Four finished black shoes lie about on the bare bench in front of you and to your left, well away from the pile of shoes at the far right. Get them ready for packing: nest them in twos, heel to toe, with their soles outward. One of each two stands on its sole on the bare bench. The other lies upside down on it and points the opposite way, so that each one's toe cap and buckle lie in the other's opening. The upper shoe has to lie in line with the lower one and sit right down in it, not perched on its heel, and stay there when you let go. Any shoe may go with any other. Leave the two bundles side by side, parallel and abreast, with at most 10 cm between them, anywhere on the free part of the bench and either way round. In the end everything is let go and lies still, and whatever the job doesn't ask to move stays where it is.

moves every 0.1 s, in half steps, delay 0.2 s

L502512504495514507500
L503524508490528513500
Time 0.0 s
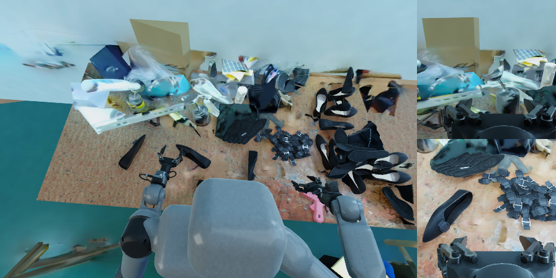C567 R622772306482583552596502529090e623681177 L457770348519527594598499480089e425750191

L494526515488532518500
L496528515488532518500
L496528515488532518500
L496528513488532518500e408476570
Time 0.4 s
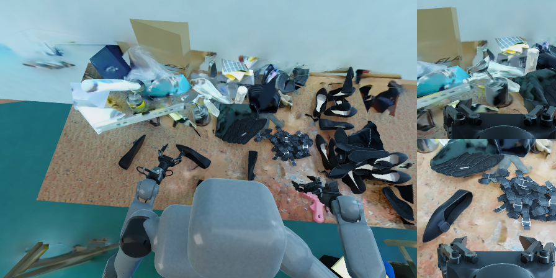C567 R622772306482583552596502529090e623681177 L459774349534536587592505462089e413749198

L496526515490532517500e411470576
L500530512488534518500
L499534510486534518500
L498532512488532518500
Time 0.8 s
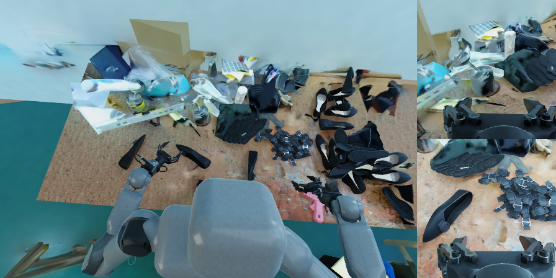C567 R622772306482583552596502529090e623681177 L459780351549547574579512440089e396744213

L498532512488532518500
L498532512486534518500e451462593
L496530515488532518500e459462594
L498530514488532518500
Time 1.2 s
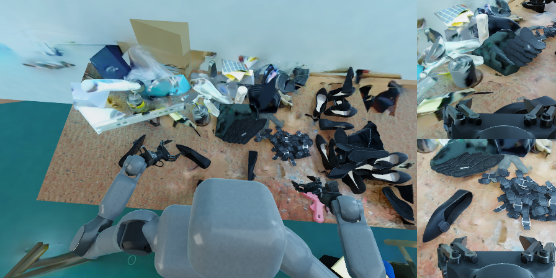C567 R622772306482583552596502529090e623681177 L459786352558560555560514422089e384738229

L499534510486534518500
L496530515488532518500
L496530517488532518500
L498530514488532516500
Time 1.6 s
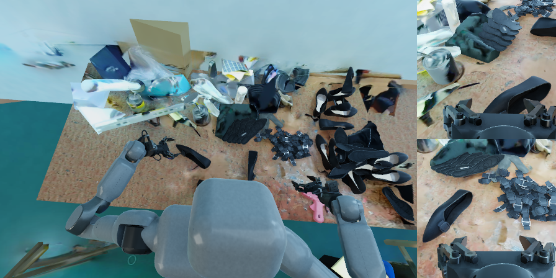C567 R622772306482583552596502529090e623681177 L459792354561571535538512408089e380733248

L500528516488532516500
L500530514488532518500
L502528514488532516500
L501530512488532516500
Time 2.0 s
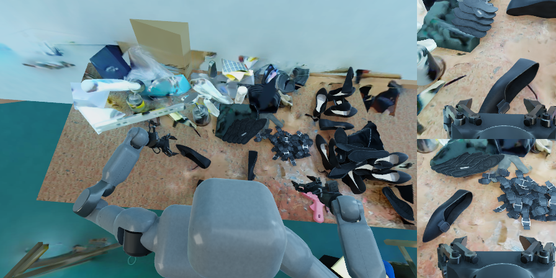C567 R622772306482583552596502529090e623681177 L459798355557581514513507401089e383733265

L500532514488532518500
L502530514486532518500e537472590
L501530512486532516500e537466588
L495530511488530516500
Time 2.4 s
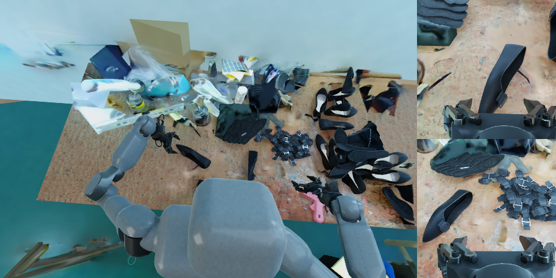C567 R622772306482583552596502529090e623681177 L459804357548587493489499401089e391733280

L497524506493518511500
L499518504495512509500e517476536
L496516502495512507500e511470537
L499516504495512507500
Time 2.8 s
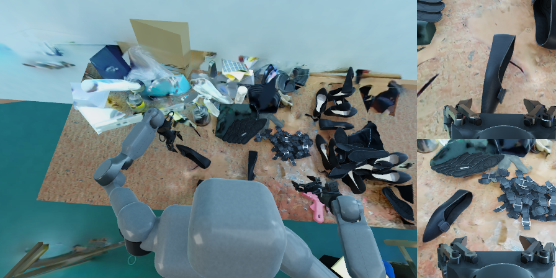C567 R622772306482583552596502529090e623681177 L459808359538590480472490405089e398729293

L500518502495510507500
L500518500497510506500
L500516502497510504500e516472530
L500510502497506504500e505464528
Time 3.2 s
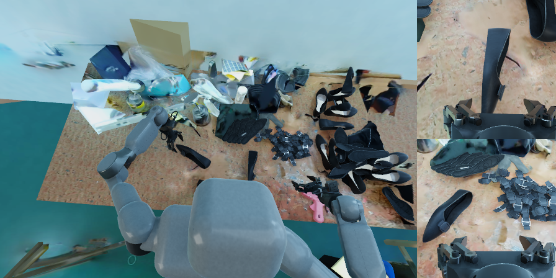C567 R622772306482583552596502529090e623681177 L459811359533591474466486407089e401725299

L494504503
hold
hold
hold
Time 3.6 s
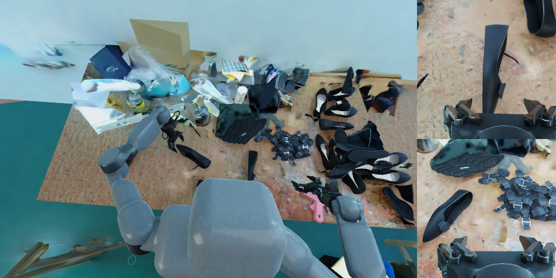C567 R622772306482583552596502529090e623681177 L459813360529591471462484409089e403721303

hold
L512518499500500498487
L524536497500500498487
L525548487498500500489
L518552482e513502508
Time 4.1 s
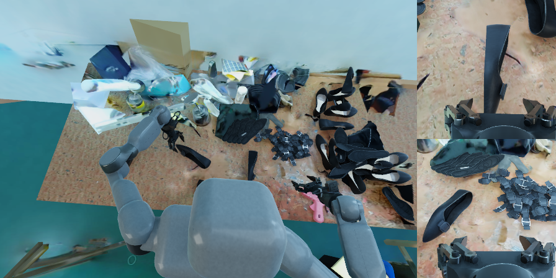C567 R622772306482583552596502529090e623681177 L461815360530591472462484409084e404721303

L514552482e511500509
L510550483
L511536489
L505526489
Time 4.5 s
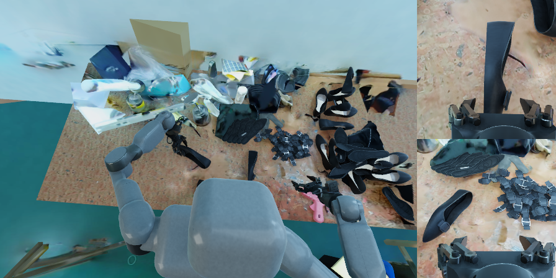C567 R622772306482583552596502529090e623681177 L465825357530591471462484409078e407723305

L500512498500500500460
L500504500500500500460e501492506
L500502500500502500460e499492506
L498500500500502500460
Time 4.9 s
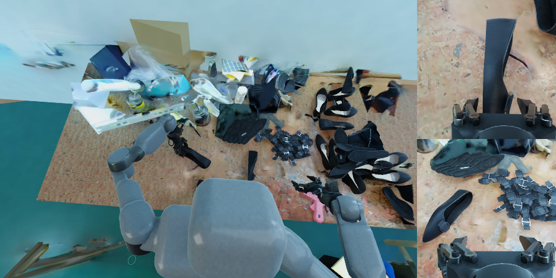C567 R622772306482583552596502529090e623681177 L466829355530591471462483409060e408725304

L498500502500500500460
L498500502500500500460
L500500502500500500460
L500464500
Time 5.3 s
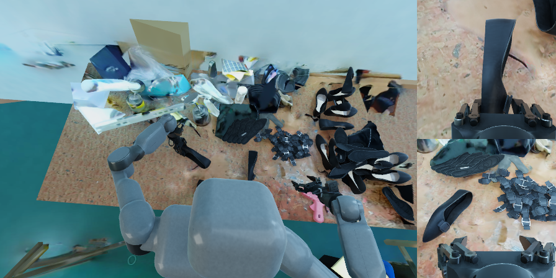C567 R622772306482583552596502529090e623681177 L466829355530591471462483409047e408724305

L498428500
L480426500501514506490
L463448497497528510490
L452476488494534515490e510456529
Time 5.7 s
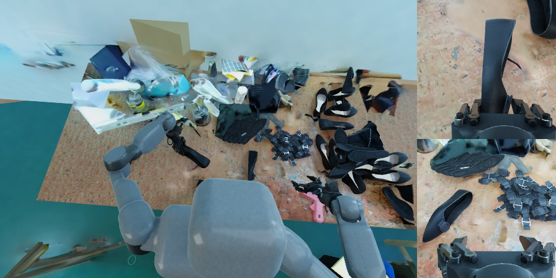C567 R622772306482583552596502529090e623681177 L465823354529591470462482409047e406722305

L446490491494534515490e514456531
L442494491494534517490
L442496491494532517490
L446498489494532515490
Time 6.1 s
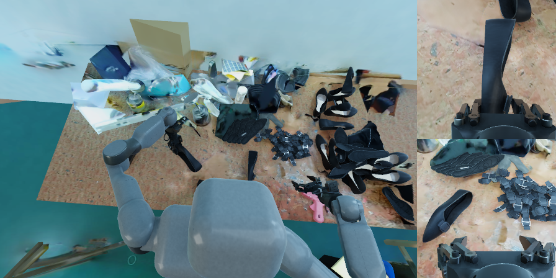C567 R622772306482583552596502529090e623681177 L454816353511592462443474422047e407713310

L446496491494532515490e515464522
L446498491494534517490e515458524
L443498493496534517490
L442500489494534517490
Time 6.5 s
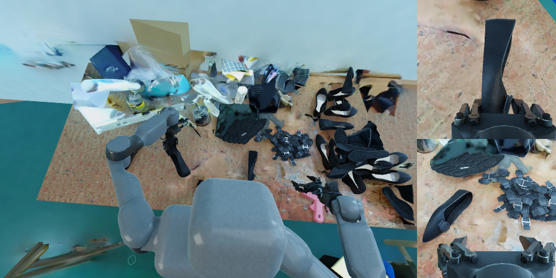C567 R622772306482583552596502529090e623681177 L442816351491590458430464438047e409709313

L444500487492534517490e512474515
L446498489494534515490e514468516
L446496491494534515490
L442498489494534517490
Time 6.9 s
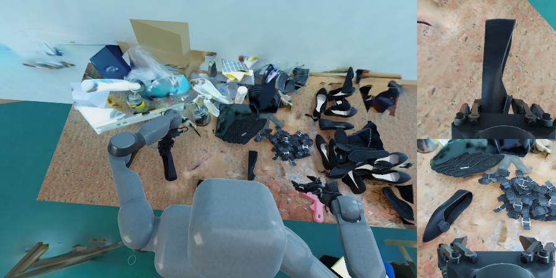C567 R622772306482583552596502529090e623681177 L431817349471586459422454458047e412705316

L444500487494534517490
L446500485492534517490e512470513
L444498485492532517490e516464516
L442496489494534517490
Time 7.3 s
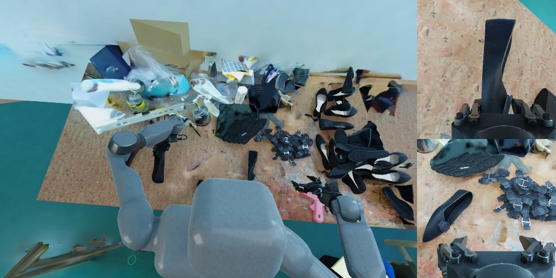C567 R622772306482583552596502529090e623681177 L421816348454582465420445476047e412702317

L442498489494534517490
L444500485492532515490e511478509
L444500485492532515490e516474512
L463494493496522513490
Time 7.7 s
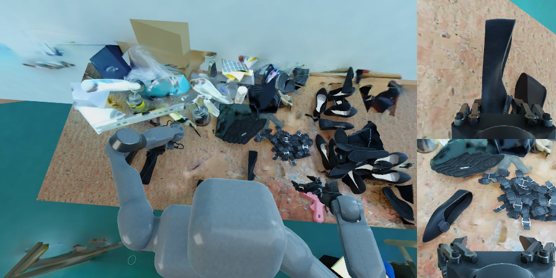C567 R622772306482583552596502529090e623681177 L408817346436573475425434499047e414697319

L470498490495518509490
L469498494495520511490e522480511
L465498490495520511490e532476516
L477496497497514508490
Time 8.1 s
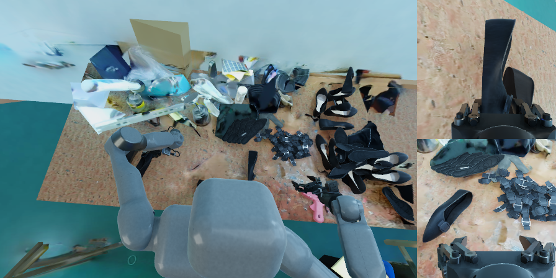C567 R622772306482583552596502529090e623681177 L401817345428567485431429513047e416694320

L479494497497510506490
L481498496497510506490e524486511
L479498495497510504490e532482512
L480494499499510506490
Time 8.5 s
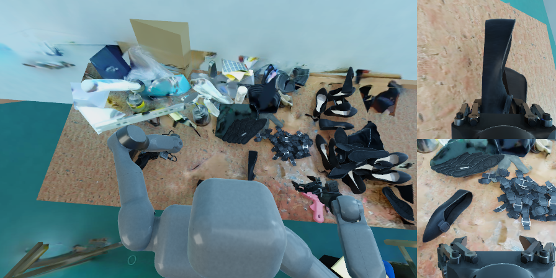C567 R622772306482583552596502529090e623681177 L397816345424564490436426520047e419692322

L480494499499510506490
L483498494497510506490
L485500494499508504490e521494507
L489500495e521492507
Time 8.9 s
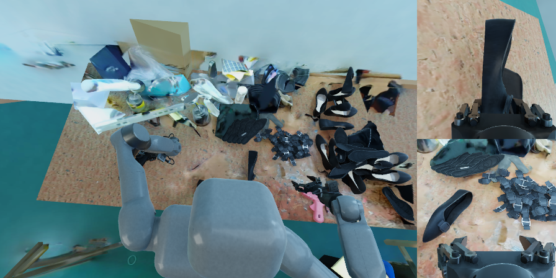C567 R622772306482583552596502529090e623681177 L393816344421561495440424526047e424690324

L494494499
L496496500
hold
hold
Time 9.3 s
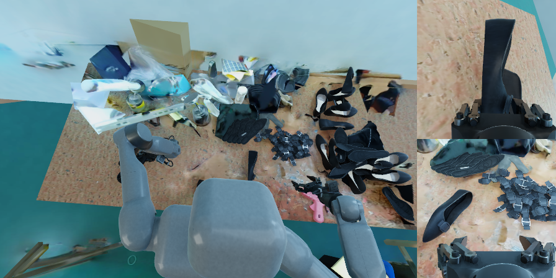C567 R622772306482583552596502529090e623681177 L392817344420560497442424528047e426689324

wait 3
L500514500
L498532500498500500490
L500546498
L500544500
L502534502
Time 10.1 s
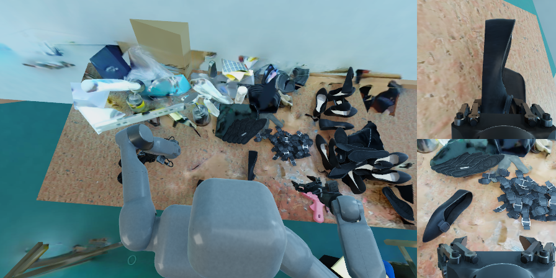C567 R622772306482583552596502529090e623681177 L391820343420560496442424529047e427692324

L502524502
L502512502500500500519
L502506502500500500519
L502502502500500500517
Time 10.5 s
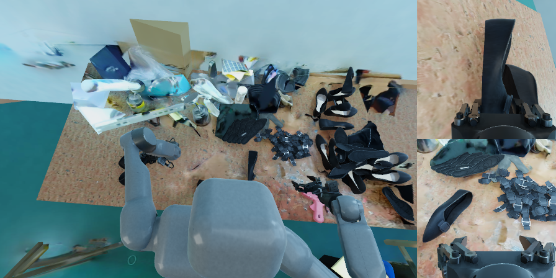C567 R622772306482583552596502529090e623681177 L391826343420559496442424529047e429698324

L504502500500500500506
L504502498
L504504498
L502504498
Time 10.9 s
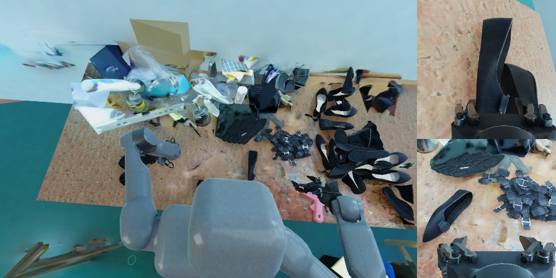C567 R622772306482583552596502529090e623681177 L391826344419559497443423529063e429698324

L522500499
L543496503
L557496505
L553494503
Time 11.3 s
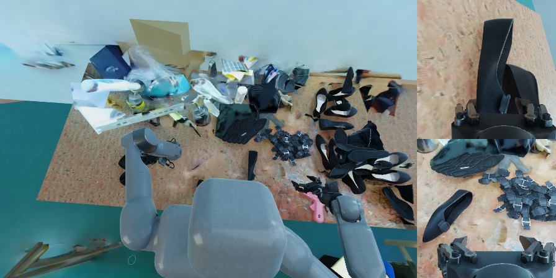C567 R622772306482583552596502529090e623681177 L392826343419559496443423529063e430699324

L551494504
L551494504
L545466504
L535436504
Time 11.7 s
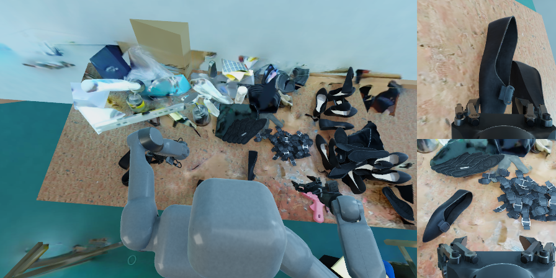C567 R622772306482583552596502529090e623681177 L404825344419559496443423529063e435698325

L519418506502500498526
L508414501500500498526
L498448496500500500520
L500484498500500500507
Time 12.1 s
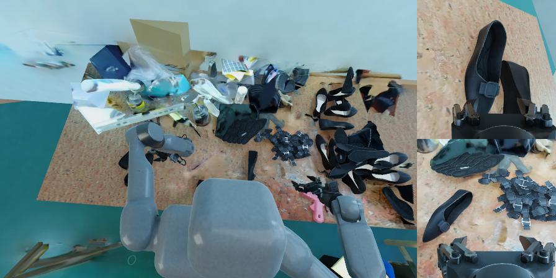C567 R622772306482583552596502529090e623681177 L410815345420559497442423529069e437690327

L499502494
hold
hold
hold
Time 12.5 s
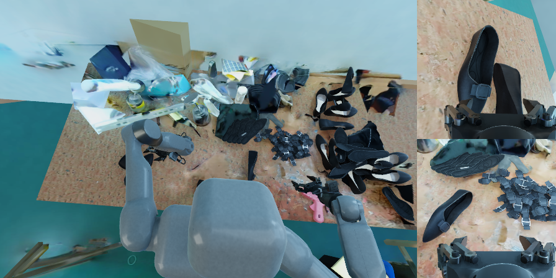C567 R622772306482583552596502529090e623681177 L410808345420559497442423529087e433683326

L487490506506506487500
L473478513515512476500
L466478514517514472500
L471494508515514472500
L470502506515514472500
L469504508517514472500
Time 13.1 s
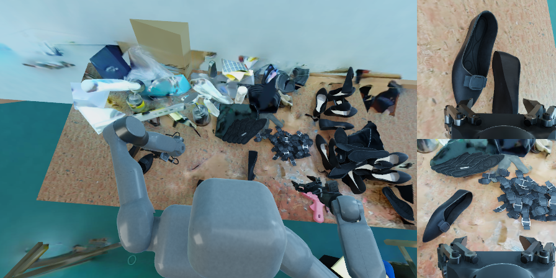C567 R622772306482583552596502529090e623681177 L406806349431572510433431526087e421674322

L467504508517512472500
L467506506517512472500
L467506510517512472500
L467506508517514472500
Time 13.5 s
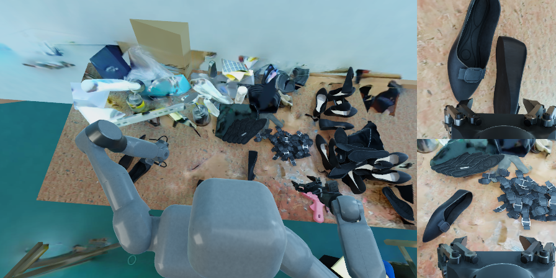C567 R622772306482583552596502529090e623681177 L400807352449582526422443526087e403667312

L467506510517514472500
L465506508517512472500
L463506513517512474500
L462506515517512474500
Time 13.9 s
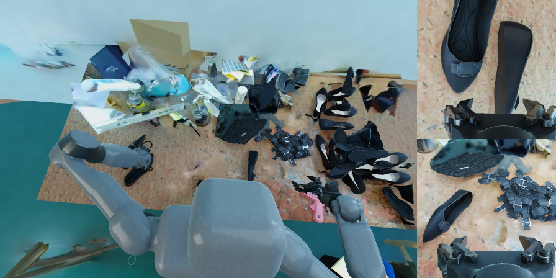C567 R622772306482583552596502529090e623681177 L396809355468586540415456528087e390664301

L464508517517512474500
L462508515515510478500
L469506512510506485500e466526450
L477506511509504489500e473526461
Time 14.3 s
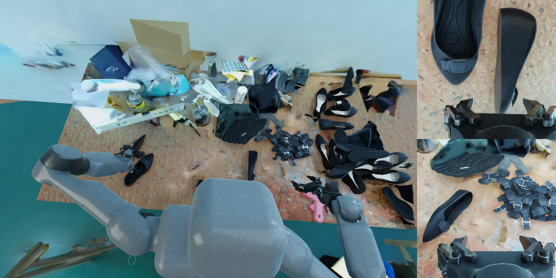C567 R622772306482583552596502529090e623681177 L390810359493584554410472533087e378666287

L488506514509504491500
L490506513507504491500
L489508511505504491500
L487506512505504493500
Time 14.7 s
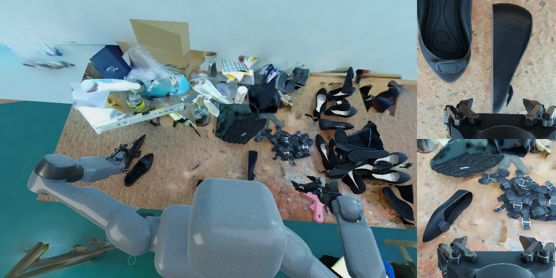C567 R622772306482583552596502529090e623681177 L387812361502581559409477535087e374671281

L487506512505504493500e493520489
L491504507503504494500e493516489
L492502503
hold
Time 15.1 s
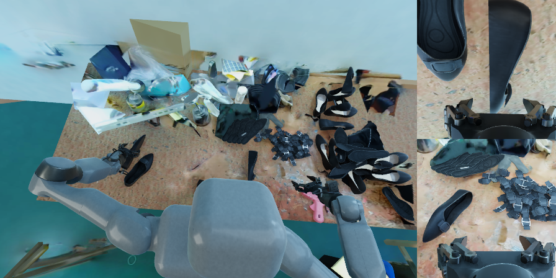C567 R622772306482583552596502529090e623681177 L385813362509579561409482537087e373674280

hold
hold
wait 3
L498518512500500500489
L495536525500502498489
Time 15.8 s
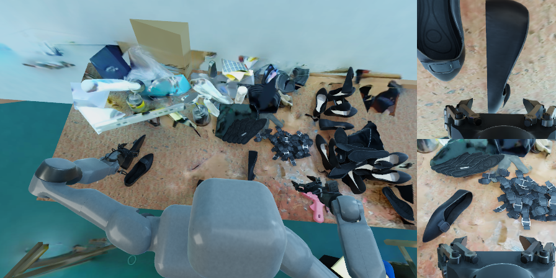C567 R622772306482583552596502529090e623681177 L384813363510578561409482537087e373675280

L498546534500502500490
L499544536
L504544536
L504546536
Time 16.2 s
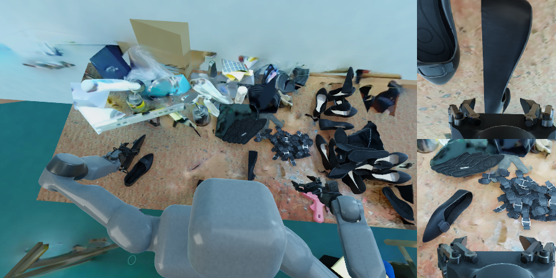C567 R622772306482583552596502529090e623681177 L384819367511578561409483538079e375679285

L503534526
L502520518
L499508508500500500460
L502502504500500500460
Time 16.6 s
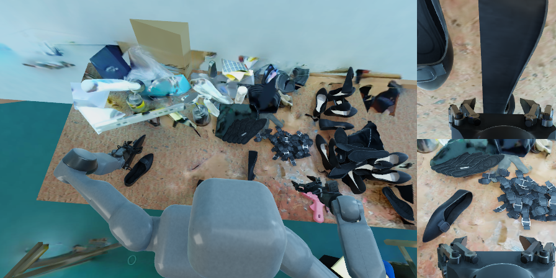C567 R622772306482583552596502529090e623681177 L385828373511578561409483538078e380687293

L502500502500500500460
L502500502500500500460
L502500502500500500460
L502500502500500500460
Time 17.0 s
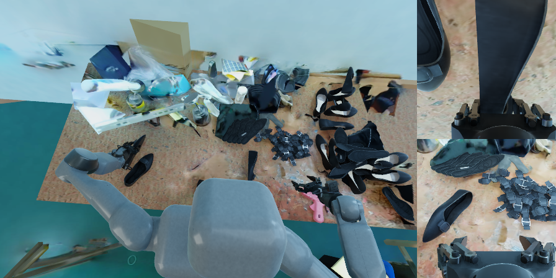C567 R622772306482583552596502529090e623681177 L385828374510578561409482538047e381688294

L502500502500500500460
L502464502
L502428500
L511400491505500505490
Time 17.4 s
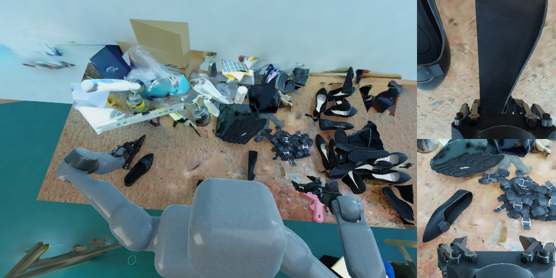C567 R622772306482583552596502529090e623681177 L385828373511579561409483538047e380686292

L525396473507500511490e454430419
L549432454508502513490e465458432
L558464448510502515490
L563486440506504517490
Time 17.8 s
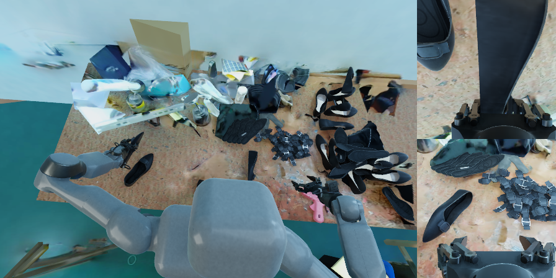C567 R622772306482583552596502529090e623681177 L387810371505577564411474538047e374675283

L539492459503502510490
L539498461505502511490
L539500457510500519490
L561510436508504519490
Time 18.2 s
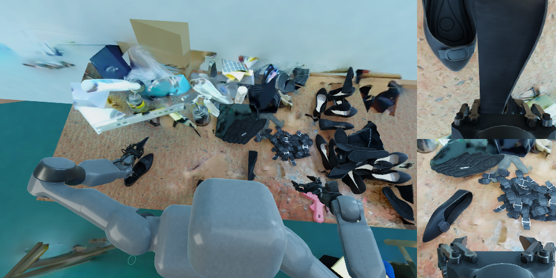C567 R622772306482583552596502529090e623681177 L395806362497574568415463537047e373673280

L545506458503504512490
L543506460503504510490
L543500458510502517490
L559510440508504519490
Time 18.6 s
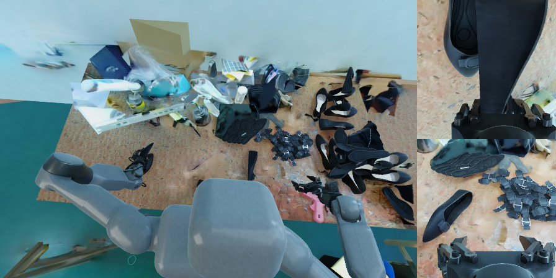C567 R622772306482583552596502529090e623681177 L403807353489569572421451536047e376677286

L543510458503502512490
L542510463503502512490
L541506457510502519490
L554516445508504519490e532584526
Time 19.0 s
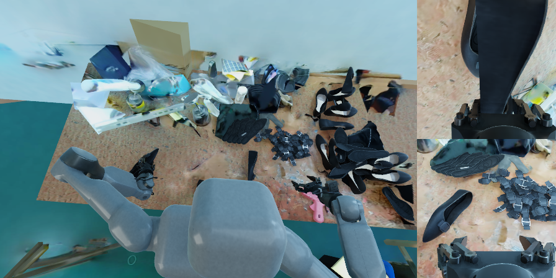C567 R622772306482583552596502529090e623681177 L411807344482563576428439533047e381685294

L537514459504502514490e514566502
L527516472503500508490
L522518481505502507490
L520522479503502508490
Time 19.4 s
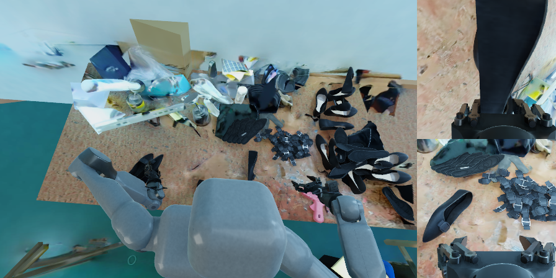C567 R622772306482583552596502529090e623681177 L419809336476557579436430531047e386698298

L512516484503500508490e476550455
L509512491e464546436
L499510490502498504490
L503508494
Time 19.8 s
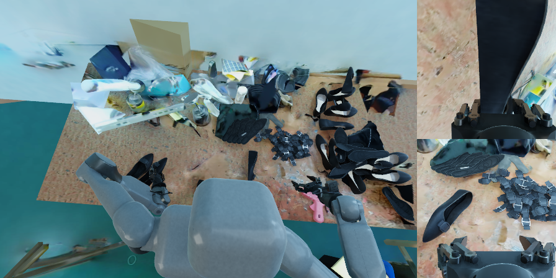C567 R622772306482583552596502529090e623681177 L423813332475554580440426531047e387708295

L505506493504500503490e480532452
L503504494505500505490e477536442
L497508490
hold
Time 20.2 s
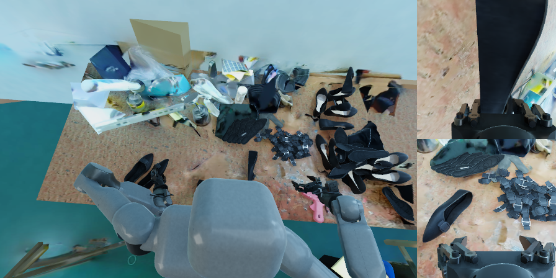C567 R622772306482583552596502529090e623681177 L425815331474552581442424530047e383714287

L498498502e494506487
L499496504e494506487
L494498501
L496496502
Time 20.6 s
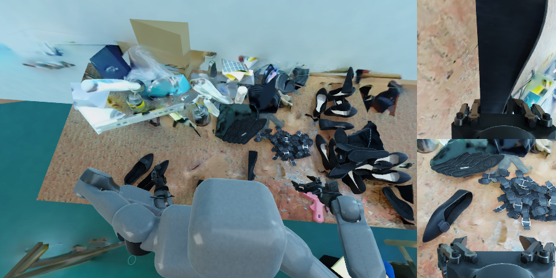C567 R622772306482583552596502529090e623681177 L425816330473552581442424529047e382717283

L496496502
L496498502
hold
hold
hold
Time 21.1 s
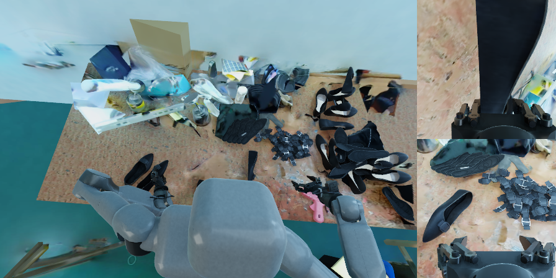C567 R622772306482583552596502529090e623681177 L425816330473551581442424529047e382717282

L500516500
L500534500
L502546498
L500546498e507536475
L500536498e500532468
L496526499
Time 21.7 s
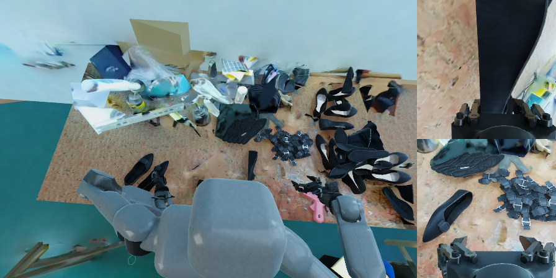C567 R622772306482583552596502529090e623681177 L425822330473551582443423529047e384721282

L498512500500498500518
L504504500500500500518
L504502500500500498516
L504504498500500498506
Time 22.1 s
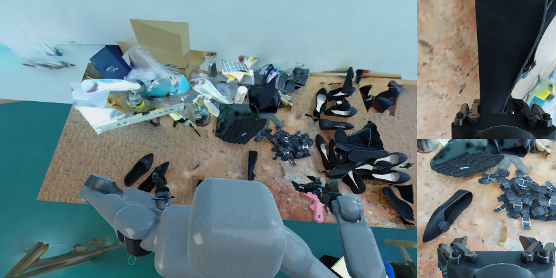C567 R622772306482583552596502529090e623681177 L424826330472551582443423528053e384724279

L504504498
L504504498
L502502498
L507500479
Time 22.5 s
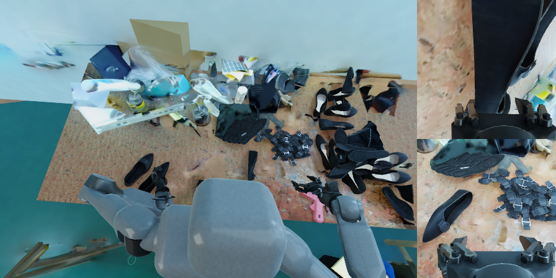C567 R622772306482583552596502529090e623681177 L424826330472551582442423528062e384725279

L515498460
L522498447e491522459
L519498445e484524434
L511496446
L512494448
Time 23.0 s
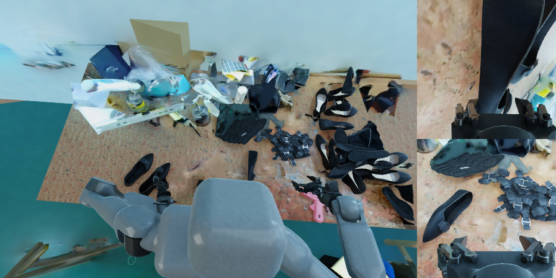C567 R622772306482583552596502529090e623681177 L428825323473550582442423528062e384728274

L511466456
L505438463
L504418481500498500527
L503414494500498498527
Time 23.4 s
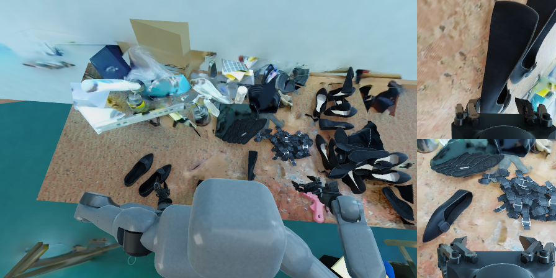C567 R622772306482583552596502529090e623681177 L430820314473551582443423529062e380730260

L502446500500500498520
L502480500500500498506
hold
hold
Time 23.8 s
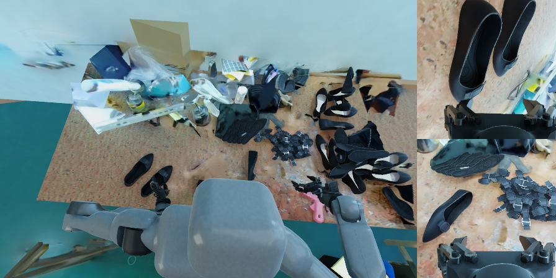C567 R622772306482583552596502529090e623681177 L431808312472551582442423528087e374724252

hold
L492502497485498496500
L487504494470498490500
L486492500468498486500
L488492500466498484500
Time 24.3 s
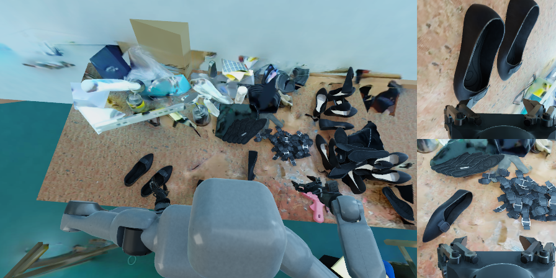C567 R622772306482583552596502529090e623681177 L430809311473555579441426532087e373722252

L490494499466496486500
L488492503468496486500e481434490
L490496501468498486500
L482496504470498488500
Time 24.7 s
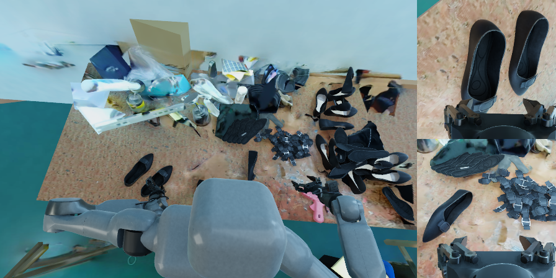C567 R622772306482583552596502529090e623681177 L427810309479579558433445550087e367706252

L486502502468496486500
L482502502468496488500
L479504507468496488500
L478510505468496488500
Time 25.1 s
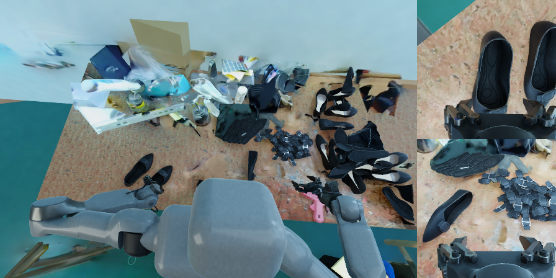C567 R622772306482583552596502529090e623681177 L425812307488593535427467560087e364695250

L477518507468496488500
L476526499466496488500
L475546497469496494500
L480562499471498496500e517492589
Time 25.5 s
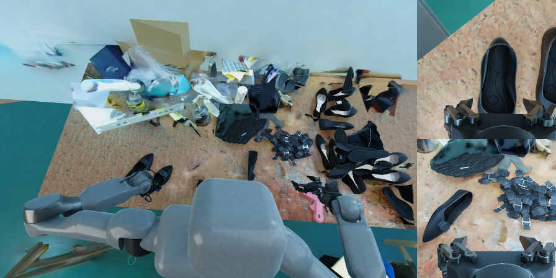C567 R622772306482583552596502529090e623681177 L423814307497599517424487563087e364690250

L475572507484500500500e521500586
L475572509
L489550495
L493530495
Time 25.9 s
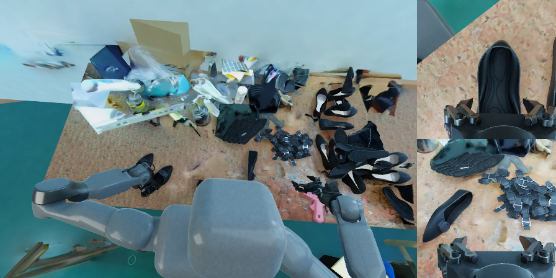C567 R622772306482583552596502529090e623681177 L421826307501600501423500563087e367689265

L496514499500500500460
L498506496500500500460
L498502496500500500460
L500502496498500500460
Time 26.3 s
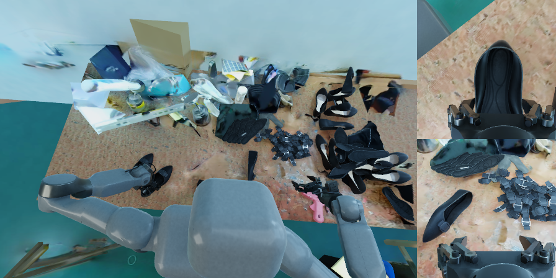C567 R622772306482583552596502529090e623681177 L420831307501600501423500563078e368691269

L498502496498500500460e503496508
L500502496500500500460
L500498498500496500490
L502494498498492500490
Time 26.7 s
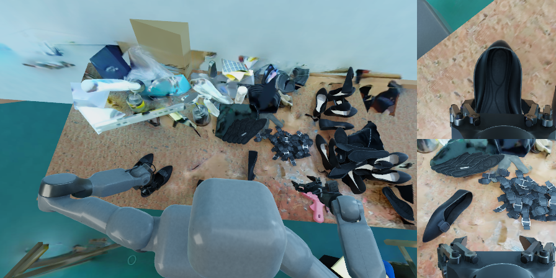C567 R622772306482583552596502529090e623681177 L420831307501600501423500563076e368691270

L506494501498484500490
L509496507500480500490
L509500511502486500490e507496521
L509504511502492500490e509494527
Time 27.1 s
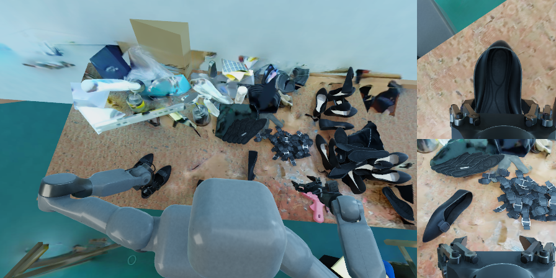C567 R622772306482583552596502529090e623681177 L420831306500600499417500556075e368691270

L503504508502498502515
L499502504502500500515
L499502504500500500513
L498500502500500500505
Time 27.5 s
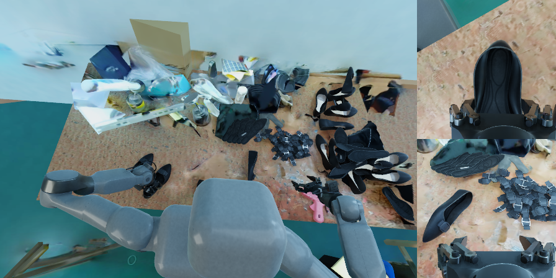C567 R622772306482583552596502529090e623681177 L422832307500600500415500552080e369690273

hold
hold
hold
L500472500
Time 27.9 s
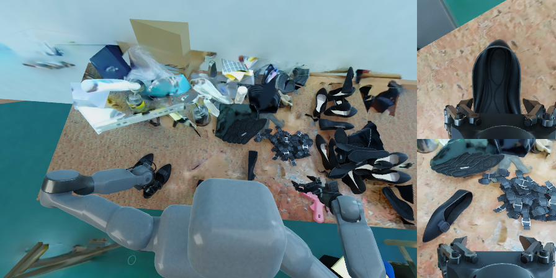C567 R622772306482583552596502529090e623681177 L421832307500600501415500552087e369690273

L500444500
L502430504
L507428505
L507456507
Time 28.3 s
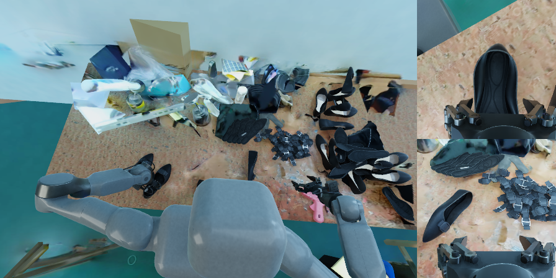C567 R622772306482583552596502529090e623681177 L420825306500600500415500552087e368688268

L507484505e500492498
hold
hold
hold
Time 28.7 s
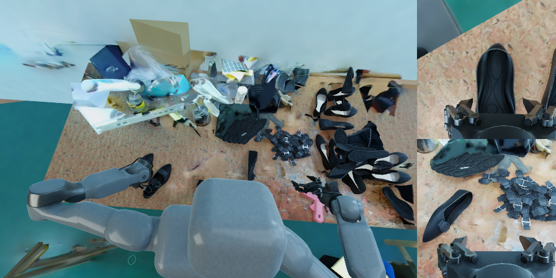C567 R622772306482583552596502529090e623681177 L421818307500600501415500552087e366686263

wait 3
R492506503500498500500e505500507
R473522513498490496500e521500526
R444544523493478493500e541500553
R409562532491466491500e559502583
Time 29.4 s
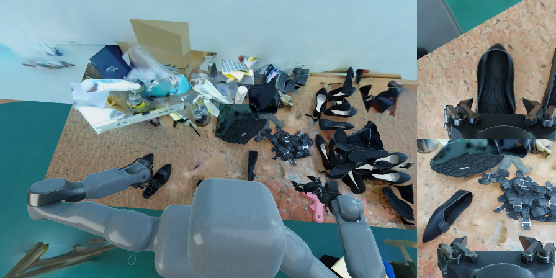C567 R621772306483583552595501530090e624681179 L421818307500600501415500552087e366685263

R381576533491456489500e568504610
R356584528490448487500e569506636
R337588516492442487500e564508657
R325586500494438487500e552512673
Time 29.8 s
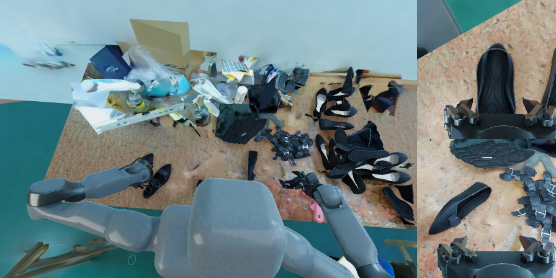C567 R605785312479588543586495551090e634682196 L421818307501600501415500552087e366685263

R318580482496434486500e537514681
R318572464499434490500e519518685
R324562449499436494500e500522677
R341552437501440496500e484520665
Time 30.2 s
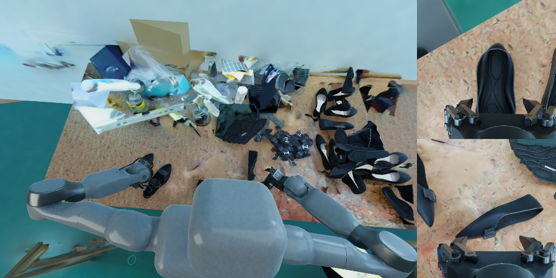C567 R573800314474591532557488581090e643684227 L421818307500600501415500552087e366685263

R366534440505446495500e474518646
R390524439504454498500e470516619
R417518446502464500500e473514588
R451512466500478502500e480508553
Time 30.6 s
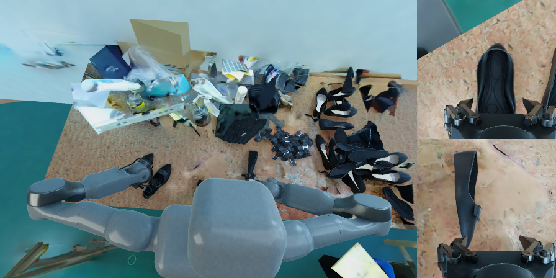C567 R545809304467591523523484596090e641687256 L421818307500600501415500552087e366685263

R478506483500490502500e491504523
R495502495
hold
hold
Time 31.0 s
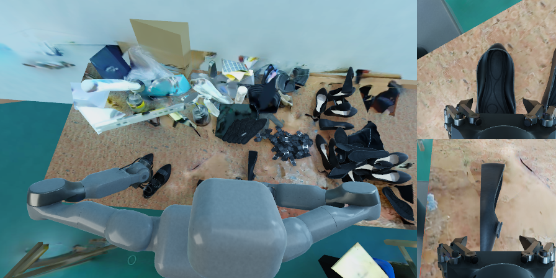C567 R536811298464591519510483598090e638689266 L421818307500600501415500552087e366685263

hold
R494510501500502500485 L506494501500496498500
R490520503498502500485 L515488504499490494500
R486528502496500500489 L519486508501488492500
R487526506 L515486510501490494500
R489528505e477508543 L515484508501490494500
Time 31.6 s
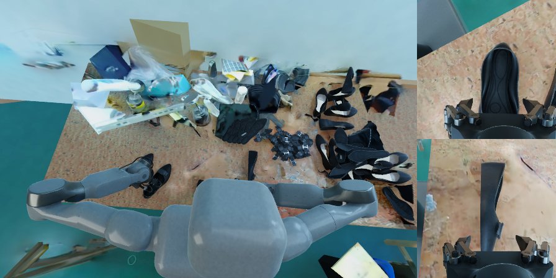C567 R535814298464591519511484598077e636690269 L423817307503600500413503548087e366685263

R489528505e475508545 L515482510501488494500
R490530503 L517484510501488494500e500488498
R489526505 L517486510503490494500e500486502
R488528501 L515486504501492494500
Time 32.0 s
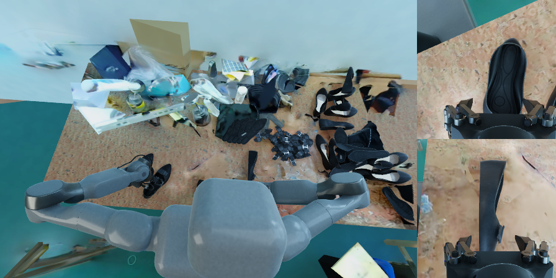C567 R533819299463591519511484598076e633693276 L427814308508600501409507541087e365685261

R487528506 L516486502499490492500
R486528504e472512538 L517486506501488492500
R489526505e472510538 L515486508501490494500
R492524503 L515484508501490494500
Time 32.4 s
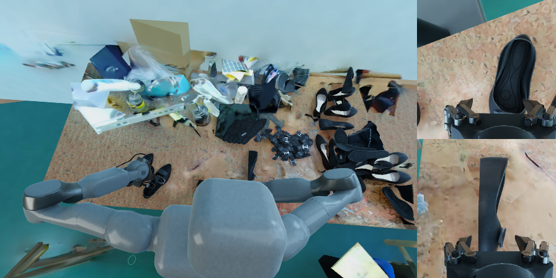C567 R531824300463591519511484598076e629696281 L430811309513599502407511535087e365683261

R493520505 L515484510501490494500
R496512500500502500460 L515484508501490494500
R496504500500502500460 L517484508503490494500
R498500500500500500460e490492515 L517484508503488494500
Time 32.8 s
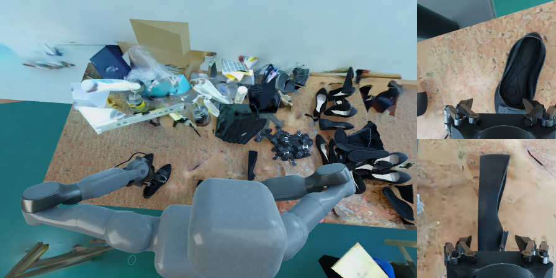C567 R529828301464591519511484598076e626697286 L433809310516599502405515529087e365683259

R498500500500500500460e488488520 L517486508501488492500e500492496
R500500500500500500460 L515484510501490492500e500492498
R500500500500500500460 L515486504499490494500
R500488500500500500460 L519486504501490494500
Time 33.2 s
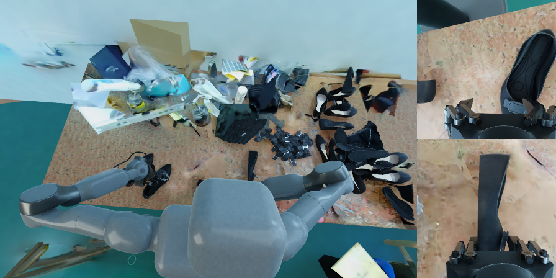C567 R529829301464591519511484598046e625697288 L437806311522597506404520520087e365683258

R500476502 L517486506501490494500
R498468502e501468506 L517484506501488492500
R498466502e499466508 L517484510501488492500
R496466500 L517484508501490492500
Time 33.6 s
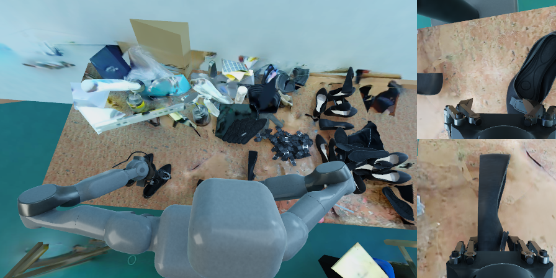C567 R529826301464591519511484598046e625695287 L441803312526596507404525513087e364682257

R498466502 L517484510501490494500
R500478500 L511488507501492496500
R494480503496504502490 L513488506501494496500
R486478502491508507490e495476509 L515486508501490494500
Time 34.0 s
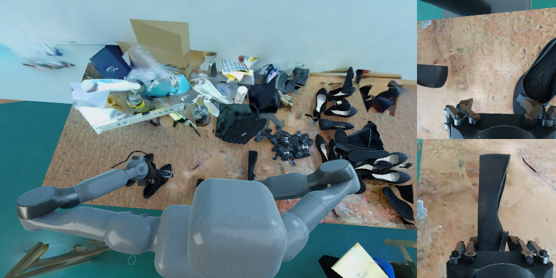C567 R529821301464591519511484598046e626691287 L444801312529595509405529507087e364682255

R481470506491510509490e495472509 L517484508501488492500
R483470508491508507490 L517484508501488492500
R484476504493508507490 L515486508501492494500
R479476509491510509490 L515484508501492494500
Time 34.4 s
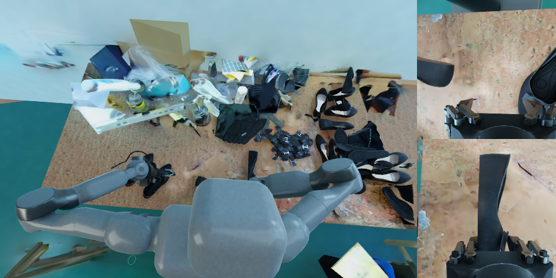C567 R527816301461591515517491598046e626687287 L447798313533594511406533500087e364683254

R475476507487514512490 L515484508501490494500
R473474513487514512490 L517482508503488494500
R483482512493510507490e497486504 L513488506501492494500
R481484512491510509490e495488507 L515488504501492494500
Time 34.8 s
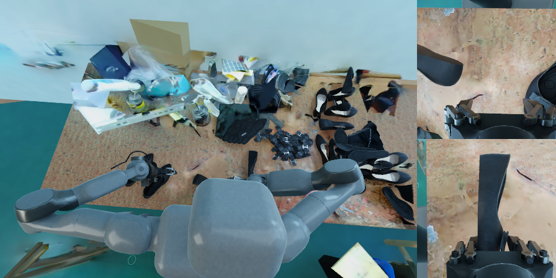C567 R523812301457590510524501597046e627685286 L450796314536592514407537494087e364683253

R479484509487514512490 L515486510501490494500
R477482511485516512490 L519482508501488492500
R483486510493510507490 L511488507501494496500
R481486510493510507490 L511488505501494496500
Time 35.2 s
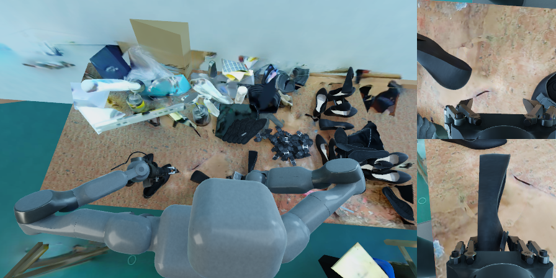C567 R519809302452587506532511594046e627685286 L454793315539590517410542487087e364683252

R477484507487514510490 L513486508501490494500
R473482509486514514490 L517482508501488492500
R483488508491510509490 L511488507501494496500
R485490510491510507490 L511488507501494496500
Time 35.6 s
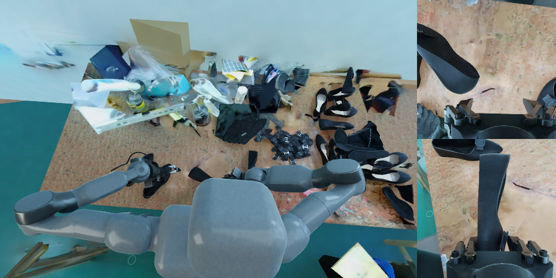C567 R515807303447585503538521590046e627685286 L456791316542589519413545482087e364683252

R479486509487514510490 L515486508501490494500
R473482511485516512490 L519484508501490492500
R473482509485516512490 L519484506501490492500
R473482509485516512490 L519484508501488494500
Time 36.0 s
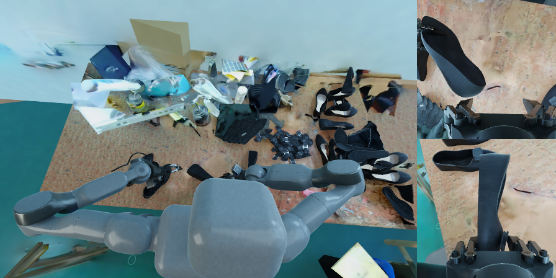C567 R512804304442581501544531584046e628686285 L459789317544587522416548477087e364683251

R473482509485516512490 L519484506501488494500
R473482509486516514490 L521484505501490492500
R473482509486516514490 L521484505501490492500
R475482509483516512490 L519484508501490492500
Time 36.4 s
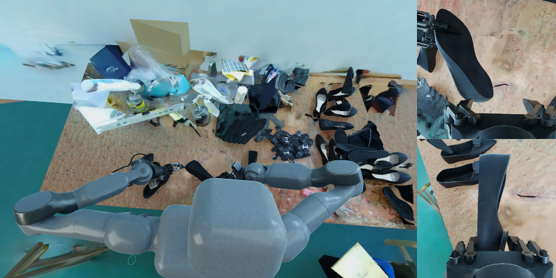C567 R507801304435576498549544575046e628688285 L463786318546585526420553470087e364683252

R475482509485514512490 L521486505501490492500
R475484509487514510490 L517488506501492494500
R477486507487512510490 L517488504501494494500
R479488507489510509490 L515488504501494496500
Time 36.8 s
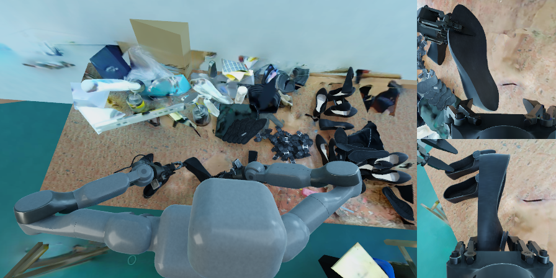C567 R502798305429570497552556564046e628690285 L466783319548582530426557464087e364683252

R483490508491510507490 L515490504501494496500
R483490506493510507490 L515492504500494496500
R483488506493508507490 L511492505500494496500
R486490504493508505490 L511492505501496496500e500506500
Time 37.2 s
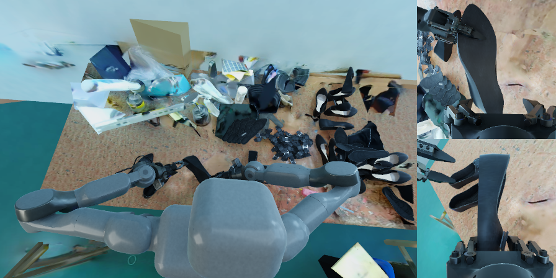C567 R499796306425566497553563556046e627691285 L469782320549581533429559461087e364683254

R487492506493508505490 L510494503501496496500
R486492504495506505490 L508494503501494496500
R488494503495504505490 L507494505
R491494505497504504490 L506496503
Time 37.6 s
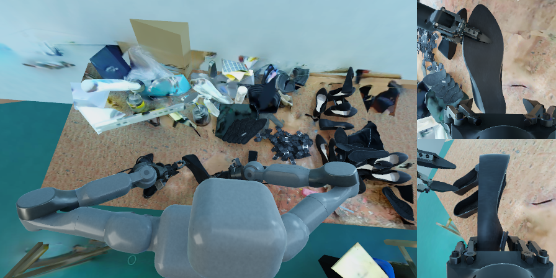C567 R496794306422563498554568550046e627692285 L471781320550579535432561459087e364683255

R491494505497506504490 L509496505500498498500
R489492505495506505490 L509496505500496496500
R490492503495506505490 L509496505
R491494505494506503490 L509496505502496498500
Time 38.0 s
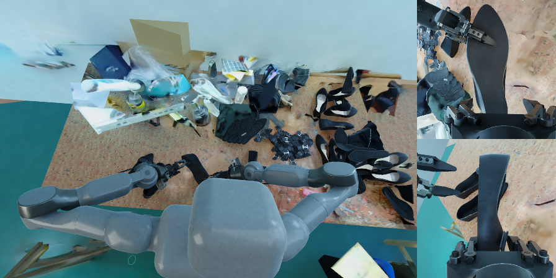C567 R495794307420560498553571546046e627693285 L472780321550579536434562457087e364683256

R490494503494506503490 L509496505
R489492505497506504490 L508498503500498496500
R489494505497506504490 L509496505500496496500
R490494503495504505490 L507498505
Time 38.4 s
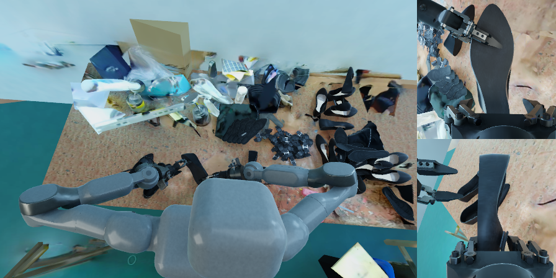C567 R493792307419558499553574542046e627694285 L474780321551578537436563456087e365683258

R490492503494504503490 L509496505502498498500
R493496505 L506498503
R494498503 L502498502
R496498500
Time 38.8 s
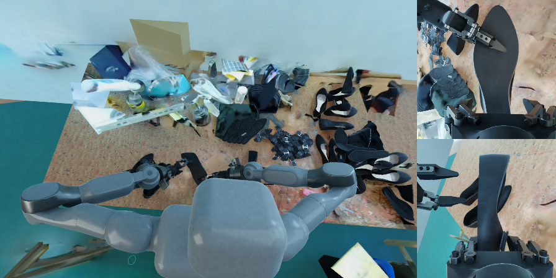C567 R492792308418557499552577538046e627695285 L475779322551577538438564454087e365683260

hold
hold
hold
hold
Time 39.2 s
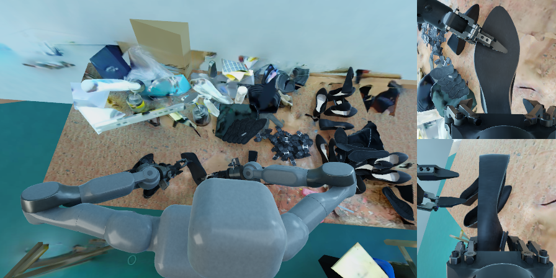C567 R492792308418557499552577537046e627695285 L475779322551577538438564454087e365683260

L513516506
L524536513498498498500
L526546515
L520542518
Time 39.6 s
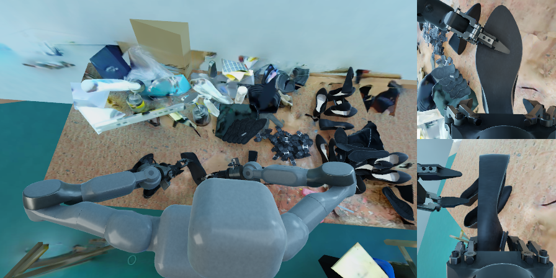C567 R491791308418557499552577537046e626695286 L477781323552576539439565454087e366683264

L516528514
L512524513
L511522511
L509520511
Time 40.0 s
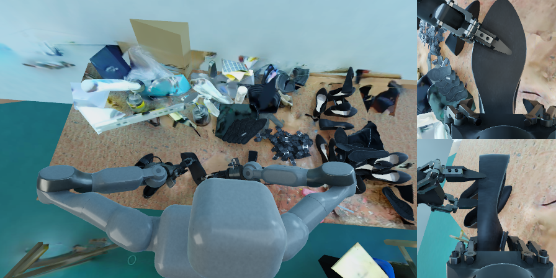C567 R491791308418557499552577537046e626695286 L481787325552577538439564453087e370684276

L507516509
L507512509
L507510505
L507510505e505514507
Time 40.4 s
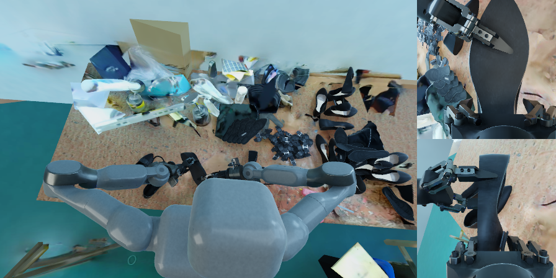C567 R491791308418557499552577537046e626695286 L483791327552577538439564453087e373686281

L507512507e505516507
L505510507
L500506504502500502460
L500502502502500502460
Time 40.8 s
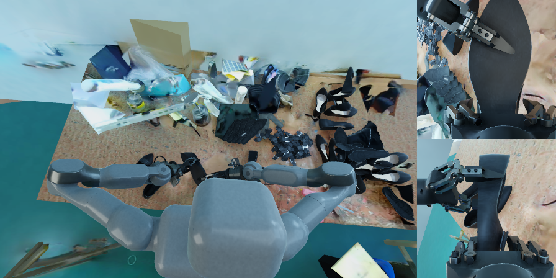C567 R491791308418557499552577537046e626695286 L485793328552577538439564453087e374688283

L502502500500502500460
L502500500500502500460
L502500498500500500460
L500500500500500500460
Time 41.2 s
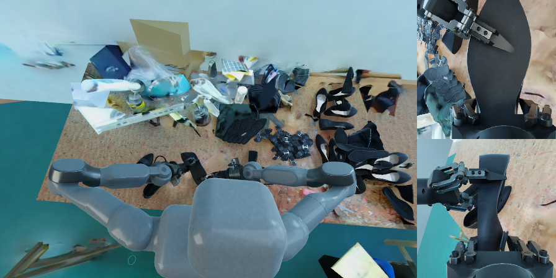C567 R492792308418557499552577537046e626695286 L485794329551577539439564454074e374688284

hold
hold
hold
hold
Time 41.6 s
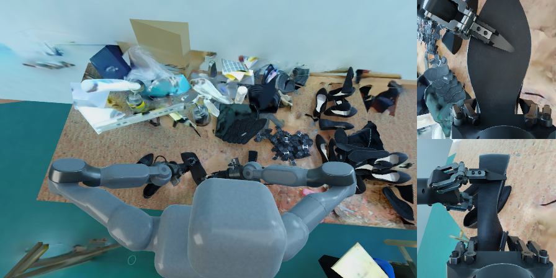C567 R492792308418557499552577537046e626695286 L485794329551577539439564454074e374688284

R500498500500500502540
R500498500500500502540
R500500500500500500539
R504506501500502498521
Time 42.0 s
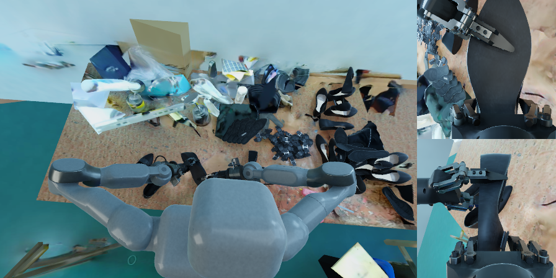C567 R491791308417556499551577537058e627695286 L485794329551577538439564454074e374688284

R504506501500502498507
R502504500
hold
hold
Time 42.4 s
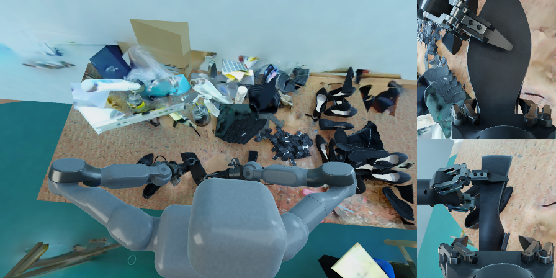C567 R491791308417556499552577538088e627695286 L485794329551577538439564454074e374688283

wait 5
L476516501
L452534500
L445538499
L445536499
L444536501
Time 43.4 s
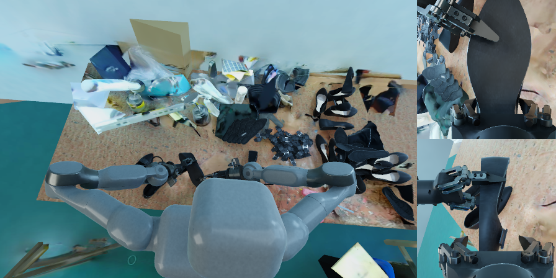C567 R491791308417556500552577537088e627695286 L479797329552576539439564454074e372688280

L446538501
L456530500497512510490
L462524499498524518490
L465516508501526522490e500494502
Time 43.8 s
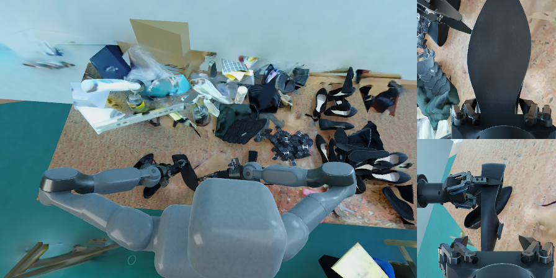C567 R491791308417556500552577537088e627695286 L470804328551577537437563455074e370688275

L474512503499528522490e503496510
L485504506499528522490
L487502510501528522490
L491502507501530522490
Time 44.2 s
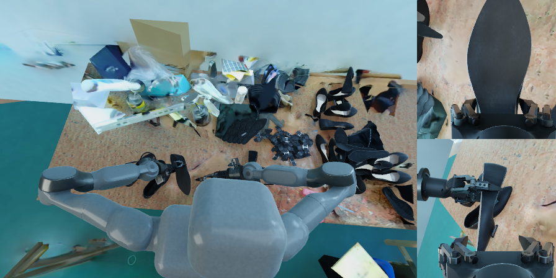C567 R491791308417556500552577537088e627695286 L463808328545585526421552468074e370686276

L488504503499530522490
L488504503499528522490
L486504504499528522490
L486504502499530522490
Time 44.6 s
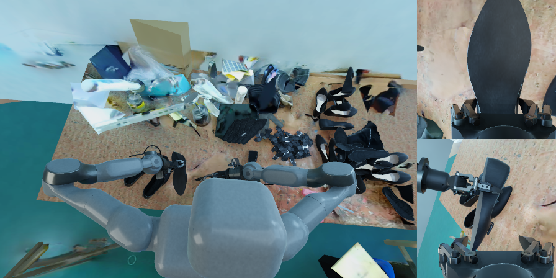C567 R491791308417556500552577537088e627695286 L461808328536592517409538486074e374684283

L486504504499530524490e520498534
L486504504499528524490e523500535
L491504505499528522490
L489504505499530522490
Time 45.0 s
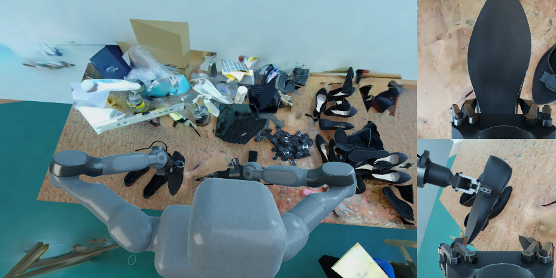C567 R491791308417556500552577537088e627695286 L458809328522597509403522505074e378682290

L487504506501530522490
L484508502499528522490
L486508502499528522490
L488510503500524520490
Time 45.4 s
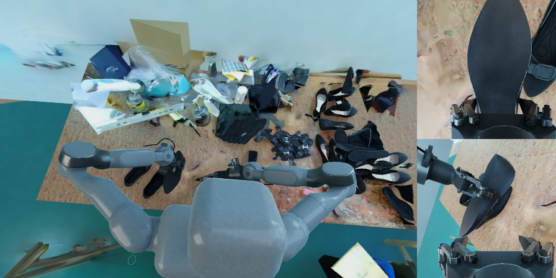C567 R491791308417556500552577537088e627695286 L456810329509599505404507526074e384681298

L490512503500518514490
L490516501500514512490
L488516501500514512490
L494510499499510508490
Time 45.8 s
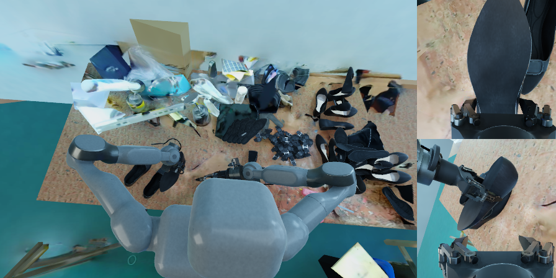C567 R491791308417556500552577537088e627695286 L455812329498600504408496540074e391680305

L496504500e511494511
L496502500
hold
hold
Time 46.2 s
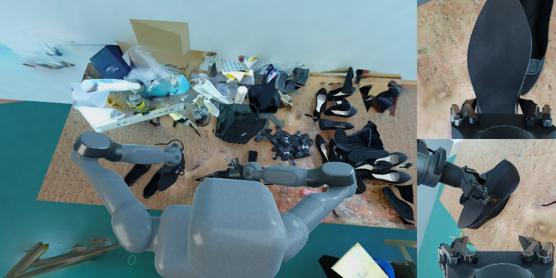C567 R491791308417556500552577537088e627695286 L454814329494600504411493545074e394680307

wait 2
L478506503
L456512503
L440518501498496502490
L442520501
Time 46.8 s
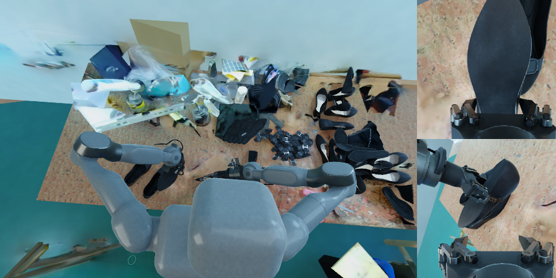C567 R491791308417556500552577537088e627695286 L452814330494600504411493545074e393680306

L446522503
L445526499e488492487
L449532498e496496497
L452536502
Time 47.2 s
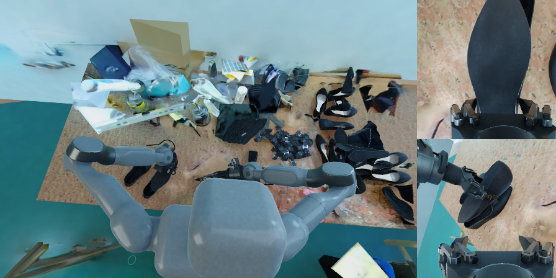C567 R491791308417556500552577537088e627695286 L441818330493600504411492544074e388680302

L472546501
L483556496
L495544495
L498526498
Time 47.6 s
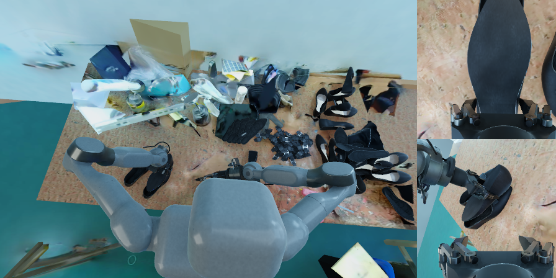C567 R491791308417556500552577537088e627695286 L434826331493600504410492544074e388682302

L500510500500500500516
L500504502500500500516
L500502502500500500515
L502502500500500500506
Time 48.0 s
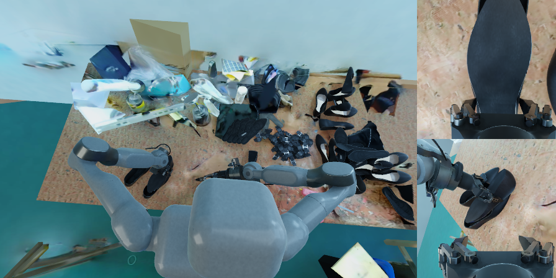C567 R491791308417556500552577537088e627695286 L433831330493600503410492544079e390685304

hold
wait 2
L500466500
L500430500
L500410502
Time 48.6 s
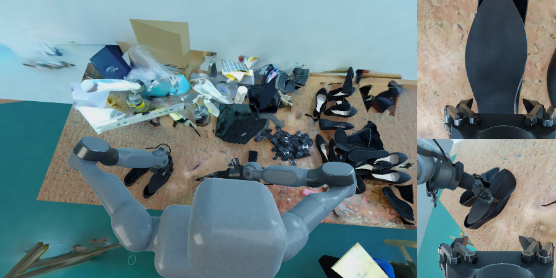C567 R491791308417556500552577537088e627695286 L433830330493600503411492544087e390684303

L501412496e478434470
L500448496e492456485
L498484498
L495502491
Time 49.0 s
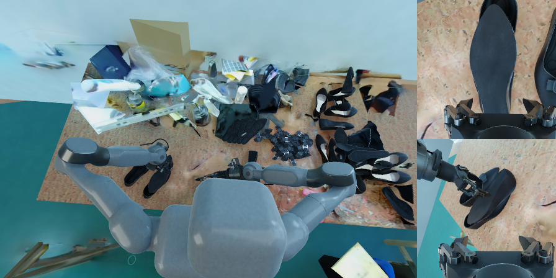C567 R491791308417556500552577537088e627695286 L434814331493600504410492544087e385675299

L497502494
L497502494
L496502497
L498502496
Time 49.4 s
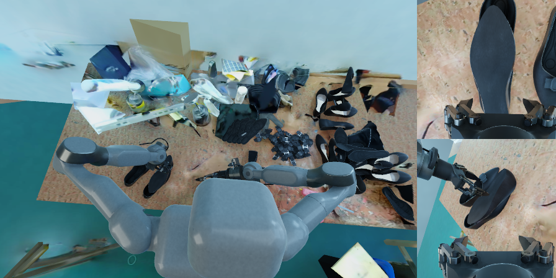C567 R491791308417556500552577537088e627695286 L434813331493600504411492544087e385673299

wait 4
R500488500
R500476500
R500468502
R500466504
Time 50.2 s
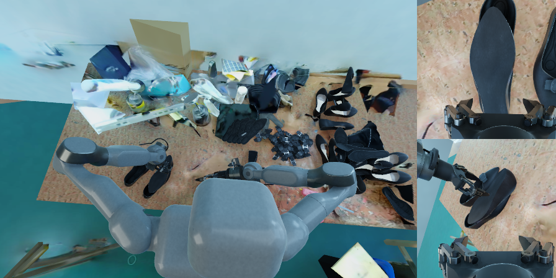C567 R491790307417556499552577537088e627694285 L434814330493600504410492544087e385673299

R499468504
R499480504
R499492504
hold
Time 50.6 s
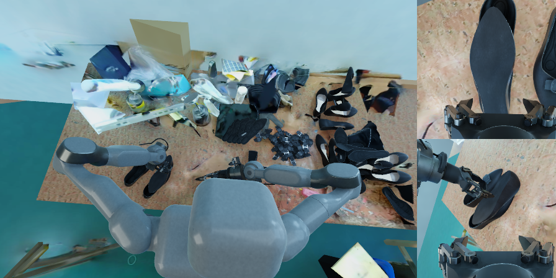C567 R491785307417556499552577537088e628692284 L434814330493600504410492544087e385673299

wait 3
R503502506e500500500
R512514513501504494500e500498500
R525530523502508484500e500498502
R538544532501514478500e498498502
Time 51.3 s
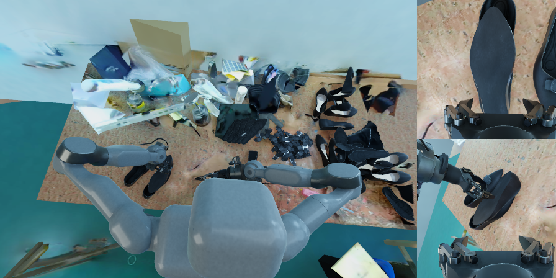C567 R492785308418557500553576537088e628691283 L434814330493600504410492544087e385673299

R549552536500516472500e498498502
R565560540500518466500e497498504
R579560538499520462500e497496504
R593560537501522460500e497496504
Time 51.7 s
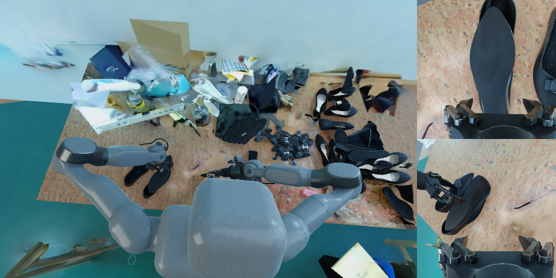C567 R502795315430571508570565531088e628691284 L434814330493600504410492544087e385673299

R607556531499522456500e497496504
R617550518496522454500e497496504
R623540513496522454500e497496504
R624528505494522454500e497496506
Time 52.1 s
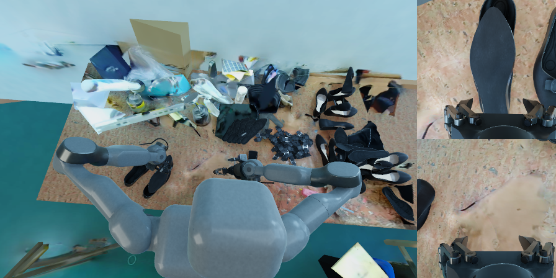C567 R523808322458589517590539517088e628690284 L434814330493600504410492544087e385673299

R622520493492520455500e497496506
R615508488495518458500e497496504
R603498485495514462500e499496504
R592492480494512467500e498496502
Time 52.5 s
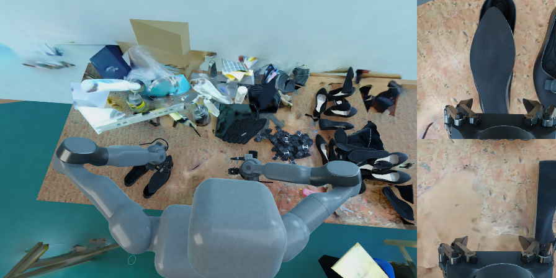C567 R550813322493598516600507501088e627690285 L434814330493600504410492544087e385673299

R574490483493510473500e498496502
R553490485496508480500e498498502
R530494494499504488500e498498502
R510498499e500498500
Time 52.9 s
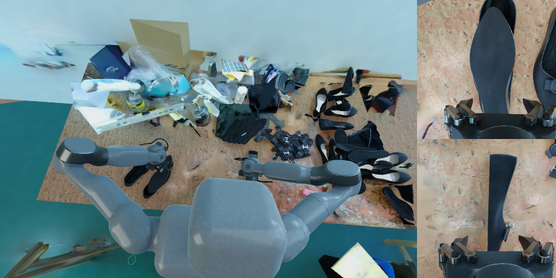C567 R568811318516598512598484493088e627689286 L434814330493600504410492544087e385673299

hold
hold
hold
hold
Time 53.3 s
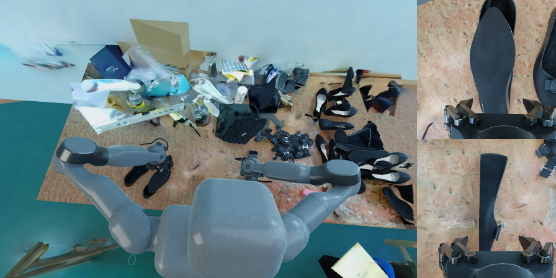C567 R570811318520597511598481492088e627689286 L434814330493600504410492544087e385673299

R500512500500502502487
R502524502500504504487
R504530501500504502490
R508530499500504502500
R506532499
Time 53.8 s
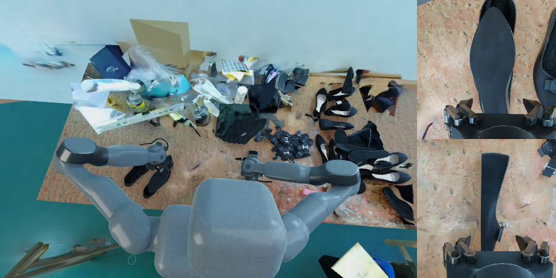C567 R570813318519598511598482490077e627690286 L434814330493600504410492544087e385673299

R508532499
R508532501
R506532501
R508532501
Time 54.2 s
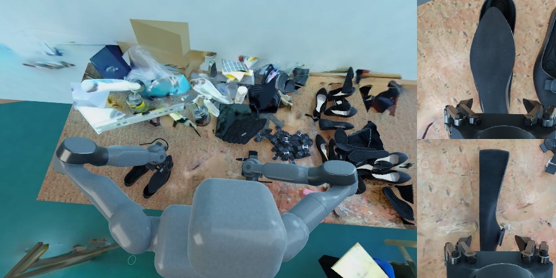C567 R571819319518598511598484489076e626692286 L434814330493600504410492544087e385673299

R508532499
R508532499
R506530499
R504520500
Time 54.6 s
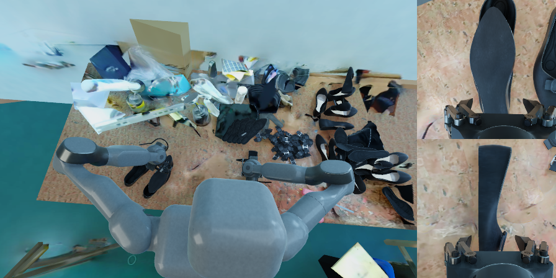C567 R572824320518598511598484489076e625695287 L434814330493600504410492544087e385673299

R504516500
R504516500
R504514498500500500460
R502508498498500500460
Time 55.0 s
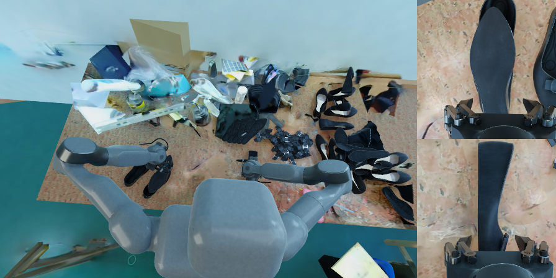C567 R573828320518598511598483489076e624696288 L434814330493600504410492544087e385673299

R502502500500500500460
R500502500500500500460
R500502498500500500460
R500502498500500500460
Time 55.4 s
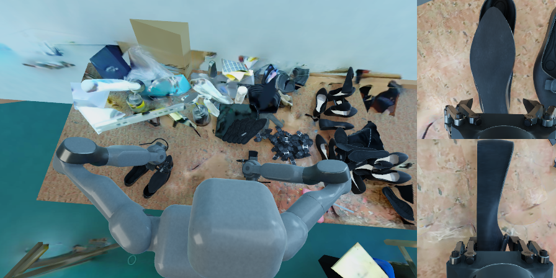C567 R573829320518598511598483488047e624697288 L434814330493600504410492544087e385673299

R500490498
R500478498
R500468500
R500464504
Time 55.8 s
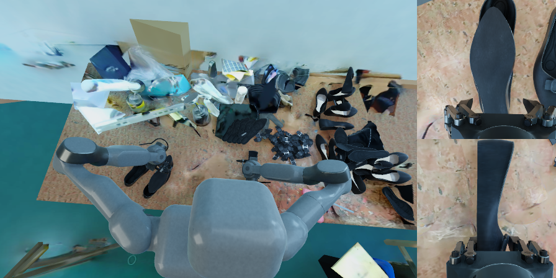C567 R573829320518598511598483488047e624697288 L434814330493600504410492544087e385673299

R501464506
R499464506
R499476506
R499488506
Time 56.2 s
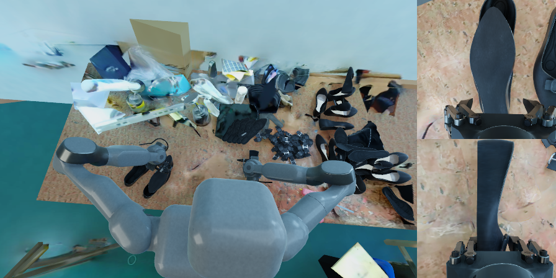C567 R573823319518598510598483489047e626694287 L434814330493600504410492544087e385673299

R501496506
R500496504
R499496504
R499496504
R500496504
hold
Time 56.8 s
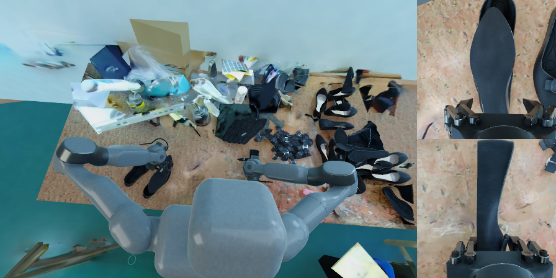C567 R573821319518598511598483488047e627693286 L434814330493600503410492544087e385673299

hold
hold
R487502506500496502490e497504504
R448508521503492512490e491514509
R394516541507484525490e484530516
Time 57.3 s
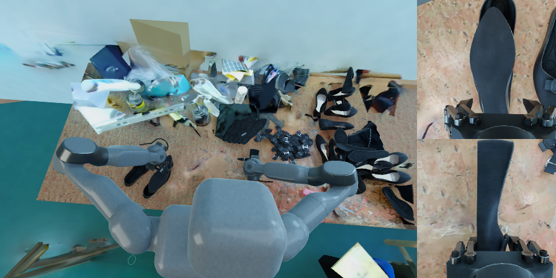C567 R573820320518598511598483488047e627693286 L434814330493600503410492544087e385673299

R345516552511476537490e476546519
R305510551512472545490e468562520
R271498541511470553490e460574521
R251482527507468560490e456584516
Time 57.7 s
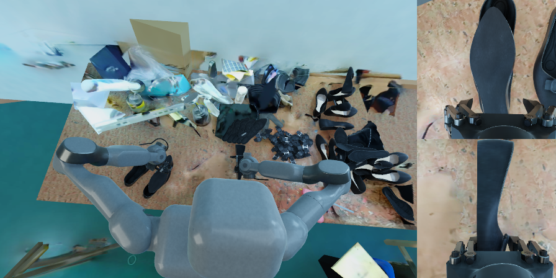C567 R549822329496598518600504501047e623699288 L434814330493600503410492544087e385673299

R248462513506468562490e453590508
R260444502506472562490e450594500
R281430487503476560490e449592492
R310424479501480556490e452588486
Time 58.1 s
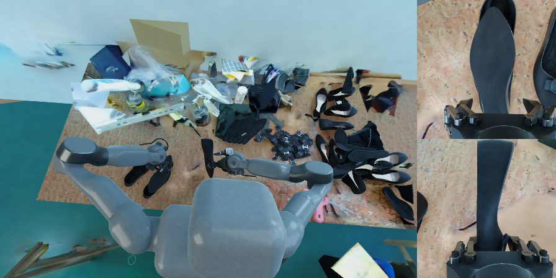C567 R501817335453586518587542524047e615715291 L434814330493600503410492544087e385673299

R344424479500484550490e455578481
R383432482499488542490e461566479
R418446486498492531490e469550482
R453468492498496518490e480532488
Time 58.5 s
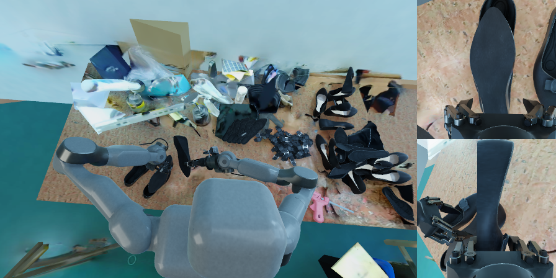C567 R466802332423563511562570536047e607730289 L434814330493600503410492544087e385673299

R477486495499498508490e491514495
R492496497
R493496495
R493496495
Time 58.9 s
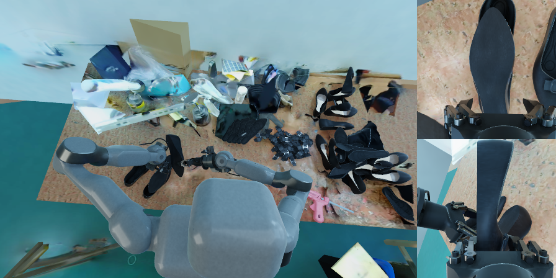C567 R458797331417554508553576537047e603735286 L433814330493600503410492544087e385673298

R493496495
R494496497
R496496497
R496496497
R496496499
R496496499
R496496499
R498496498
R498496498
R498498498
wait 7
L493494505502498498500e493496491
L471480512504490498500e478486470
L442460523508478499500e461476444
R506506501 L421446528512468497500e445472418
R511510505 L412440521513462492500e436478393
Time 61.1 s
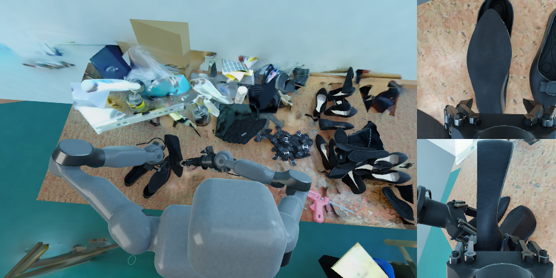C567 R456795330415553507551577538047e603736287 L430811332494600505408493539087e382671293

R509510505 L423438514514458486500e436494373
R506508503 L449440508513456476500e440516362
R504506501 L481448506514456468500e450544359
R502504502 L517456510515460462500e463572368
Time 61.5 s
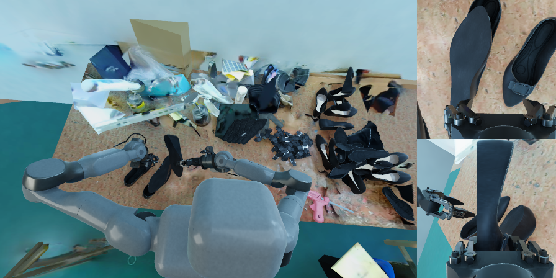C567 R457795330416553507552577538047e603736286 L416800336498599512401496516087e371668276

L556462515515468456500e477596384
L586462524514474452500e492612406
L600454530516480452500e505616427
L613450534515488456500e515634444
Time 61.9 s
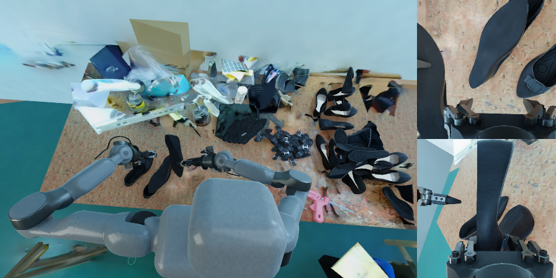C567 R457796330416554508552577537047e603736286 L421790339523594526405528487087e364684248

L615454532511496460500e521616473
L586458530510500470500e519574494
L552476516506500483500e512544497
L522492501501500494500e506518499
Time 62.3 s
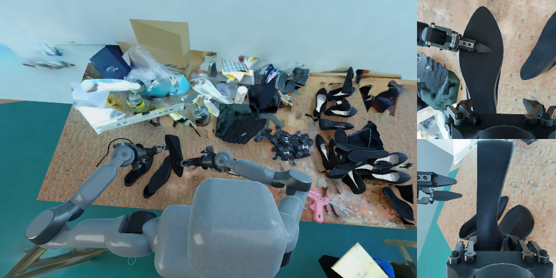C567 R457796330416554508552577537047e603736286 L442781346547580538419556484087e366704239

L506500497
L500504498
hold
hold
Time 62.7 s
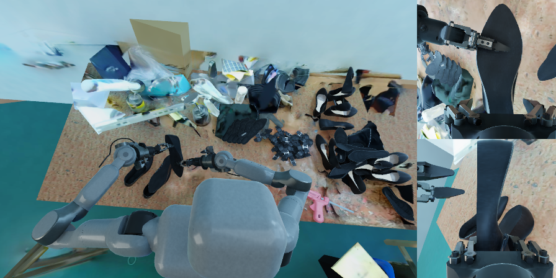C567 R457796330416554508552577537047e603736286 L447778347551576539422560485087e367710239

L498504498
L498504498
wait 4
L510520503
L521538507
L530544510
L526536517
L518524514e531564502
L514520512e532558498
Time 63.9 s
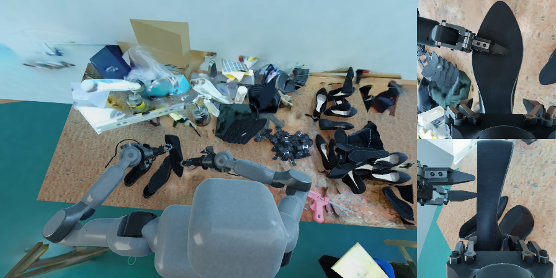C567 R457796330416554508552577537047e603736286 L451785348551577539422560485087e371718240

L512514515
L510512513
L509514507
L507512507e522532497
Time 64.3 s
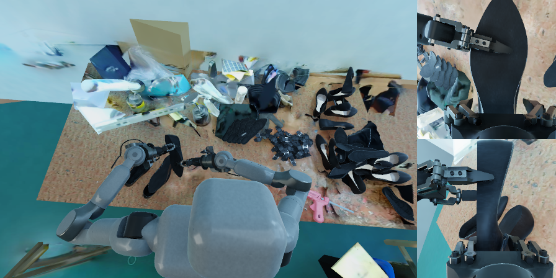C567 R457796330416554508552577537047e603736286 L454790351551576539422560485087e376728241

L507510505e522532497
L505506509
L503508510
L503506508
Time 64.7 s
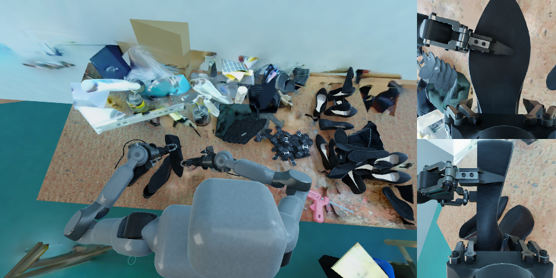C567 R457796330416554508552577537047e603736286 L456792352552577539422560485087e379733241

L502504502500500498460
L500500500500500498460e506508497
L500498500500500500460e506508497
L500498502500500500460
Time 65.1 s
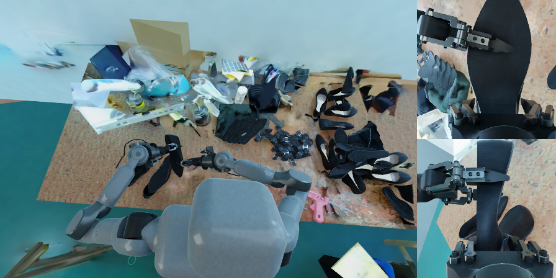C567 R457796330416554508552577537047e603736286 L456794353552576539422561485077e380735241

L500498502500500500460
L500498502500500500460
hold
hold
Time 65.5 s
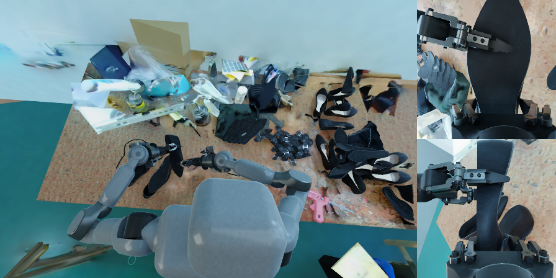C567 R457796330416554508552577537047e603736286 L456794353552576538422561485073e381736241

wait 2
R500498500500500500540
R500498500500500500540
R502500500500500500537
R502502502500500500519
R502502500500500500506
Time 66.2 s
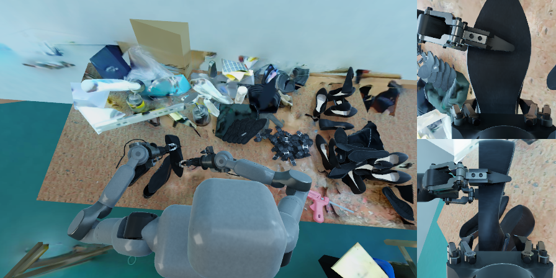C567 R457796330416554507552577538076e603736286 L456794353552577538422560484073e381736241

R502502502
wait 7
L474514503
L456526503
L442536503
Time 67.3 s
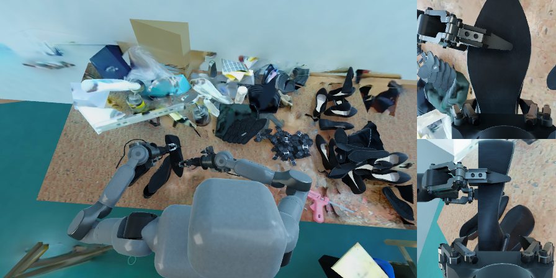C567 R457796330416553507552577538088e603736286 L456794353552576538422561485073e381736241

L464522502
L470516502
L472514503
L468518502e488482500
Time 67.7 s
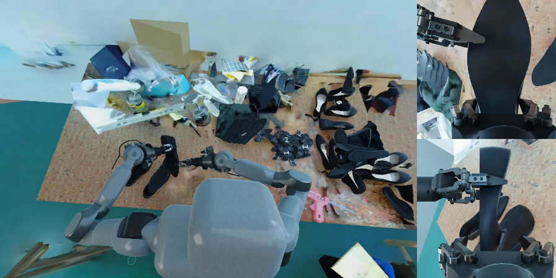C567 R457796330416553507552577538088e603736286 L449798353552576538422561485073e380734239

L474516501e486482500
L478516499
L484514498
L484512498
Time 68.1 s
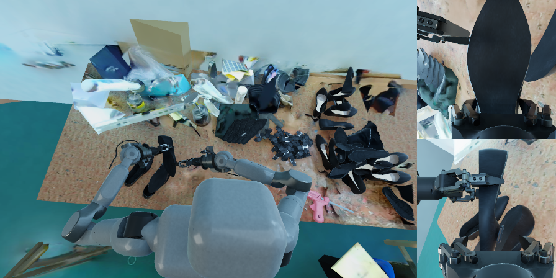C567 R457796330416553507552577538088e603736286 L445800354552576539422561485073e378732239

L484512498
L482512498
L486508500
L492504499
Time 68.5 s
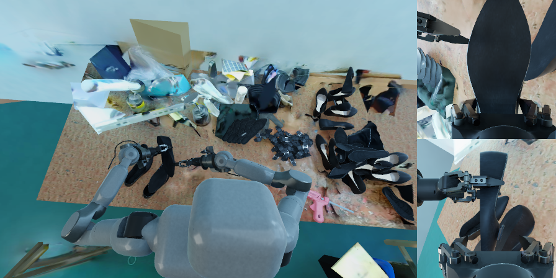C567 R457796330416553507552577538088e603736286 L443802354552576539422561485073e378731239

L496502500
L496502500
L496500500
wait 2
L488504498e496494497
L460510489497498508490e487478492
L422518475494496517490e474456485
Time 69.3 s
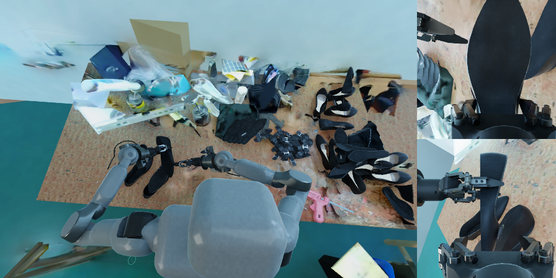C567 R457796330416553507552577538088e603736286 L441803354552576538422561485073e377730239

L391518465493496523490e462430483
L368514458491496527490e456408485
L351508456488498534490e455390496
L350496458487502538490e457376511
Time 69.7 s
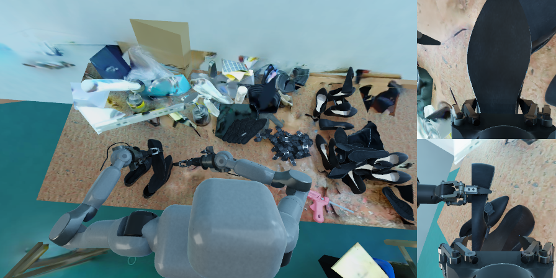C567 R457796330416553507552577538088e603736286 L424806349541584536415550481073e372720237

L357484468489508542490e466366531
L374474479489514542490e476362551
L404470494487520540490e492366578
L441470511486526536490e507370604
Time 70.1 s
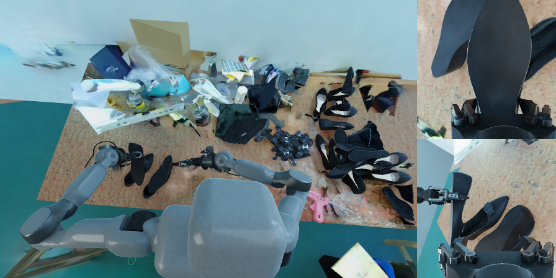C567 R457796330416553507552577538088e603736286 L395804341518594528405524481073e364695241

L479478527488534534490e523390620
L518496530487536528490e538418630
L554514530487538522490e553442636
L584530526486540516490e563466635
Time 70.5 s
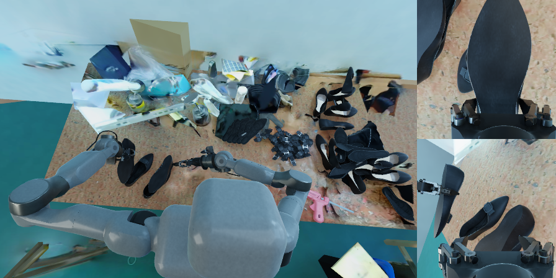C567 R457796330416553507552577538088e603736286 L385799344498598518400498500073e367672261

L603544515485538510490e568488627
L613552504487536506490e569504614
L612554492486532502490e566516596
L599550486488526500490e558522575
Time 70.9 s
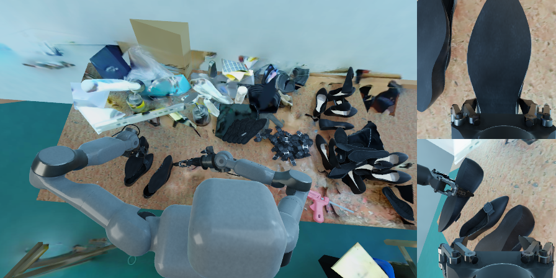C567 R457796330416553507552577538088e603736286 L403805349492599510405489528073e379664287

L575540485492518499490e543520553
L545524490496510499490e526514529
L516510496e509506511
hold
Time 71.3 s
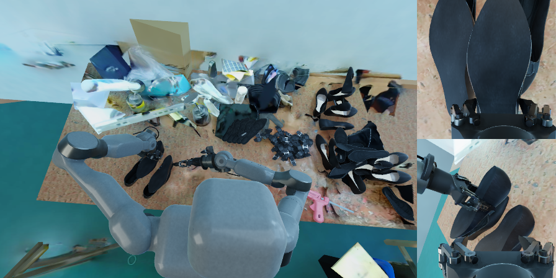C567 R457796330416553507552577538088e603736286 L420813347493600505410492543073e389667301

hold
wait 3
L478508501
L456514501
L440520501e502494502
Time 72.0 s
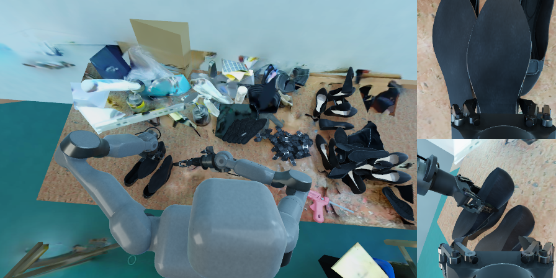C567 R457796330416553507552577538088e603736286 L422814347494600504411493545073e390668302

L439520500e509492507
L440520503
L442522505
L448532502
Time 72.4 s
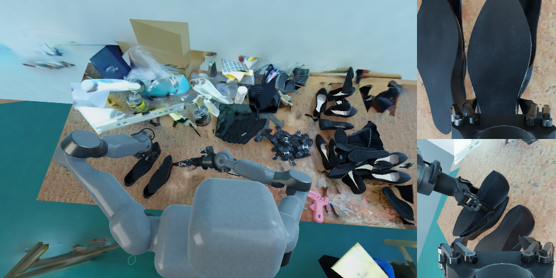C567 R457796330416553507552577538088e603736286 L412818347494600504411493545073e390668302

L452538500e510518513
L468546500e517526522
L482552498
L496542497
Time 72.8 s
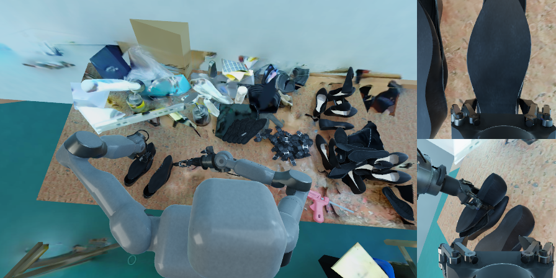C567 R457796330416553507552577538088e603736286 L404823348494600504411493545073e390670303

L500526500
L500510504500500500517
L500502502500500500517
L498500502500498500515
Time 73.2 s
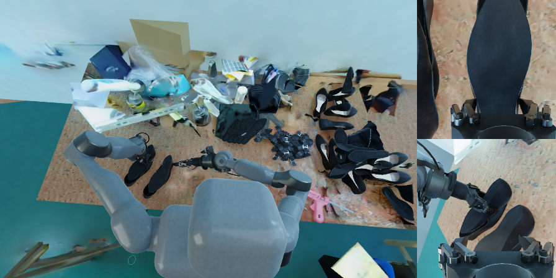C567 R457796330416553507552577538088e603736286 L402831347493600504411492545073e393676306

L500500500500498500506
hold
hold
hold
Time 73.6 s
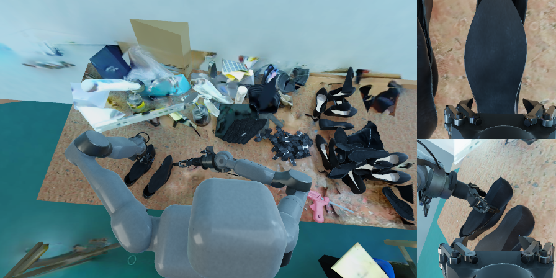C567 R457796330416553507552577538088e603736286 L402831348493600504411492544087e393676306

L500466498
L500430498
L499412504
L500414500
L488418498
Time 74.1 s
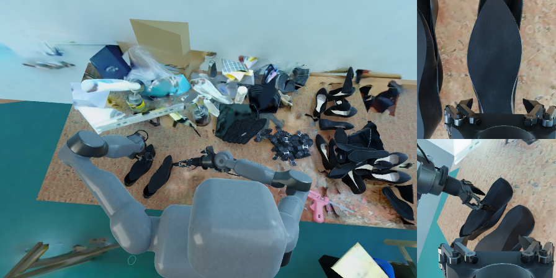C567 R457796330416553507552577538088e603736286 L402823348493600504411492544087e391670303

L474422499e499430474
L466426498e507430477
L466426500
L478456501
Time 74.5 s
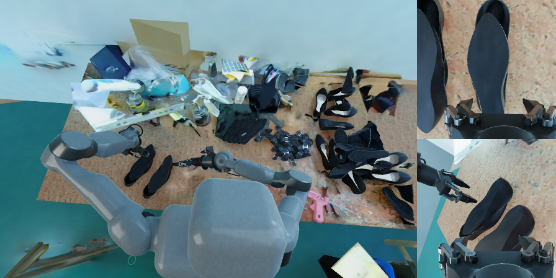C567 R457796330416553507552577538088e603736286 L399806348494600504411493544087e388657297

L492486499
L497502492
L497502494
L496502497
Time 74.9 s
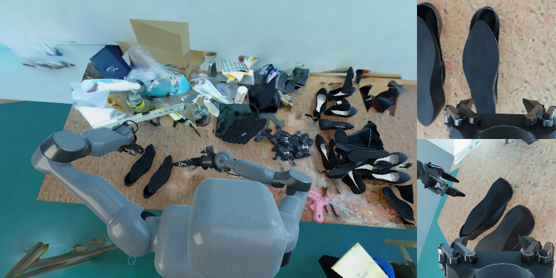C567 R457796330416553507552577538088e603736286 L396799349493600504411492544087e388651294

L496502497
hold
hold
hold
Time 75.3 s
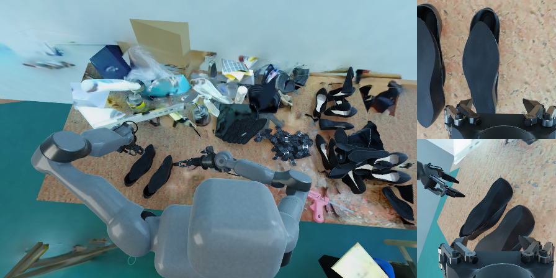C567 R457796330416553507552577538088e603736286 L396799348493600504411492544087e388651294

hold
hold
hold
hold
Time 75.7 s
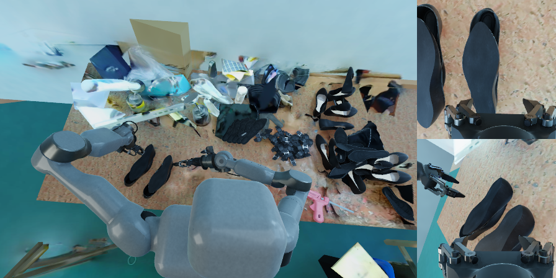C567 R457796330416553507552577538088e603736286 L396799348493600504411492544087e388651293

hold
hold
hold
hold
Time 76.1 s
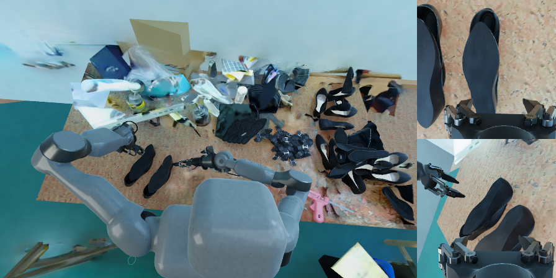C567 R457796330416553507552577538088e603736286 L396799348493600504411492544087e388651293

hold
hold
hold
hold
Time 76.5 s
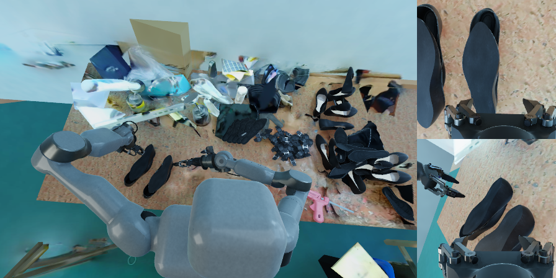C567 R457796330416553507552577538088e603736286 L396799348493600504411492544087e388651293

done
